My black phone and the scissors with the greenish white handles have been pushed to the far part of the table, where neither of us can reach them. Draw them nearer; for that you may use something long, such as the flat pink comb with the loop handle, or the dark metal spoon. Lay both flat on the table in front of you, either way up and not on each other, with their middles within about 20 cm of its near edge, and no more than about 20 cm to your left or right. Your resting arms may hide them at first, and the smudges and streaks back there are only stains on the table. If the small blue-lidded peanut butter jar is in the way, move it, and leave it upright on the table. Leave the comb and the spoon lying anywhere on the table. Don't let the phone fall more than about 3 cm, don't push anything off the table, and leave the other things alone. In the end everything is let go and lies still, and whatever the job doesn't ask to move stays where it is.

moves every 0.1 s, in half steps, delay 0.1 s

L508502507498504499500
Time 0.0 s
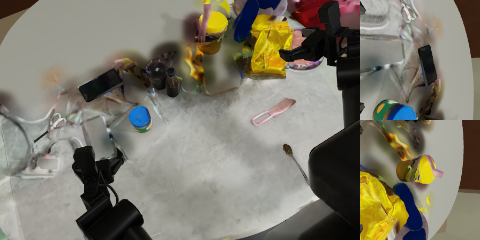C569 R586680387445561557573501569106e627674283 L436707306478558578597503525107e507674203

L515502513496508500500
L531506530493518500500e454490492
L543506541489526498500e439486494
L547510543486532501500
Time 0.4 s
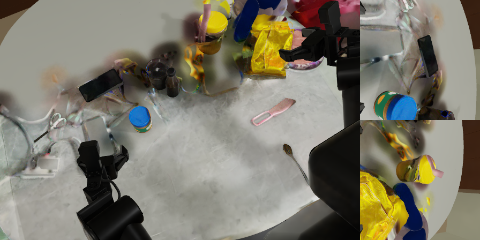C569 R586680387445561557573501569106e627674283 L441708310485561578599503516107e503673203

L552506551487534499500
L532504532491520499500
L529502533493518500500
L537508535490522501500
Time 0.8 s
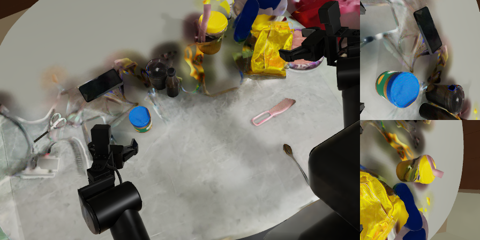C569 R586680387445561557573501569106e627674283 L450710318500567574600502497107e493670206

L533504535490522501500
L525502528493518500500
L521502524496514500500
L518502520496512500500
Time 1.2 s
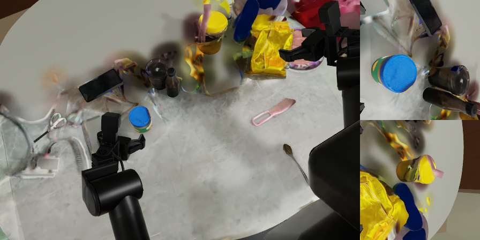C569 R586680387445561557573501569106e627674283 L457711323511571569599501484107e487669211

L513502517496510500500
L509502512497508501500
L507502508497506501500
L507502508497506501500
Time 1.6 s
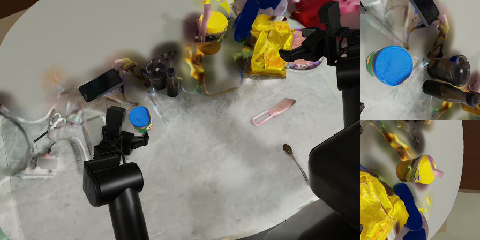C569 R586680387445561557573501569106e627674283 L460712326515573567597501477107e485668214

L508500509497506501500
L508500509497506501500
L507502508
L502502504
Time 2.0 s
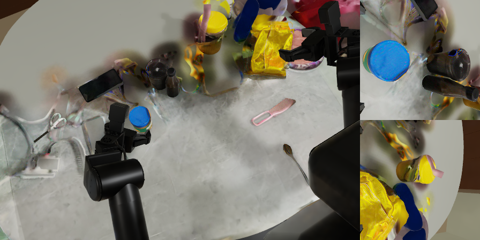C569 R586680387445561557573501569106e627674283 L462712328518574565596500473107e484667216

hold
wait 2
L501508510
L504518521
L511532537
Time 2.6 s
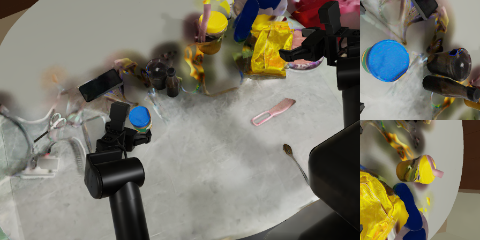C569 R586680387445561557573501569106e627674283 L462713329518574565596500473107e484667218

L512542546
L513544545
L511540541
L507526527
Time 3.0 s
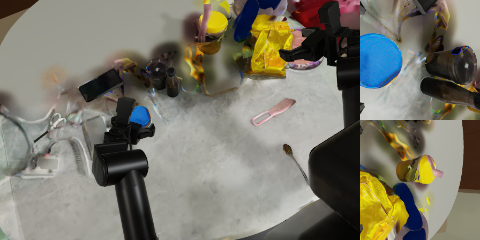C569 R586680387445561557573501569106e627674283 L464722337518574565596501473107e486668224

L505512515
L499504506500502500460
L501502503500502500460e492496502
L500500500500500500460
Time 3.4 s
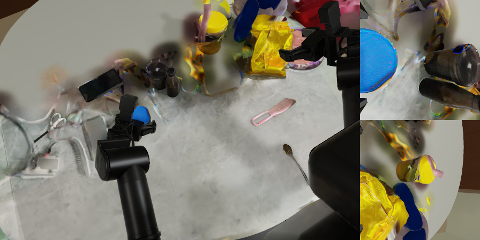C569 R586680387445561557573501569106e627674283 L466724340518574565596500472089e487668228

L497500498499500502475
L497500498499500502480
L496500500500500500480
L497500498500500500480
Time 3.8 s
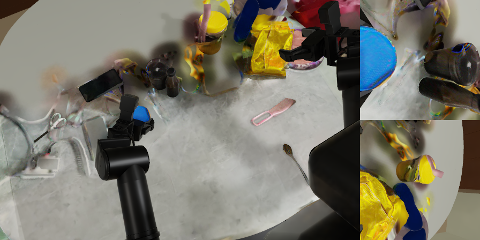C569 R586680387445561557573501569106e627674283 L466724340518574565596500472076e486667228

hold
hold
L500494500
L502486501
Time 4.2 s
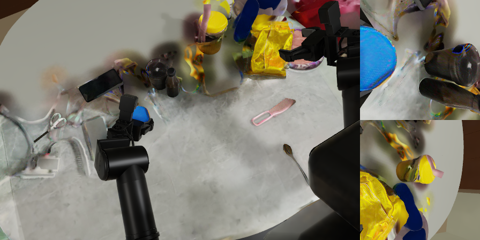C569 R586680387445561557573501569106e627674283 L465724340518574565596500472076e486667228

L520478505500502500490
L539472509500506500490
L564478514501510498490
L576488516503510499490
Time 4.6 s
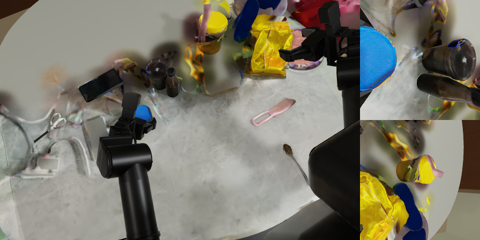C569 R586680387445561557573501569106e627674283 L469721340519575563596500471076e486667227

L579494516503510499490
L580494514501510498490e508504502
L579494516501510498490e506502506
L578492517502512501490
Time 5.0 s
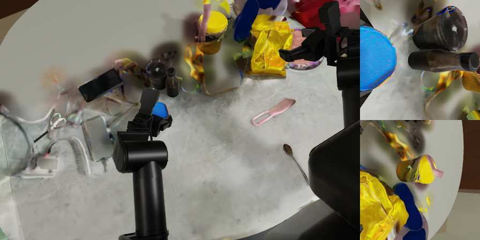C569 R586680387445561557573501569106e627674283 L484720342523575562594500465076e489669228

L552492514502508501490
L556492519503508499490
L562494524503508499490
L581492528503510499490
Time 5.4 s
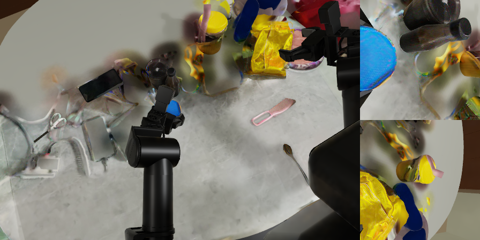C569 R586680387445561557573501569106e627674283 L495720345526575561592500460076e491669230

L552494521501506498490e501496519
L550494525501506498490e499494525
L551496532501506503490
L572494539502508501490
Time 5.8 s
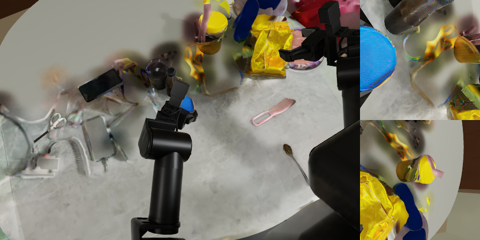C569 R586680387445561557573501569106e627674283 L506720349529575559590500456076e493669234

L554492531503506499490
L549494531
L556496535503504499490e505488540
L576494540501508498490e507484548
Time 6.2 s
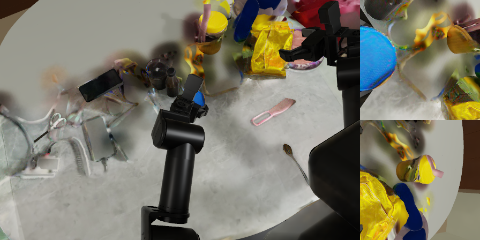C569 R586680387445561557573501569106e627674283 L517721354531575559589500454076e497668240

L545492531502508501490
L548494533503506499490
L559502534501506498490
L549498526e506484534
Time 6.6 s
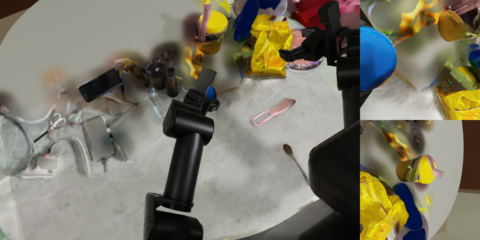C569 R586680387445561557573501569106e627674283 L527721360533575558587500450076e499666247

L527502518e490486522
L506512513
L505514507
L509508505
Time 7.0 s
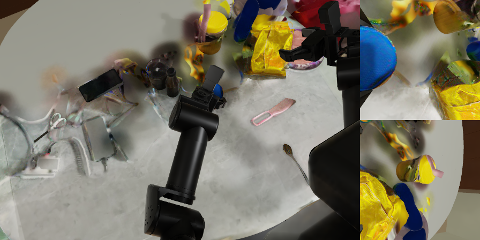C569 R586680387445561557573501569106e627674283 L532724363534575557586500449076e499664251

L506500506502502501527e490494506
L505498503502502501527e488494505
L499498502502500501523
L500500500500500500507
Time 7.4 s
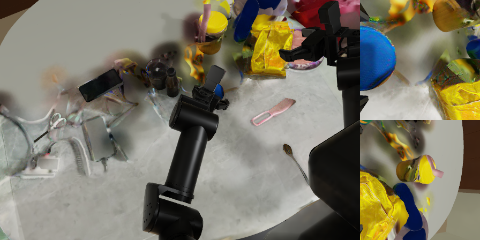C569 R586680387445561557573501569106e627674283 L532724363534574557586500449098e499663252

hold
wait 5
L497490494
L492480486
L485460470
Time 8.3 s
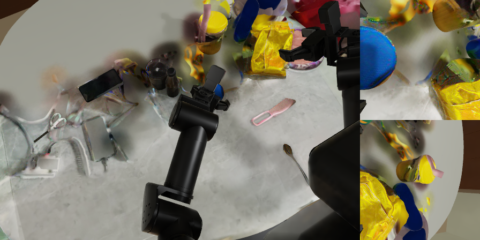C569 R586680387445561557573501569106e627674283 L532723362535574557586500448102e497664251

L479448456
L499450453505506496500e452502459
L520462454508510493500e459500460
L540486463510516494500
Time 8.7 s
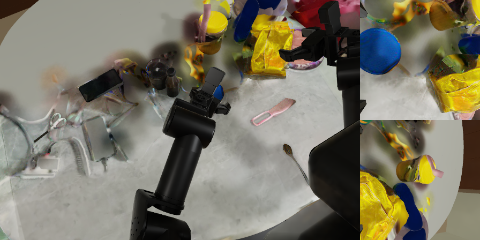C569 R586680387445561557573501569106e627674283 L532713355538572558584499446102e491664245

L563502472509520492500
L569512473508520491500
L567516476509518492484
L566522478509518492484
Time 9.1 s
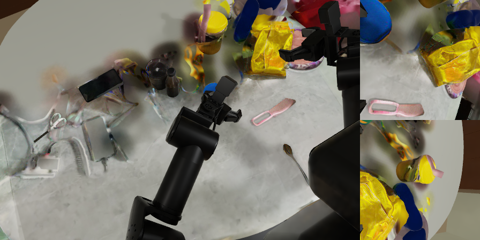C569 R586680387445561557573501569106e627674283 L544712350550565557576499435100e490666240

L571526477508518491487
L543518486504510493500
L545522487504512493480
L555530488508514493480e509500508
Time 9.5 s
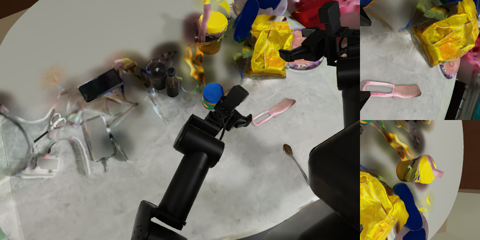C569 R586680387445561557573501569106e627674283 L555715347559559555569498428084e492667239

L567540483507516492485e516502512
L538526490505512496500
L532520493505510496491
L535522495505510496491
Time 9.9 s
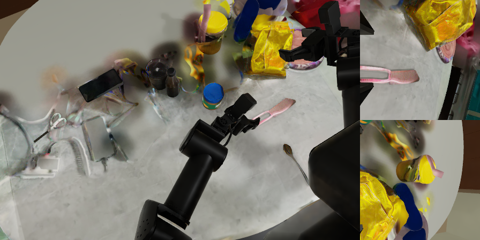C569 R586680387445561557573501569106e627674283 L565721344567553552562499421066e494668240

L539526493505508496494
L532520493505506496500
L526518492502506497500e506498513
L519514495e501494514
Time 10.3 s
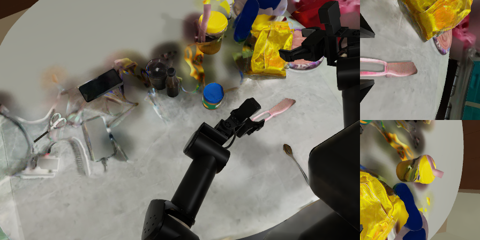C569 R586680387445561557573501569106e627674283 L572725343571549549557499418059e498668242

L512508500503504499500
L512506500
L513508498503504499500
L515508497
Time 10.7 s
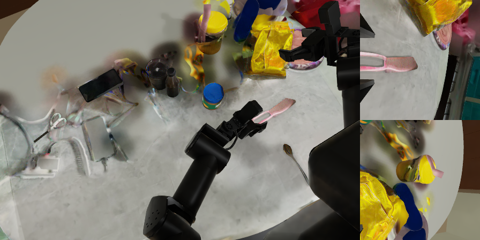C569 R586680387445561557573501569106e627674283 L574727342573548548555500417059e499667244

L514508496501504498500
L510506499e499494513
L504504500e494494510
hold
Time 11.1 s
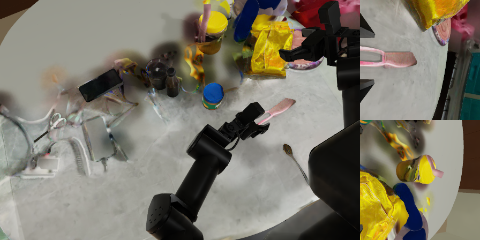C569 R586680387445561557573501569106e627674283 L577728342575547547553499415059e500667245

hold
hold
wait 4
L501506503500500500494
L501510505500500500494
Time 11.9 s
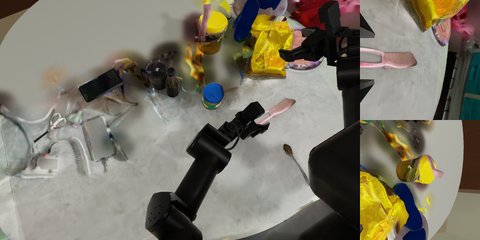C569 R586680387445561557573501569106e627674283 L576728342575547547553500415058e500667246

L503508506
L505506507
L503510506
L504508505
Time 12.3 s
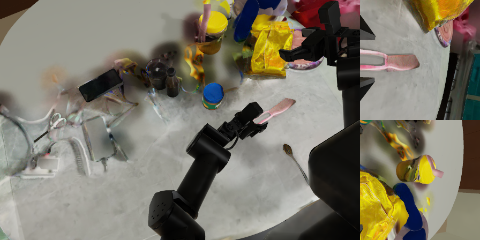C569 R586680387445561557573501569106e627674283 L576731343574547547554500416053e501667247

L503508502
L503510502e501494514
L504510500e501492514
L502508501
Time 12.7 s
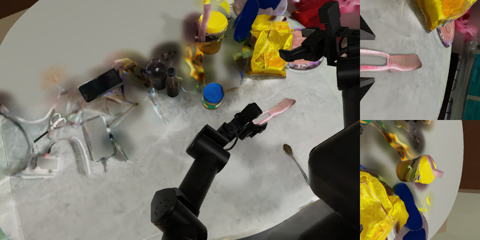C569 R586680387445561557573501569106e627674283 L576733343575547547554499416053e502666249

L503504502
L503506502
L503506502
L504506500
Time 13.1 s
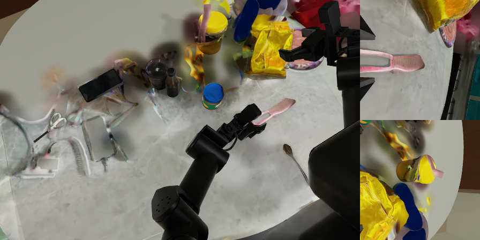C569 R586680387445561557573501569106e627674283 L576735343574547547554500416053e503666250

L504506500
L503510499
L500500500
L500500500500500500500
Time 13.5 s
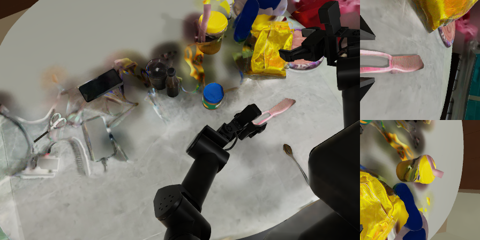C569 R586680387445561557573501569106e627674283 L577735344575546548553500415053e505666251

hold
hold
L503500499500500500460
L503498499500500500460
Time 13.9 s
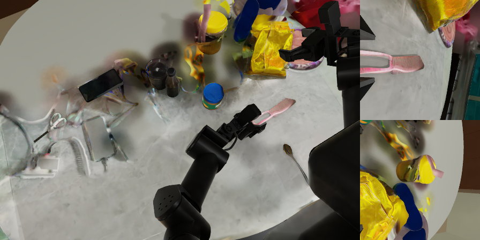C569 R586680387445561557573501569106e627674283 L576735344575546548554501416048e504666251

L504500498500500500460
L501502498500500500476
L499492497500500500476
L499484497500500500476
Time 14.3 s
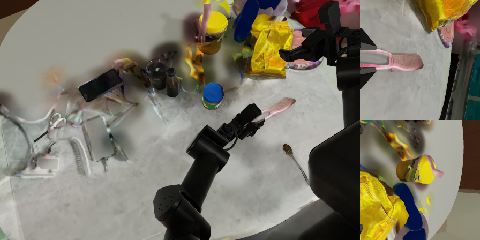C569 R586680387445561557573501569106e627674283 L577735344575546548554501416024e504666250

L500460500
L502440504
L501454505e468490500
L499478506e484492507
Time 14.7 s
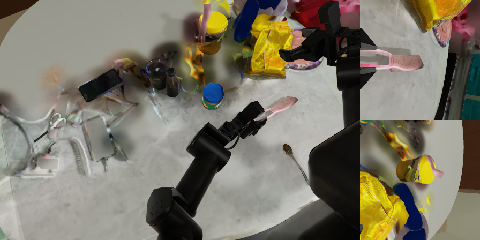C569 R586680387445561557573501569106e627674283 L577728343575546548554500416024e499666248

L499496502
L501494503
L501492503
L501492503
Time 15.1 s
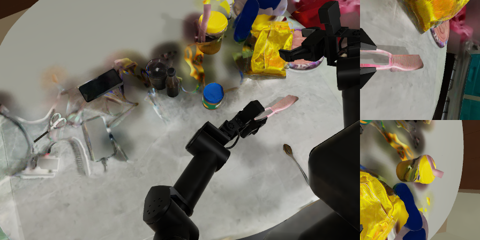C569 R586680387445561557573501569106e627674283 L577727344575546548554500416024e498665249

L501496503
hold
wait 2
L489494498500502504490
L477488496499504509490
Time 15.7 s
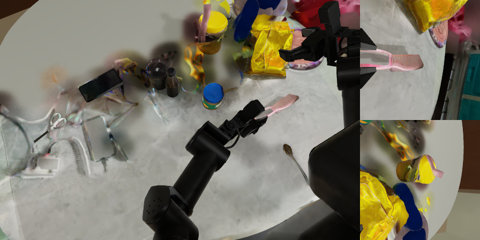C569 R586680387445561557573501569106e627674283 L576727344575546548554501416024e496664249

L455476490503508515490
L440470484504512521490
L450476490504508516490
L450474490504508516490
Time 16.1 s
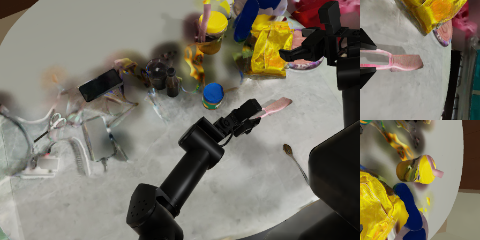C569 R586680387445561557573501569106e627674283 L568723342572554545549507413024e487661248

L446472482505510519490
L430466485508512523490
L453478489504508516490
L455476490503508515490
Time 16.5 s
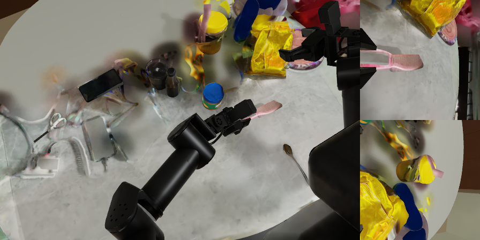C569 R586680387445561557573501569106e627674283 L557717339567561542542516411024e477656246

L447472483502510520490
L429466487507510525490
L454476492504508516490
L453476489503508515490
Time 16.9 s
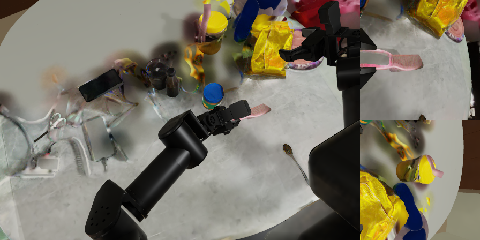C569 R586680387445561557573501569106e627674283 L547712336561568540534523409024e469650244

L446472482504510521490
L430466485505510524490e461466480
L455476490504508514490e477480484
L454476492504506514490
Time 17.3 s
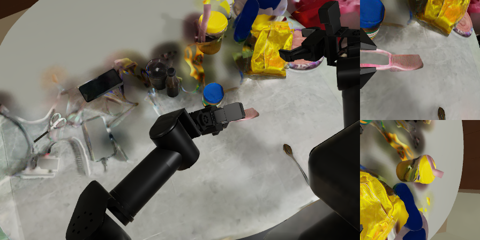C569 R586680387445561557573501569106e627674283 L537707333554575537524529407024e463644242

L445472484504510521490
L430464485505510524490
L455476490503506515490
L452476491504506516490
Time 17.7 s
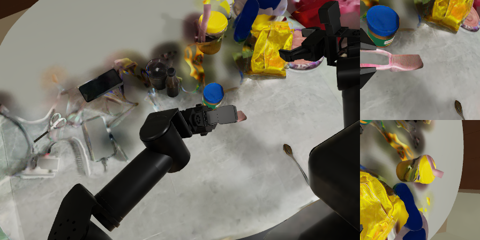C569 R586680387445561557573501569106e627674283 L527702331547581536515534407024e457637239

L445474484504510521490
L429466487505510524490
L454476492504508514490
L452480495504508516490
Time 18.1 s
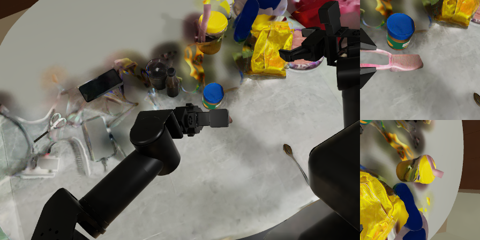C569 R586680387445561557573501569106e627674283 L516697328538585536504537407024e453631236

L439482494503510523490
L429476498505510524490e486476480
L429480507505510524490e488480484
L426486513505510524490
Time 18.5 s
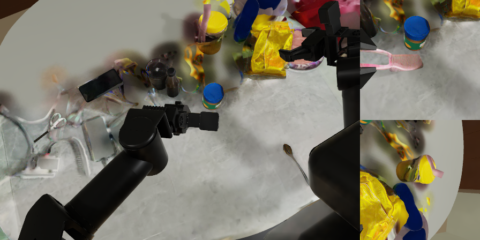C569 R586680387445561557573501569106e627674283 L505694328528589536492540409024e450626234

L425488517505510524490
L424490519504510525490
L423492520504510525490
L423494520505510524490
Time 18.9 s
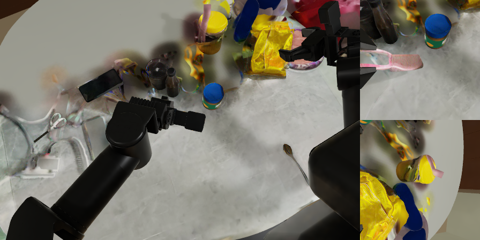C569 R586680387445561557573501569106e627674283 L491691331516591537477540411024e448622233

L423494520505510524490
L423494520504510525490
L425494521504508525490
L425494521505508524490
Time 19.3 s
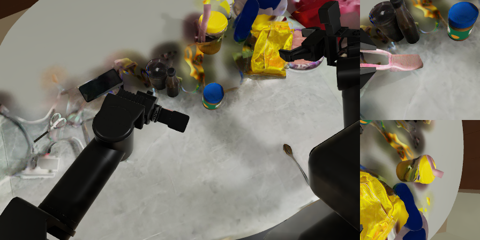C569 R586680387445561557573501569106e627674283 L476690335503592540463538415024e447618234

L427494522505510524490
L427492522505510524490
L429492523504512525490e502498508
L429492523504512525490e502500508
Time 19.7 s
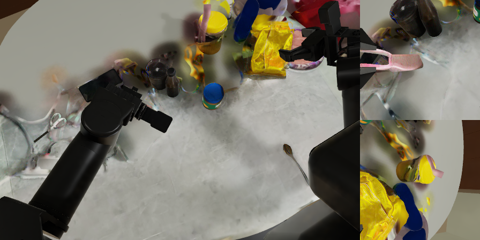C569 R586680387445561557573501569106e627674283 L461689339491590543450534420024e447616236

L431496523505508524490
L436498530505510524490
L439498538505512524490
L443498539505510524490
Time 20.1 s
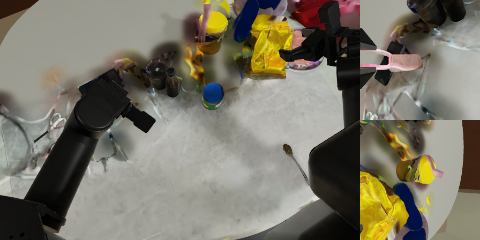C569 R586680387445561557573501569106e627674283 L448689345479585548439527426024e448615239

L450500547505510524490
L456504556505510524490
L458504561505510524490
L462506561503510523490
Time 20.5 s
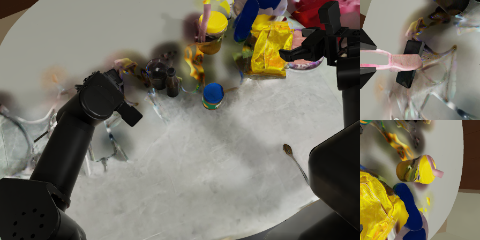C569 R586680387445561557573501569106e627674283 L437689355469579553430518432024e451615247

L465506565503510523490
L470504564503510523490
L479504544503508515490
L484504535502506513490
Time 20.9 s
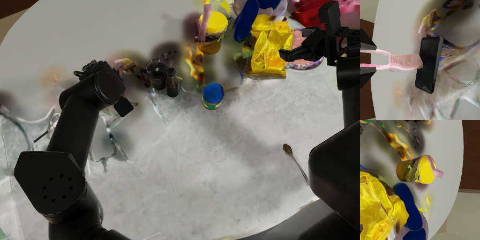C569 R586680387445561557573501569106e627674283 L430690367462572557423509437024e457616258

L479504532502504513490
L485504533501504510490
L488504525501504510490
L491504520499504509490
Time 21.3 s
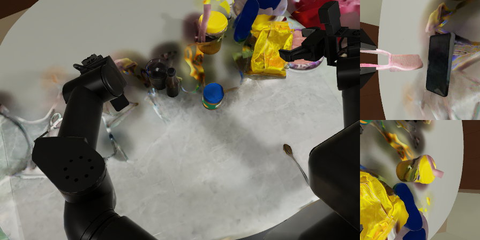C569 R586680387445561557573501569106e627674283 L427690373459568560420504440024e463617264

L493506512
L494504510500502504490
L494504510501502505490
L495506513
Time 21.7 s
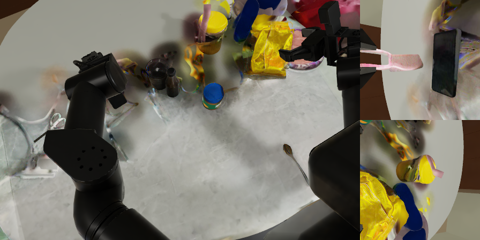C569 R586680387445561557573501569106e627674283 L425690376457567561419501442024e466618268

L495506513500502504490
L495506509
L499506502
L500504500
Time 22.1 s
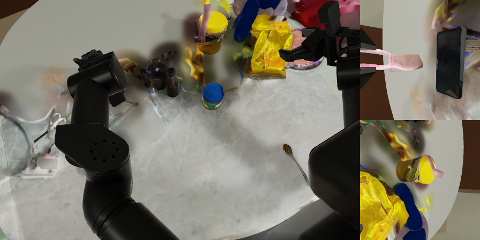C569 R586680387445561557573501569106e627674283 L424691379456565562418500443024e470619271

hold
hold
hold
hold
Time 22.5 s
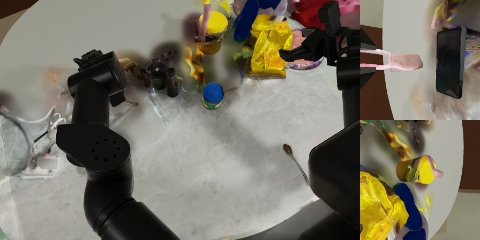C569 R586680387445561557573501569106e627674283 L424691379456565562418499442024e470619271

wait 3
L503508499
L505516499
L505526499
L505532499
L508524493497500498490
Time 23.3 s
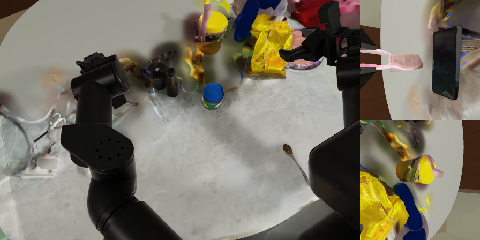C569 R586680387445561557573501569106e627674283 L425695378456565562418499443024e471620271

L513514489493498496490
L519500479491496492490
L526488471489496491490
L535486460491496492490
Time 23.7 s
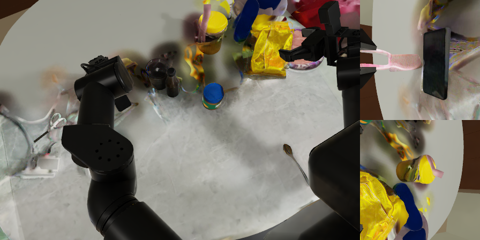C569 R586680387445561557573501569106e627674283 L428698375457570557419499441024e470620270

L539488456494496494490
L542494451499496495490
L544496447
L546500444501496498490
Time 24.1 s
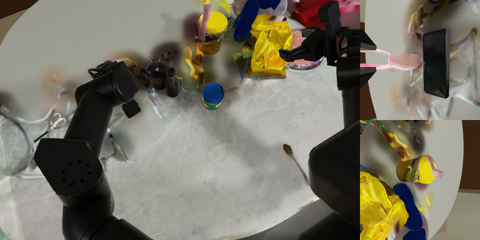C569 R586680387445561557573501569106e627674283 L436696366458574553421499439024e460618261

L547502442
L548502445499496497490
L541502450
L529502466e489516468
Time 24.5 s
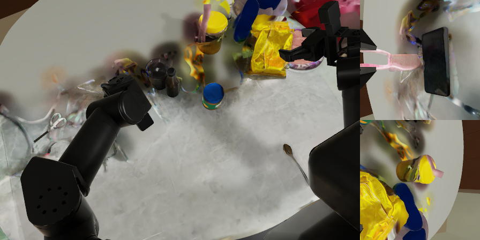C569 R586680387445561557573501569106e627674283 L445696355457574551423499437024e454619251

L521500471500498500490e493516473
L520500473
L521502475
L515500481
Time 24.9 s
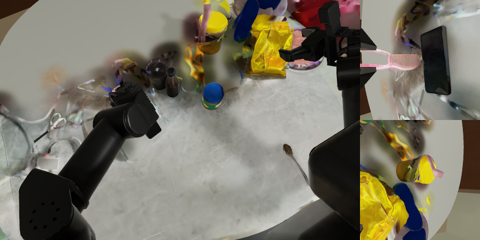C569 R586680387445561557573501569106e627674283 L450696350456574551423499436024e452621246

L512500484500498500490
L508500486
L507500488
L507500488
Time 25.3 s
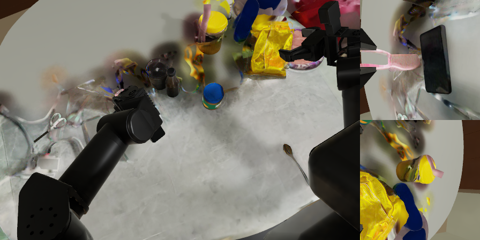C569 R586680387445561557573501569106e627674283 L453696347456574551424499435024e452621244

L509500489
L510500487500498500490
L505500491
L501500494
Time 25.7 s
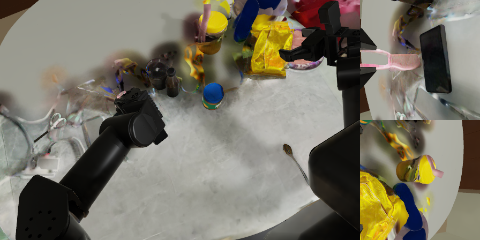C569 R586680387445561557573501569106e627674283 L454696345456574551424499435024e451622243

hold
hold
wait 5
L504500500498498499490
L508500498
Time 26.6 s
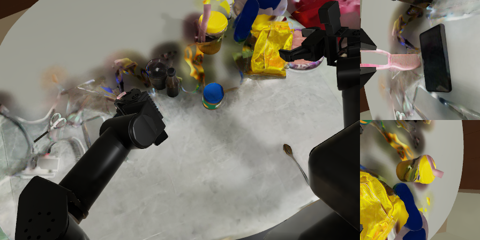C569 R586680387445561557573501569106e627674283 L454696344455574550424499434024e451622243

L523498497498500496490
Re519498504 L532498493
Re523496504 L543498486498502496490
L550500481
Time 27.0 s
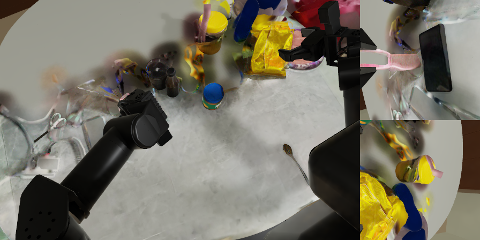C569 R585679388445561557573501569106e628673284 L458696343456576548425499434024e451622243

L557500473
L561502471500498500490
L567504467
L575506467
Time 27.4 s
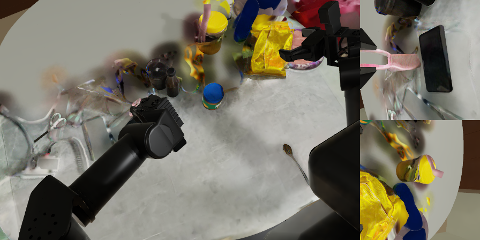C569 R586680388445561557573501569106e629673284 L469695337455576548426499433024e452624242

Re520496505 L551504479
Re520496505 L551504479
L559500474
L550504481
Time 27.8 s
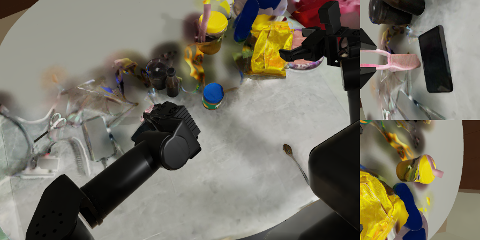C569 R586680388445561557573501569106e631673284 L479695332455576547426498432024e453627242

L551506479499500497490e511526502
L557500473e516530505
L553504480
R492504493499496497500e521496500 L551504479
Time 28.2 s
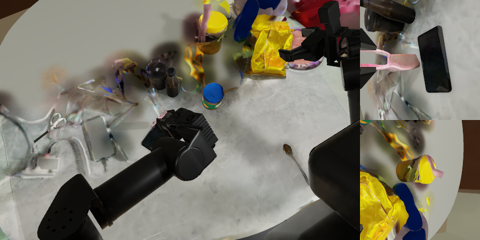C569 R585680387445561557573501569106e632673284 L489696327455576547427499432024e455631243

R483508486499492497500e523496500 L557500473
R488506489499494497500 L550502481
R473514475500488496500 L539496485
R456520461500480493500 L534484485
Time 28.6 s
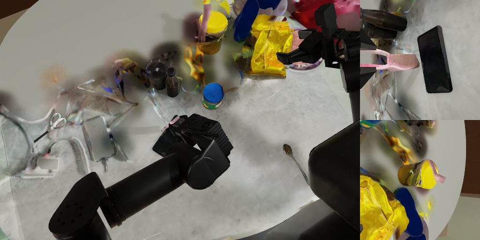C569 R583681385444562555570500572106e635672284 L497696323455576547427499432024e457635244

R465518468500484493500 L531488490
R465518468500484493500 L507486500
R456522461501478491500 L485478505500498500490
R447526451499474490500e527492506 L476470509
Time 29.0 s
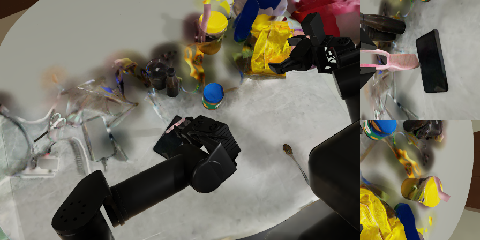C569 R575685378441565547560497580106e637672284 L501693321456577546427499432024e458635245

R447526451499476490500 L458478513
R447526451499476490500 L439486513503498502490
R446526450499474490500 L426488515
R466516471499484495500 L453492510e484474488
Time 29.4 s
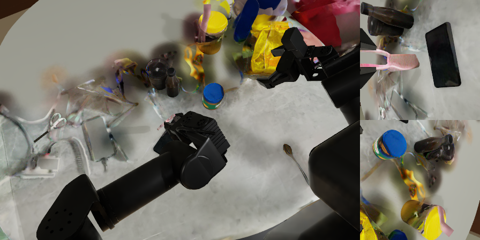C569 R564690368438570536545494589106e641670285 L492690323455576547427499432024e454630242

R467514474499486495500 L449494512
R458518464500480493500 L438498515501500503490
R449524457499476490500 L418498515502496504490
R466516471500484493500 L443496511
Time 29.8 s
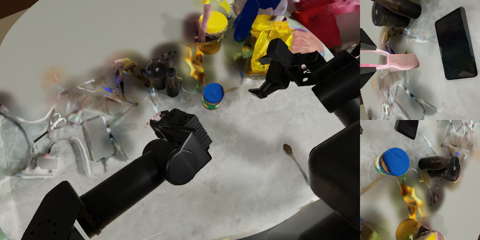C569 R556694361437573527533493594106e642669288 L481690325455576547427499431024e451626238

R466516471501484494500 L444496509
R458520464500480493500 L436498514502498501490
R449524457498476492500 L418496515502496504490
R465514473501484494500 L443496511
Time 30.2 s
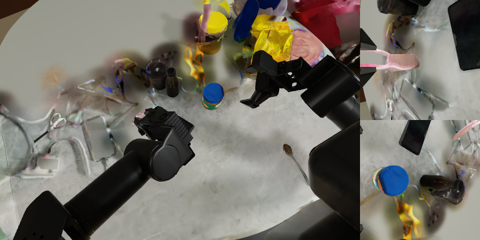C569 R548698354438576518520493598106e641669292 L470690327454575547428499430024e449623234

R465514473501484494500 L443494511
R456520465500480493500 L436496514502498501490
R448524458499476490500 L418494515502494504490
R465514473501484494500 L445496512
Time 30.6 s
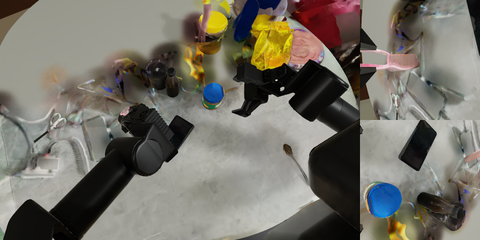C569 R540702346440580510507493600106e638668297 L458690329452574547429499429024e447620231

R464514475501486494500e474502513 L445496512
R455522469500482493500e463502516 L436498514
R442524460500478493500 L419496513503496502490
R463516476500486496500 L443494511e500502493
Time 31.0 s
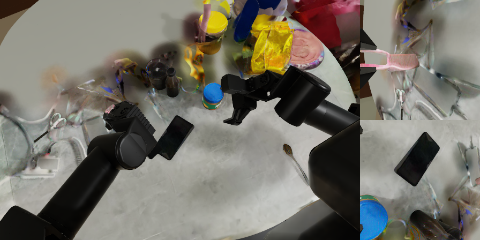C569 R532706340444583502494493600106e632668300 L446690331451574547430499429024e446618230

R458516476500486496500 L444496509
R450524471500482493500 L436500511502498501490
R439526465500480493500 L421500509
R460516481500488496500 L446496510
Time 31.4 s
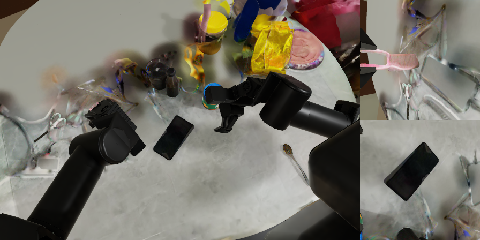C569 R523711334448585496483494598106e625668304 L434691333450573547431499428024e446618229

R458516480500488496500 L445494512501496503490
R450524475500484496500 L438496515
R437528468499480495500 L425496517
R458518480499488495500 L449496512
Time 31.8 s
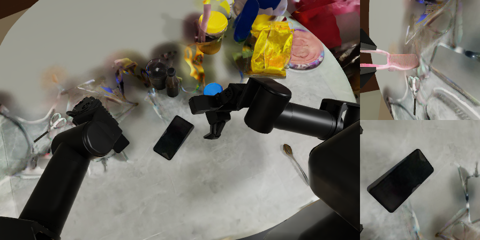C569 R514716328451587490473496596106e617667306 L422691335449572546432499427024e446617231

R458516480500488496500 L449496512503498502490
R450524475501484494500 L438498515
R440528468500482493500 L423498513501496503490
R458516480500488496500 L447494511
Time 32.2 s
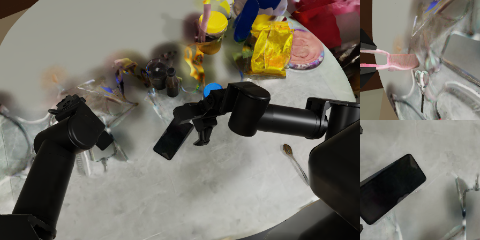C569 R505721323456589485463497593106e607665308 L410691337448572547433499426024e447616234

R467512485499490497500e467482518 L458496513
R471514486499490497500e467480520 L456498512
R471512490502490497500 L453496510
R475510490501492498500 L463496508502498501490
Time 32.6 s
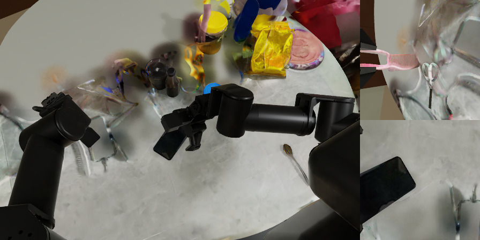C569 R498724319460590481456499590106e599662310 L400691338447571546433499425024e448616238

R479506492499494497500 L472496509
R487504495 L480498507
R487502495 L484496507
R489504496500496500500e489486515 L485496505
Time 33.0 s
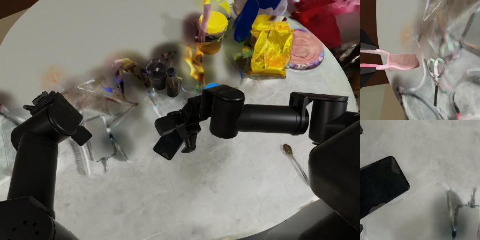C569 R495725318462590480453500588106e595660310 L395691339447571546434499425024e449616241

R489504496e489484519 L487496506
R493502505 L487498506
R495504501501498498500 L489498507
R492502498 L488498505
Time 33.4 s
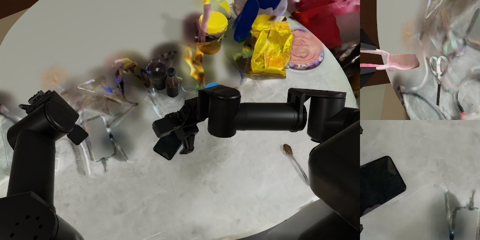C569 R493727317463590479452500588106e593659312 L392691340447571546434499425024e450616243

R492500498 L491496504
R494500499 L495496504
Re496490511 L500496504
Re497492512 L502498504
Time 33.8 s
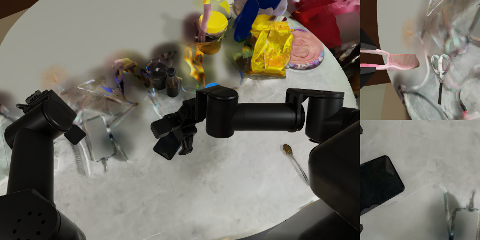C569 R492727316463590479451501587106e592658311 L390691340446571546434499425024e450616244

R500498507 L501498503
L501498503
L501498503
hold
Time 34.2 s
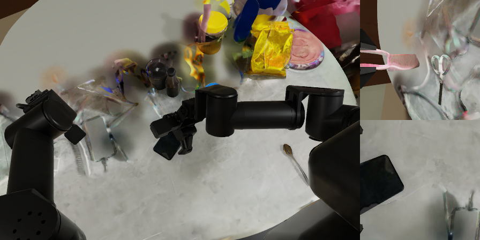C569 R492727317463591479451500587106e591657313 L391691340446571546434499425024e450616244

hold
hold
hold
R503508506499490502500 L499508502
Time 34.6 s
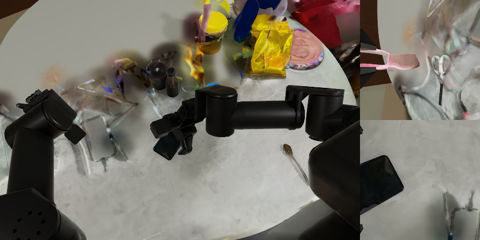C569 R492727317463591479451500587106e592657313 L391691340447571546434499425024e450616245

R506516513498484503500 L498516503498500496490
R513534529495474504500 L498528503496498495490
R513542533494466506500 L497532501496498495490
R518546541497470505500 L503526490494500494490
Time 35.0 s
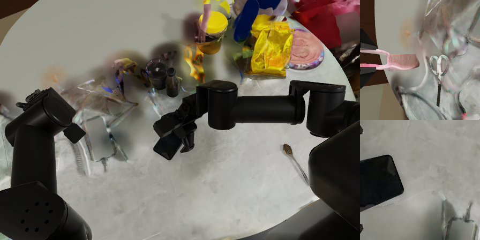C569 R493731319463588470438500578106e591655315 L390693341448572545434499425024e452617247

R515542534496474502500 L507516481494498494490
R506536517497484501500 L512506472496498495490
R501530510 L516500461496498495490
R500522500 L524498451
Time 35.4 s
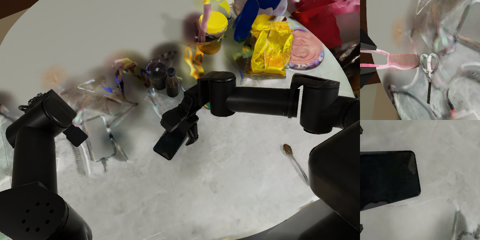C569 R495739324466587463427500568106e586652316 L392696337450576542435499424024e451617246

R501518498 L531500451
R498504499500500500489 L539504449501498498490
R498494499500500500489 L542504448
R498488499500500500460 L541504452499496497490
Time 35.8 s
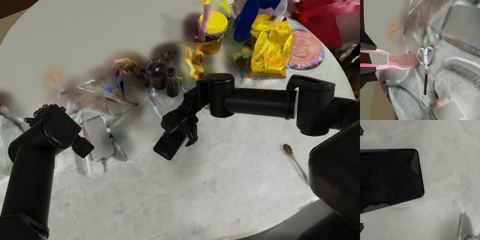C569 R495741324466587463427500568101e583651315 L398696328450576541435499424024e447616233

R500492500500500500461 L536504461
R501494498499500502471e504492514 L530502471
R501496498499500502475e502490513 L523502476
R501498505503498499474 L518502480
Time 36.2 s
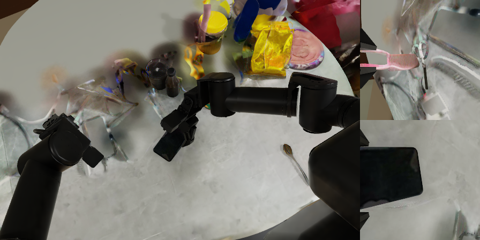C569 R495740323466586463427500568086e585651316 L405696322450577540436499423024e445616225

R497498501500498500474 L512502486
R497490498 L505502491
R497484498 L500502496
R497484501
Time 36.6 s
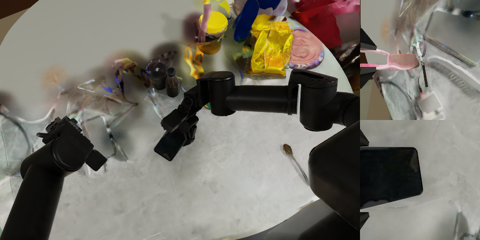C569 R495739324466587463426500568086e585650317 L407696320450577540436499423024e445615222

R499486502
R499486502
R499484502
R497488501
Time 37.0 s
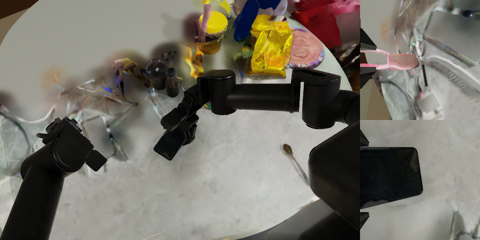C569 R495736324466587463426500568086e587650319 L407696319450577540437499423024e445615222

R497492501
R498496499
hold
hold
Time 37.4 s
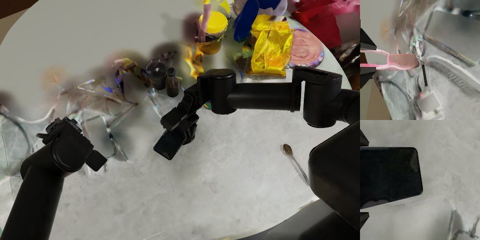C569 R495735324466587463426500568086e588650319 L407696319450577540437499423024e445616222

hold
R512498491 L504500500500498500490
R525500480 L509498501500496500490
R543504462 L517500503500494500490
R554504450 L521500503500492500490
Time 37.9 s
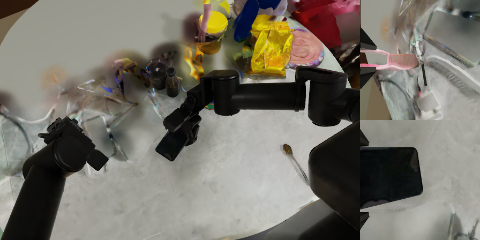C569 R498735322466586463427500568086e593651321 L408696319449577539439499421024e445616222

R555504449 L525500505500492500490
R555504449 L527500506500492500490
R558504448 L528502507500490500490
R561504447 L532502509500490500490
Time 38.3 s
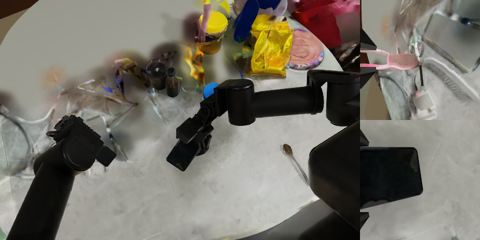C569 R508735313466586463427500568086e606655322 L412696319446577535445499417024e445617223

R541504461 L524502507
R541504461 L527502509501494498490
R548502456 L529502510500488500490
R561506447 L539502516500486500490
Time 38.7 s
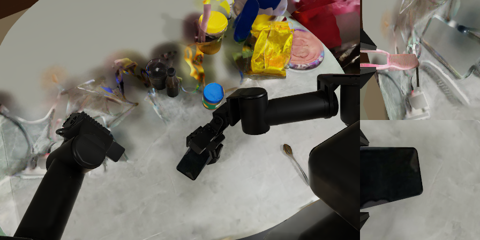C569 R517735305466586463427500568086e616656321 L416696320443576530451499413024e446618225

R541504461 L530504513501492498490
R541504461 L531502514501492498490
R548502456 L531502514500486500490
R562504446 L545502522500484500490
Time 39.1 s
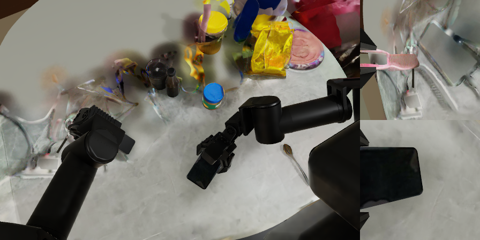C569 R526735297466586463427500568086e625657320 L421696322441576525460499408024e447621229

R542502460e539508481 L532502516500490500490
R541502461e538508478 L526502515501494498490
R549502455 L521500512501492498490
R560504445 L526502515500490500490
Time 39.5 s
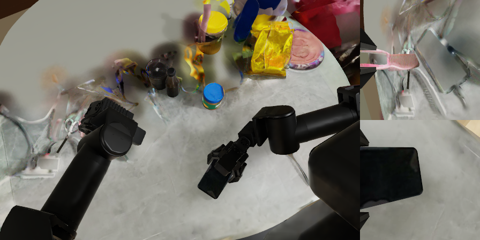C569 R535735289466587463426500568086e633658317 L427696324439577520467499405024e449623233

R542502460 L517502510500494500490
R541504461 L495500497502506501490
R547506458 L474494481502512501490
R548508456 L472494477499510502490
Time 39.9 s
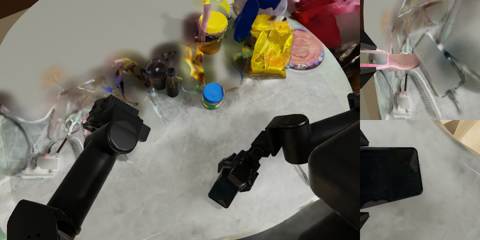C569 R544735282465586464427499568086e641658314 L428696325439577520468499405024e449624234

R531512470 L465494468498516499490
R518516480 L458494457499526497490
R512514486 L456494456500520500490
R508512491 L473504450497518498490
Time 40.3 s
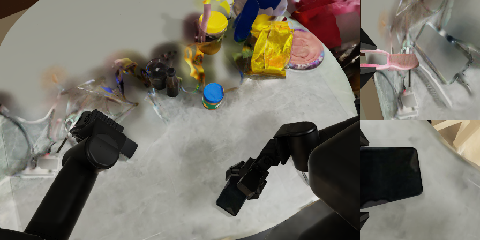C569 R550737277466586463426500568086e645657312 L422695318443577528455499411024e446619224

R504510498 L493516440493524492490
R502508497 L488514445494518494490
R500504496500500500514 L493520445494516494490e500492449
R499502495500500500514 L506532439492520491490
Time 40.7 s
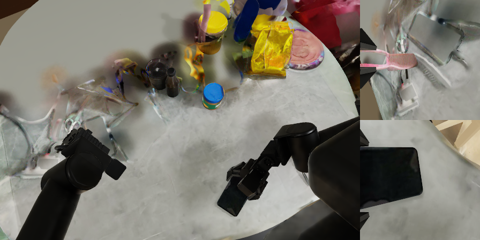C569 R550739277466587463427500568086e645657312 L419697309451580534443499418024e444615213

R500500496500500500513 L507536437490516490490
R502502497500500500505 L509546433489514491490
R502502497 L510548434491518492490
L509544441491514492490
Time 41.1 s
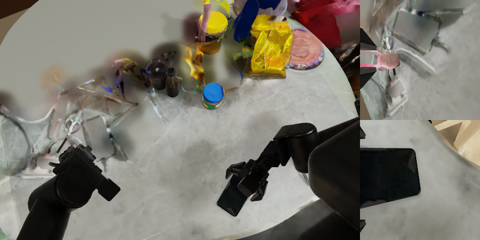C569 R550739276466586463427500568099e645658312 L421703298460584536433500426024e445614205

R501494498 L509546445492512493490
R500484500 L509552448494512494490
R500484500 L508550449493510496490
R506470513 L509554452493508496490
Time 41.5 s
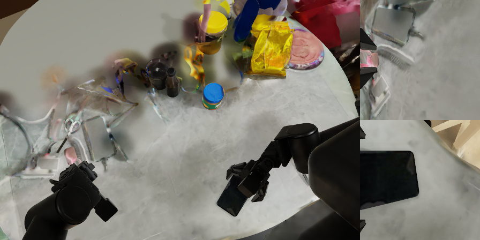C569 R550737276466586463427500568099e646657312 L422711289467587536426500432024e446613201

R514456524 L508560454493510496490
R509460524 L507552460493508496490
R518466533 L505546471495504497490
R530462545e541468510 L507544481
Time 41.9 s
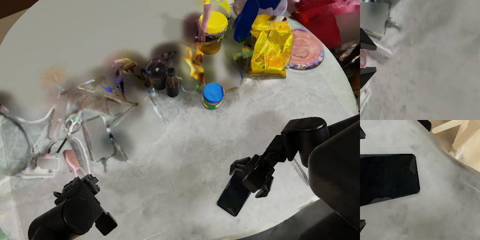C569 R553731279466586463426500568099e650653314 L424720281471589535423500437024e446615199

R535460555e545460510 L509548480497504498490
R534462552 L510546483
R537462552 L508542486
R536460558 L510542487
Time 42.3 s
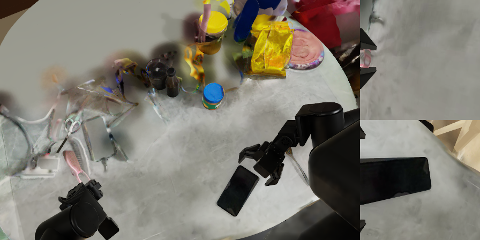C569 R560723288466586462426501568099e658646316 L424728279472589535422499438024e446617201

R524474542 L506530490
R524474542 L505522491
R530466545 L503518495
R532464556 L506520494
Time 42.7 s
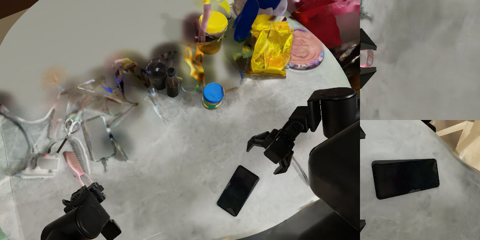C569 R566717297466586462426501568099e664638318 L425733277472589535422499438024e447619202

R527472546 L505514496498502499537
R523476536 L505508496498502499537
R511486520 L501504498498502499531
R503494511 L501504498498502499513
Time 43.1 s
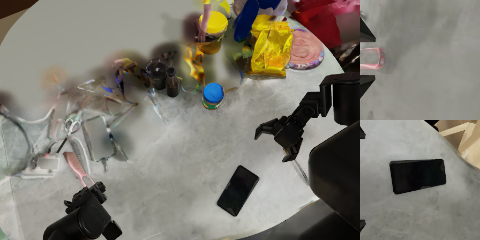C569 R571712304466586463426500568099e668630319 L425735277472590534421499438052e447620202

L502492501
L501482503
L497468517
L495460529
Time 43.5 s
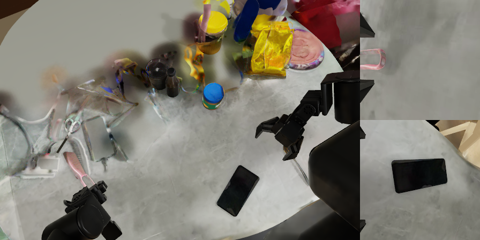C569 R571712305466586463427500568099e669629319 L426733277473590533421499439060e447619202

L491466555502502501500
L489480570
L492488569502504501500e500524539
L491492571e503526543
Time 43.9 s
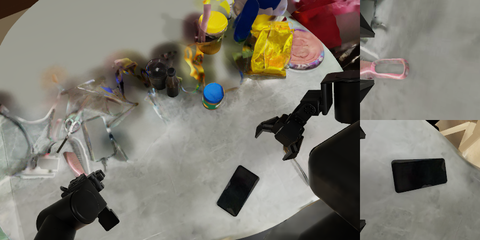C569 R571712305466586463427500568099e669629319 L424728287473590534420499440060e446620207

L492500569500502500500
L495502576501504498500
L495496553
L493496552500502500506
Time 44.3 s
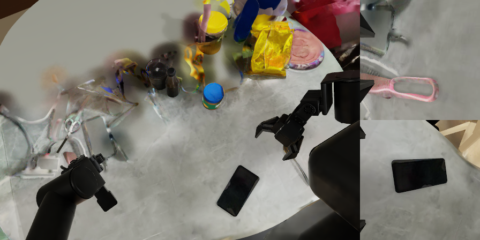C569 R571712305466586463427500568099e669629319 L423727300474590535419499441060e447624217

L492498562500504500506
L494494582
L494494554
L496496546500502500500
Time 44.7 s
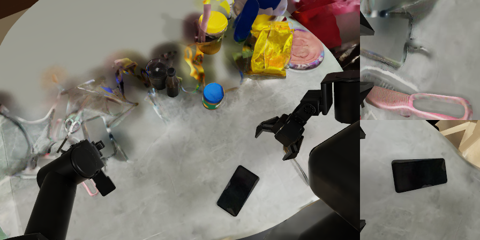C569 R571712305466586463427500568099e669629319 L422727311475590536418500443065e448626227

L496498544
L497496549
L496498539500504500500
L496498530
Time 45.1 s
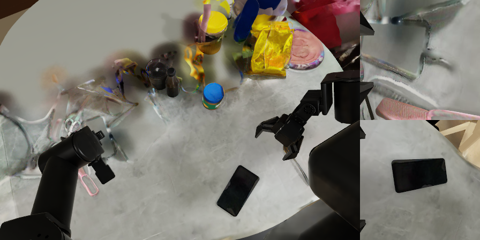C569 R571712305466586463427500568099e669629319 L421727319475590536417500444065e451627235

L497498521
L499498518
L498500515
L498500515
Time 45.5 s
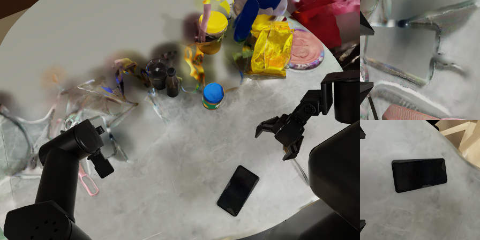C569 R571712305466586463427500568099e669629319 L420727323476590536417500444065e452628240

L499500513
L499500513
L499498513
L499498509
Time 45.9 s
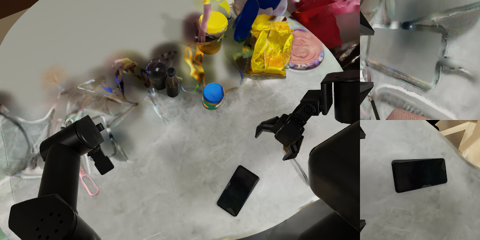C569 R571712305466586463427500568099e669629319 L420727326476590536417500444065e454628243

hold
hold
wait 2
L489502498503502502500
L478504494506502506500
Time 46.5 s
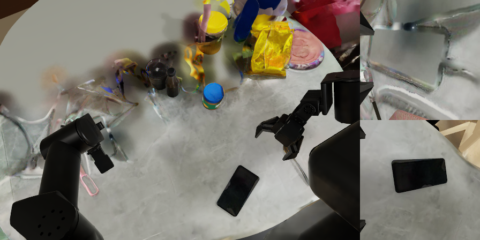C569 R571712305466586463427500568099e669629319 L420727327476590536417500445065e454628243

L453512485511500509500
L440518479516500509500
L428522472515498511500
L431520472513498510500
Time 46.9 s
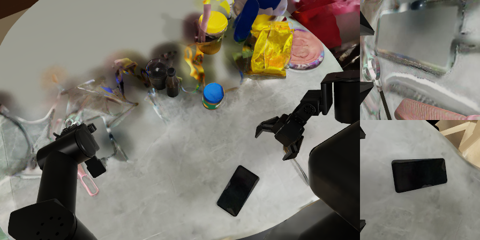C569 R571712305466586463427500568099e669629319 L410728326471584546416500446065e453630240

L446516478511500509500
L455514481509500508500
L463514483508498507500
L471512486506498506500
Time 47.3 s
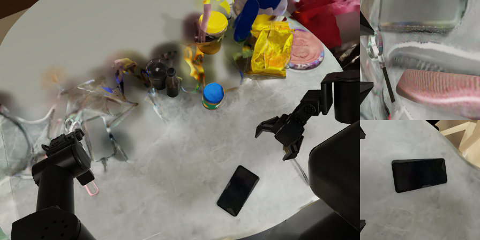C569 R571712305466586463427500568099e669629319 L399730323466578553416500446065e454633239

L480512491
L482510492503500502500
L487506495
L490506494503500502500
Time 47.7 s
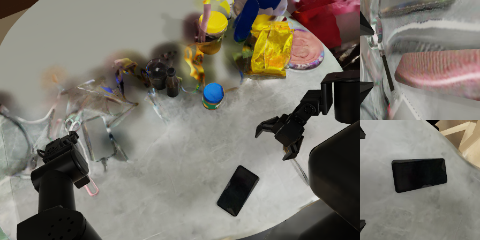C569 R571712305466586463427500568099e669629319 L395731321464575555416499445065e456635239

L489504496
L488508493502500504500
L487506495
L496508495
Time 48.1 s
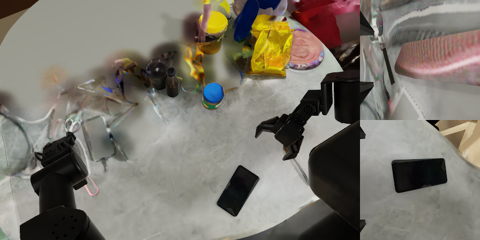C569 R571712305466586463427500568099e669629319 L392732321462573557416499446065e456636240

L499504497
hold
hold
L501508498
L501514498
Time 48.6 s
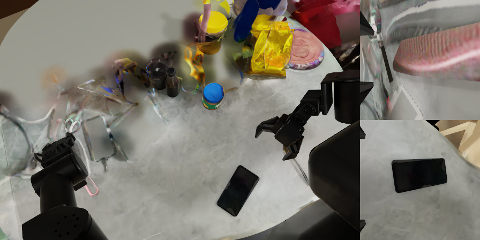C569 R571712305466586463427500568099e669629319 L392732321462573557416499446065e457637241

L502516497
L502516497
L500516496
L501512498
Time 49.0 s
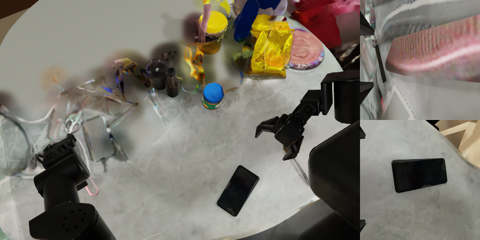C569 R571712305466586463427500568099e669629319 L392735320462573557416499446065e459639243

L501510498
L500510500
L501512498
L503510499
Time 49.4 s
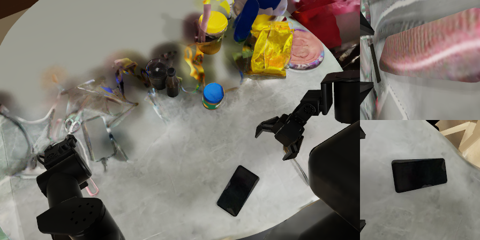C569 R571712305466586463427500568099e669629319 L392736320462573557416499446065e462641245

L501510498
L501510498
L503512499
L500500500
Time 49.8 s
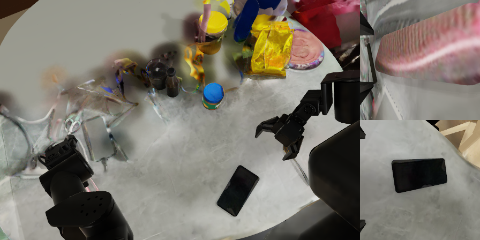C569 R571712305466586463427500568099e669629319 L391737320462573557416499446065e465643248

L500500500500500500500
hold
hold
L501500498500500500484
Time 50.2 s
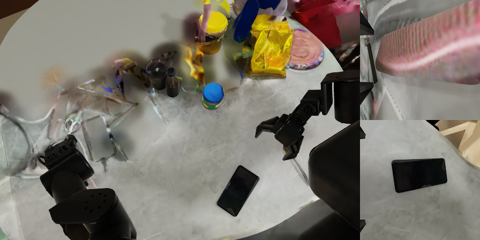C569 R571712305466586463427500568099e669629319 L391737321462572557416499446066e466643249

L500498500500500500484
L499498497500500500474
L499500495498500499482
L497502494498498499475
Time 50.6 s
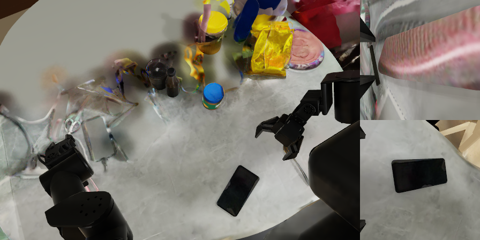C569 R571712305466586463427500568099e669629319 L391737321462572558416500446044e465642248

L499502495498498499482
L502504497500500500467e493498492
L501504494498500499474
L504508493497500501485
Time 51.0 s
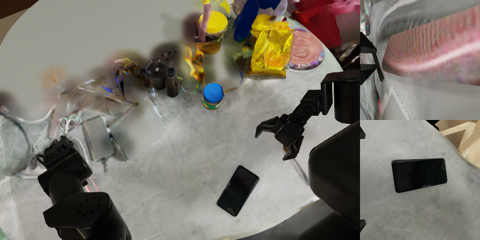C569 R571712305466586463427500568099e669629319 L391736321462572558416500445013e464642247

L506508494498500499490
L506498494498500499491
L506486494498500499491
L507466492
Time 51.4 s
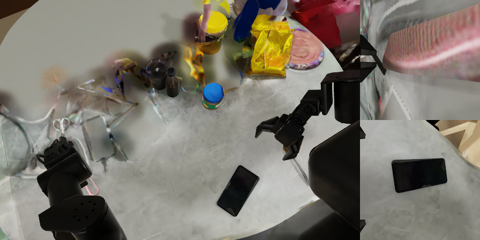C569 R571712305466586463427500568099e669629319 L391735321461572557416499445009e461640245

L503446495
L498456499
L495478504503500499495
L498494503
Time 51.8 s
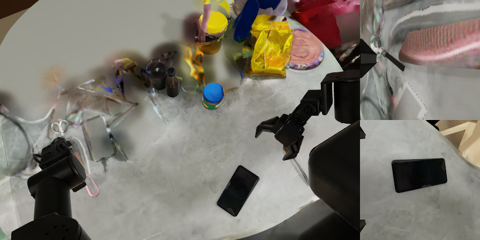C569 R571712305466586463427500568099e669629319 L392729319462573557416498446000e454634236

L497494505
L500500500
hold
hold
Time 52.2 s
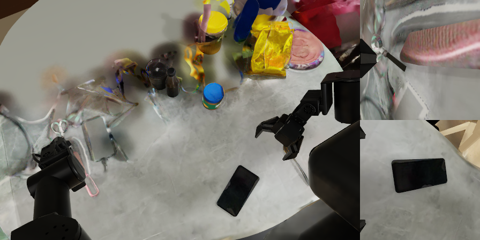C569 R571712305466586463427500568099e669629319 L392729320462573557416499446000e454634236

hold
hold
L500502496500508500518
L502506492500516500518
L498512483502524501531
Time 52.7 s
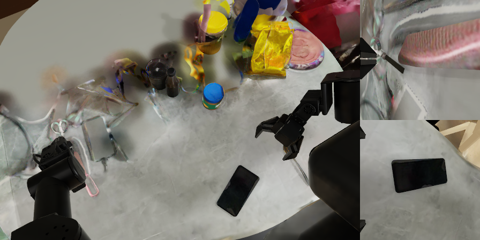C569 R571712305466586463427500568099e669629319 L393730319465573559414500449008e454634236

L499516478505532503520
L501522478502526504512
L503526483501518503500
L503526495500510500500
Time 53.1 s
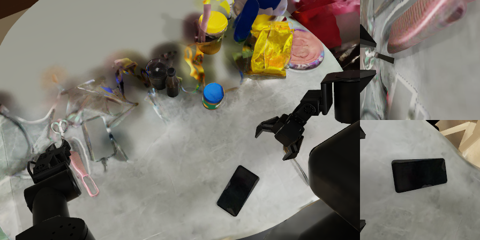C569 R571712305466586463427500568099e669629319 L393732316476570567406500467033e456637236

L502528497
L503522502
L503516502
L501508503500498500467e520514518
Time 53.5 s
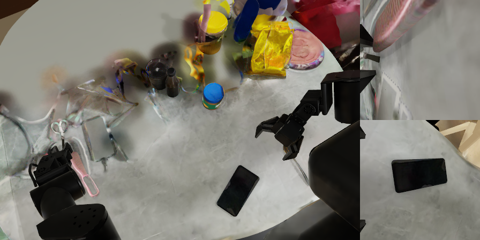C569 R571712305466586463427500568099e669629319 L393736315478570567405499469033e462643242

L504506500500500500467e503502502
L505508496498500499478e495498493
L503508495499498497493e493498492
L503508495499496497493e494498490
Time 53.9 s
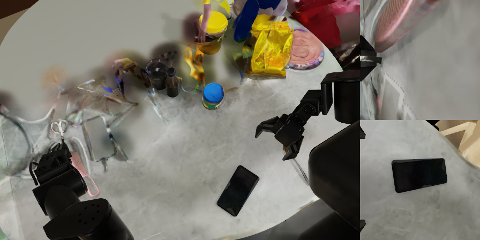C569 R571712305466586463427500568099e669629319 L393736316478570568404498470008e465644245

L505508496500496496493e494500490
L506508494502496497493
L506508494
L506508494e501498505
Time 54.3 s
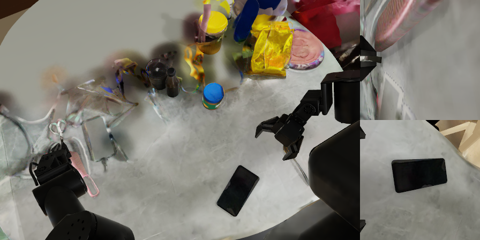C569 R571712305466586463427500568099e669629319 L393736316477570568405499469008e463644243

L505508496e506498513
L504506493495504501493e490488497
L505502491495502501493
L511498485
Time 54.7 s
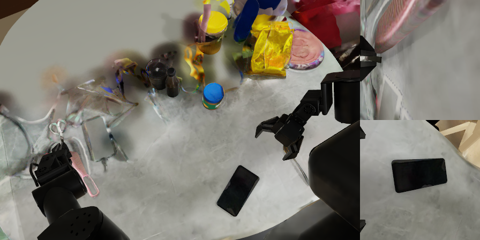C569 R571712305466586463427500568099e669629319 L393736316477569568405500468008e462643241

L514494483e458464453
L524492475e459460446
L531492467496506502493
L536490465
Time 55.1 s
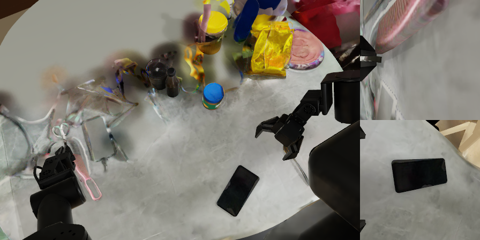C569 R571712305466586463427500568099e669629319 L397735313477570567405499468008e455638231

L536488470
L525494480
L522494483
L522492485
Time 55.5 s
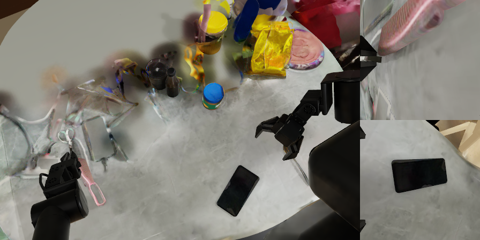C569 R571712305466586463427500568099e669629319 L404734307478570567405499469008e450633221

L522492485
L519494488
L515496490
L508498493
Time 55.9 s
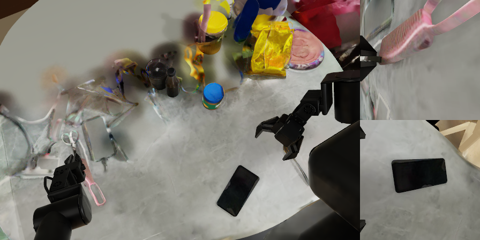C569 R571712305466586463427500568099e669629319 L408733305478570567405499469008e449630217

L506496494
L508496493
L509496492
L511496493
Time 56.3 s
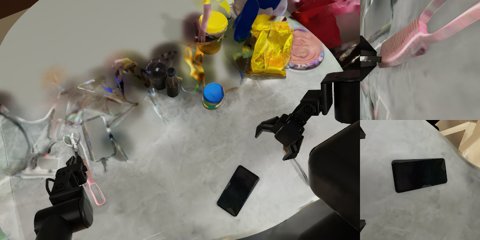C569 R571712305466586463427500568099e669629319 L409732304478570567405500469008e449629215

L506498497
hold
hold
hold
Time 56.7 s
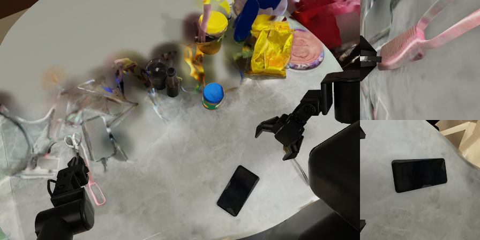C569 R571712305466586463427500568099e669629319 L411732303478571567405500469008e448629213

L511498493500502500493
L524496486500506500493
L544496472500510500493
L556494463500512500493
L550496466498510499493
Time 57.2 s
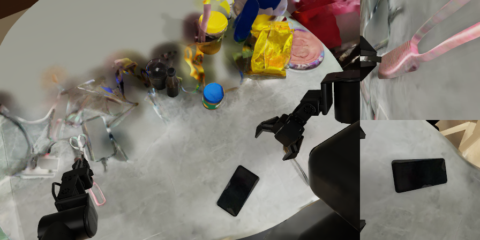C569 R571712305466586463427500568099e669629319 L417731300481570569403499474008e448627209

L549496468498512499493
L557496466500514500493
L563498458500514500493
L542500471498508499493
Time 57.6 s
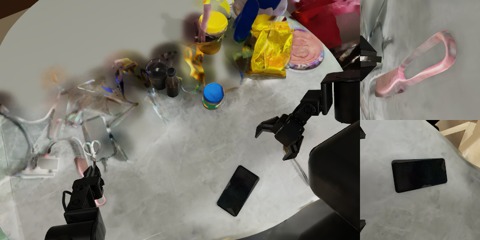C569 R571712305466586463427500568099e669629319 L428730293487570570401499483008e448623203

L541500473499508497493
L552498470500512500493
L563502458500516500493
L542502471500510500493
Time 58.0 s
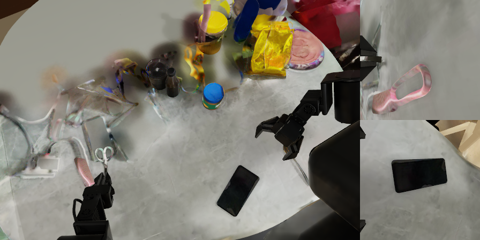C569 R571712305466586463427500568099e669629319 L438729288493570571400499491008e448621198

L542504471498508499493
L553500468500512500493
L565502459499514497493
L542502471498508499493
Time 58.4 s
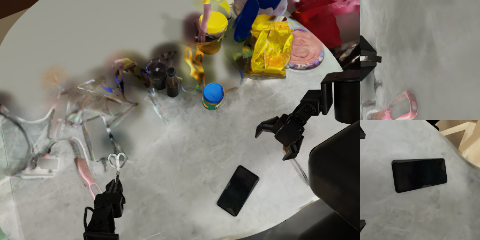C569 R571712305466586463427500568099e669629319 L448730282499570571400499500008e449619194

L541502473500510500493
L553502468500514500493
L564506456498514499493
L543502474498508499493
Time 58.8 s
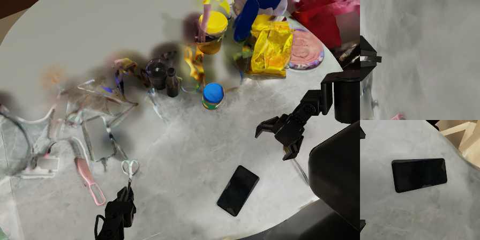C569 R571712305466586463427500568099e669629319 L458730275505570571400499509008e449618191

L544502472498508499493
L553500468500512500493
L566502457499514497493
L541502473499508497493
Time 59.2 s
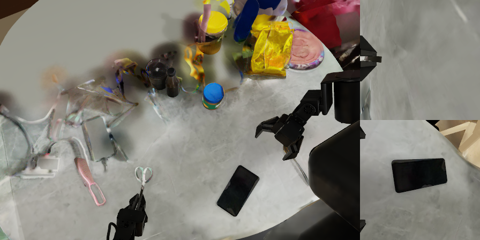C569 R571712305466586463427500568099e669629319 L469730270511570570401499516008e450617189

L541502473500508500493
L553500468500512500493
L568502458498516499493
L541502473500510500493
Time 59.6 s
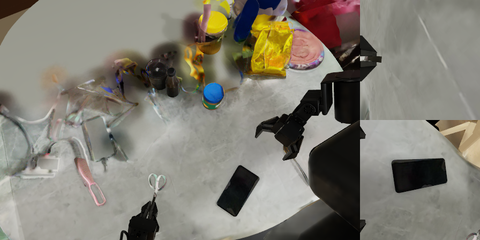C569 R571712305466586463427500568099e669629319 L479730264517570569403499525008e451617187

L541502473498508499493
L553502468500512500493
L565502459498514499493
L544502472498508499493
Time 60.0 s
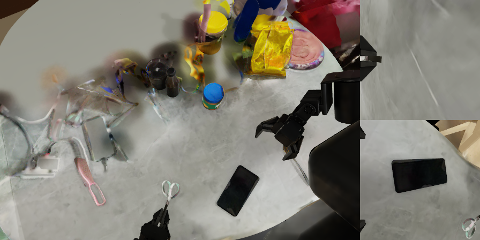C569 R571712305466586463427500568099e669629319 L489730258522570568405499532008e451617186

L545502475498510499493
L556504468500514500493
L562506464499514497493
L553510468499510497493
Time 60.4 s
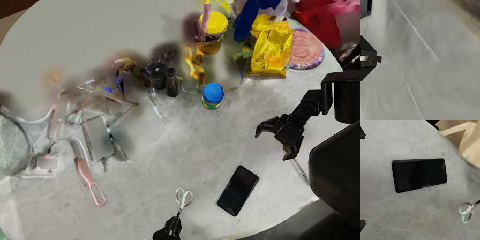C569 R571712305466586463427500568099e669629319 L499731252528570565408499540008e452618186

L546514473500510500493e507520495
L531520483498506499493e508522498
L514526487
L506520494
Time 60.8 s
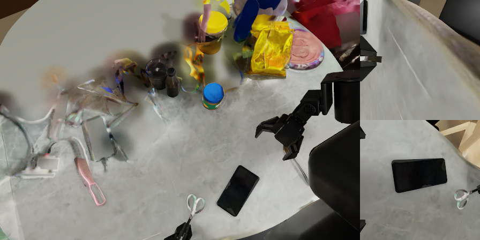C569 R571712305466586463427500568099e669629319 L506734248531570564411499545008e452621186

L502512501
L499506502500500500529
L499504502500500500529
L499502502500500500524
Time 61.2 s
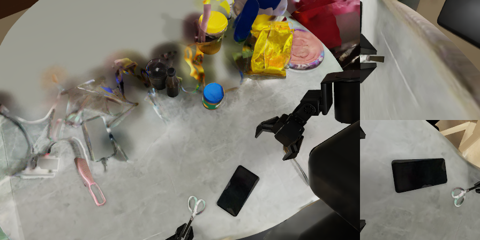C569 R571712305466586463427500568099e669629319 L506736247532571563411500545020e453623186

L499502502500500500507
hold
hold
hold
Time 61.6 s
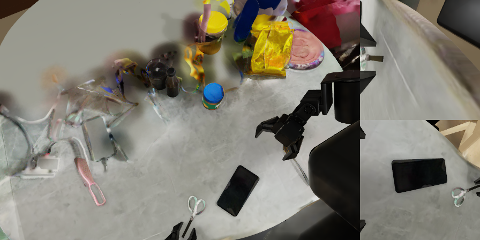C569 R571712305466586463427500568099e669629319 L506736247532571563411500545035e453623186

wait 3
L500490500
L500482500
L490466501502500501505
L480452502502500501505
L454444503502500501508
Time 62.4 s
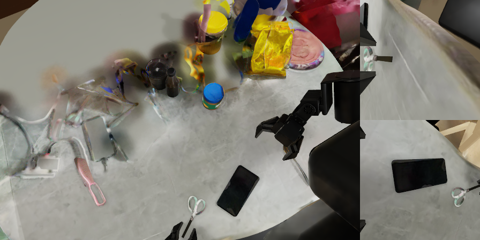C569 R571712305466586463427500568099e669629319 L506731247532570563411500545038e453619184

L432440505502500501505
L411442506501498503508
L404442507501498503506
L405444508502498504505
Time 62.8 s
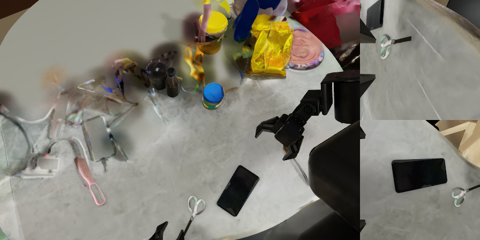C569 R571712305466586463427500568099e669629319 L493720247533570563411502546046e453606179

L411450506
L432464505
L451476504
L477488503
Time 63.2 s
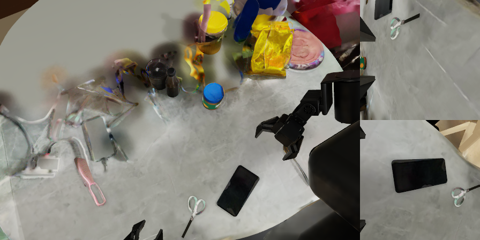C569 R571712305466586463427500568099e669629319 L479712248532570564411500545049e455597175

L488496500
L496498500
L496498500
hold
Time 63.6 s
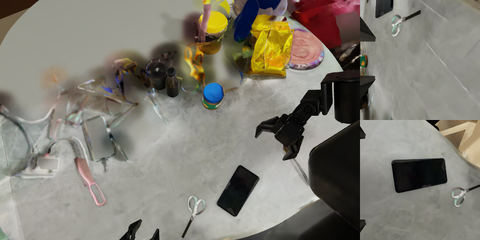C569 R571712305466586463427500568099e669629319 L477711248532570564411500545049e455596174

hold
hold
hold
hold
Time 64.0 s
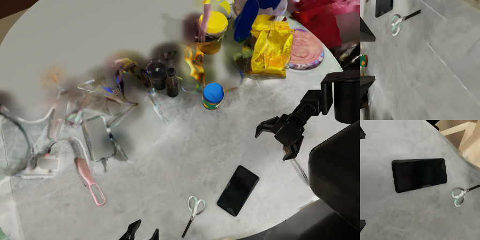C569 R571712305466586463427500568099e669629319 L477711248532570564411500545049e456596174

hold
hold
hold
hold
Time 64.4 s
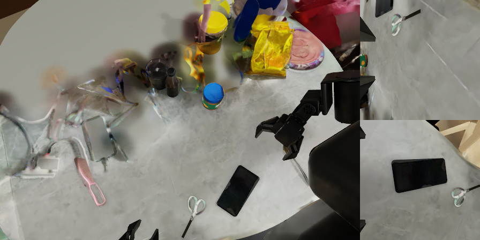C569 R571712305466586463427500568099e669629319 L477711248532570564411499545049e456596174

hold
hold
hold
hold
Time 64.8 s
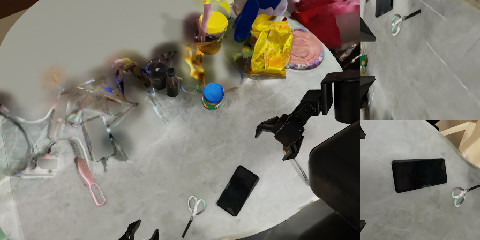C569 R571712305466586463427500568099e669629319 L477711248532570564411499545049e456596174

done
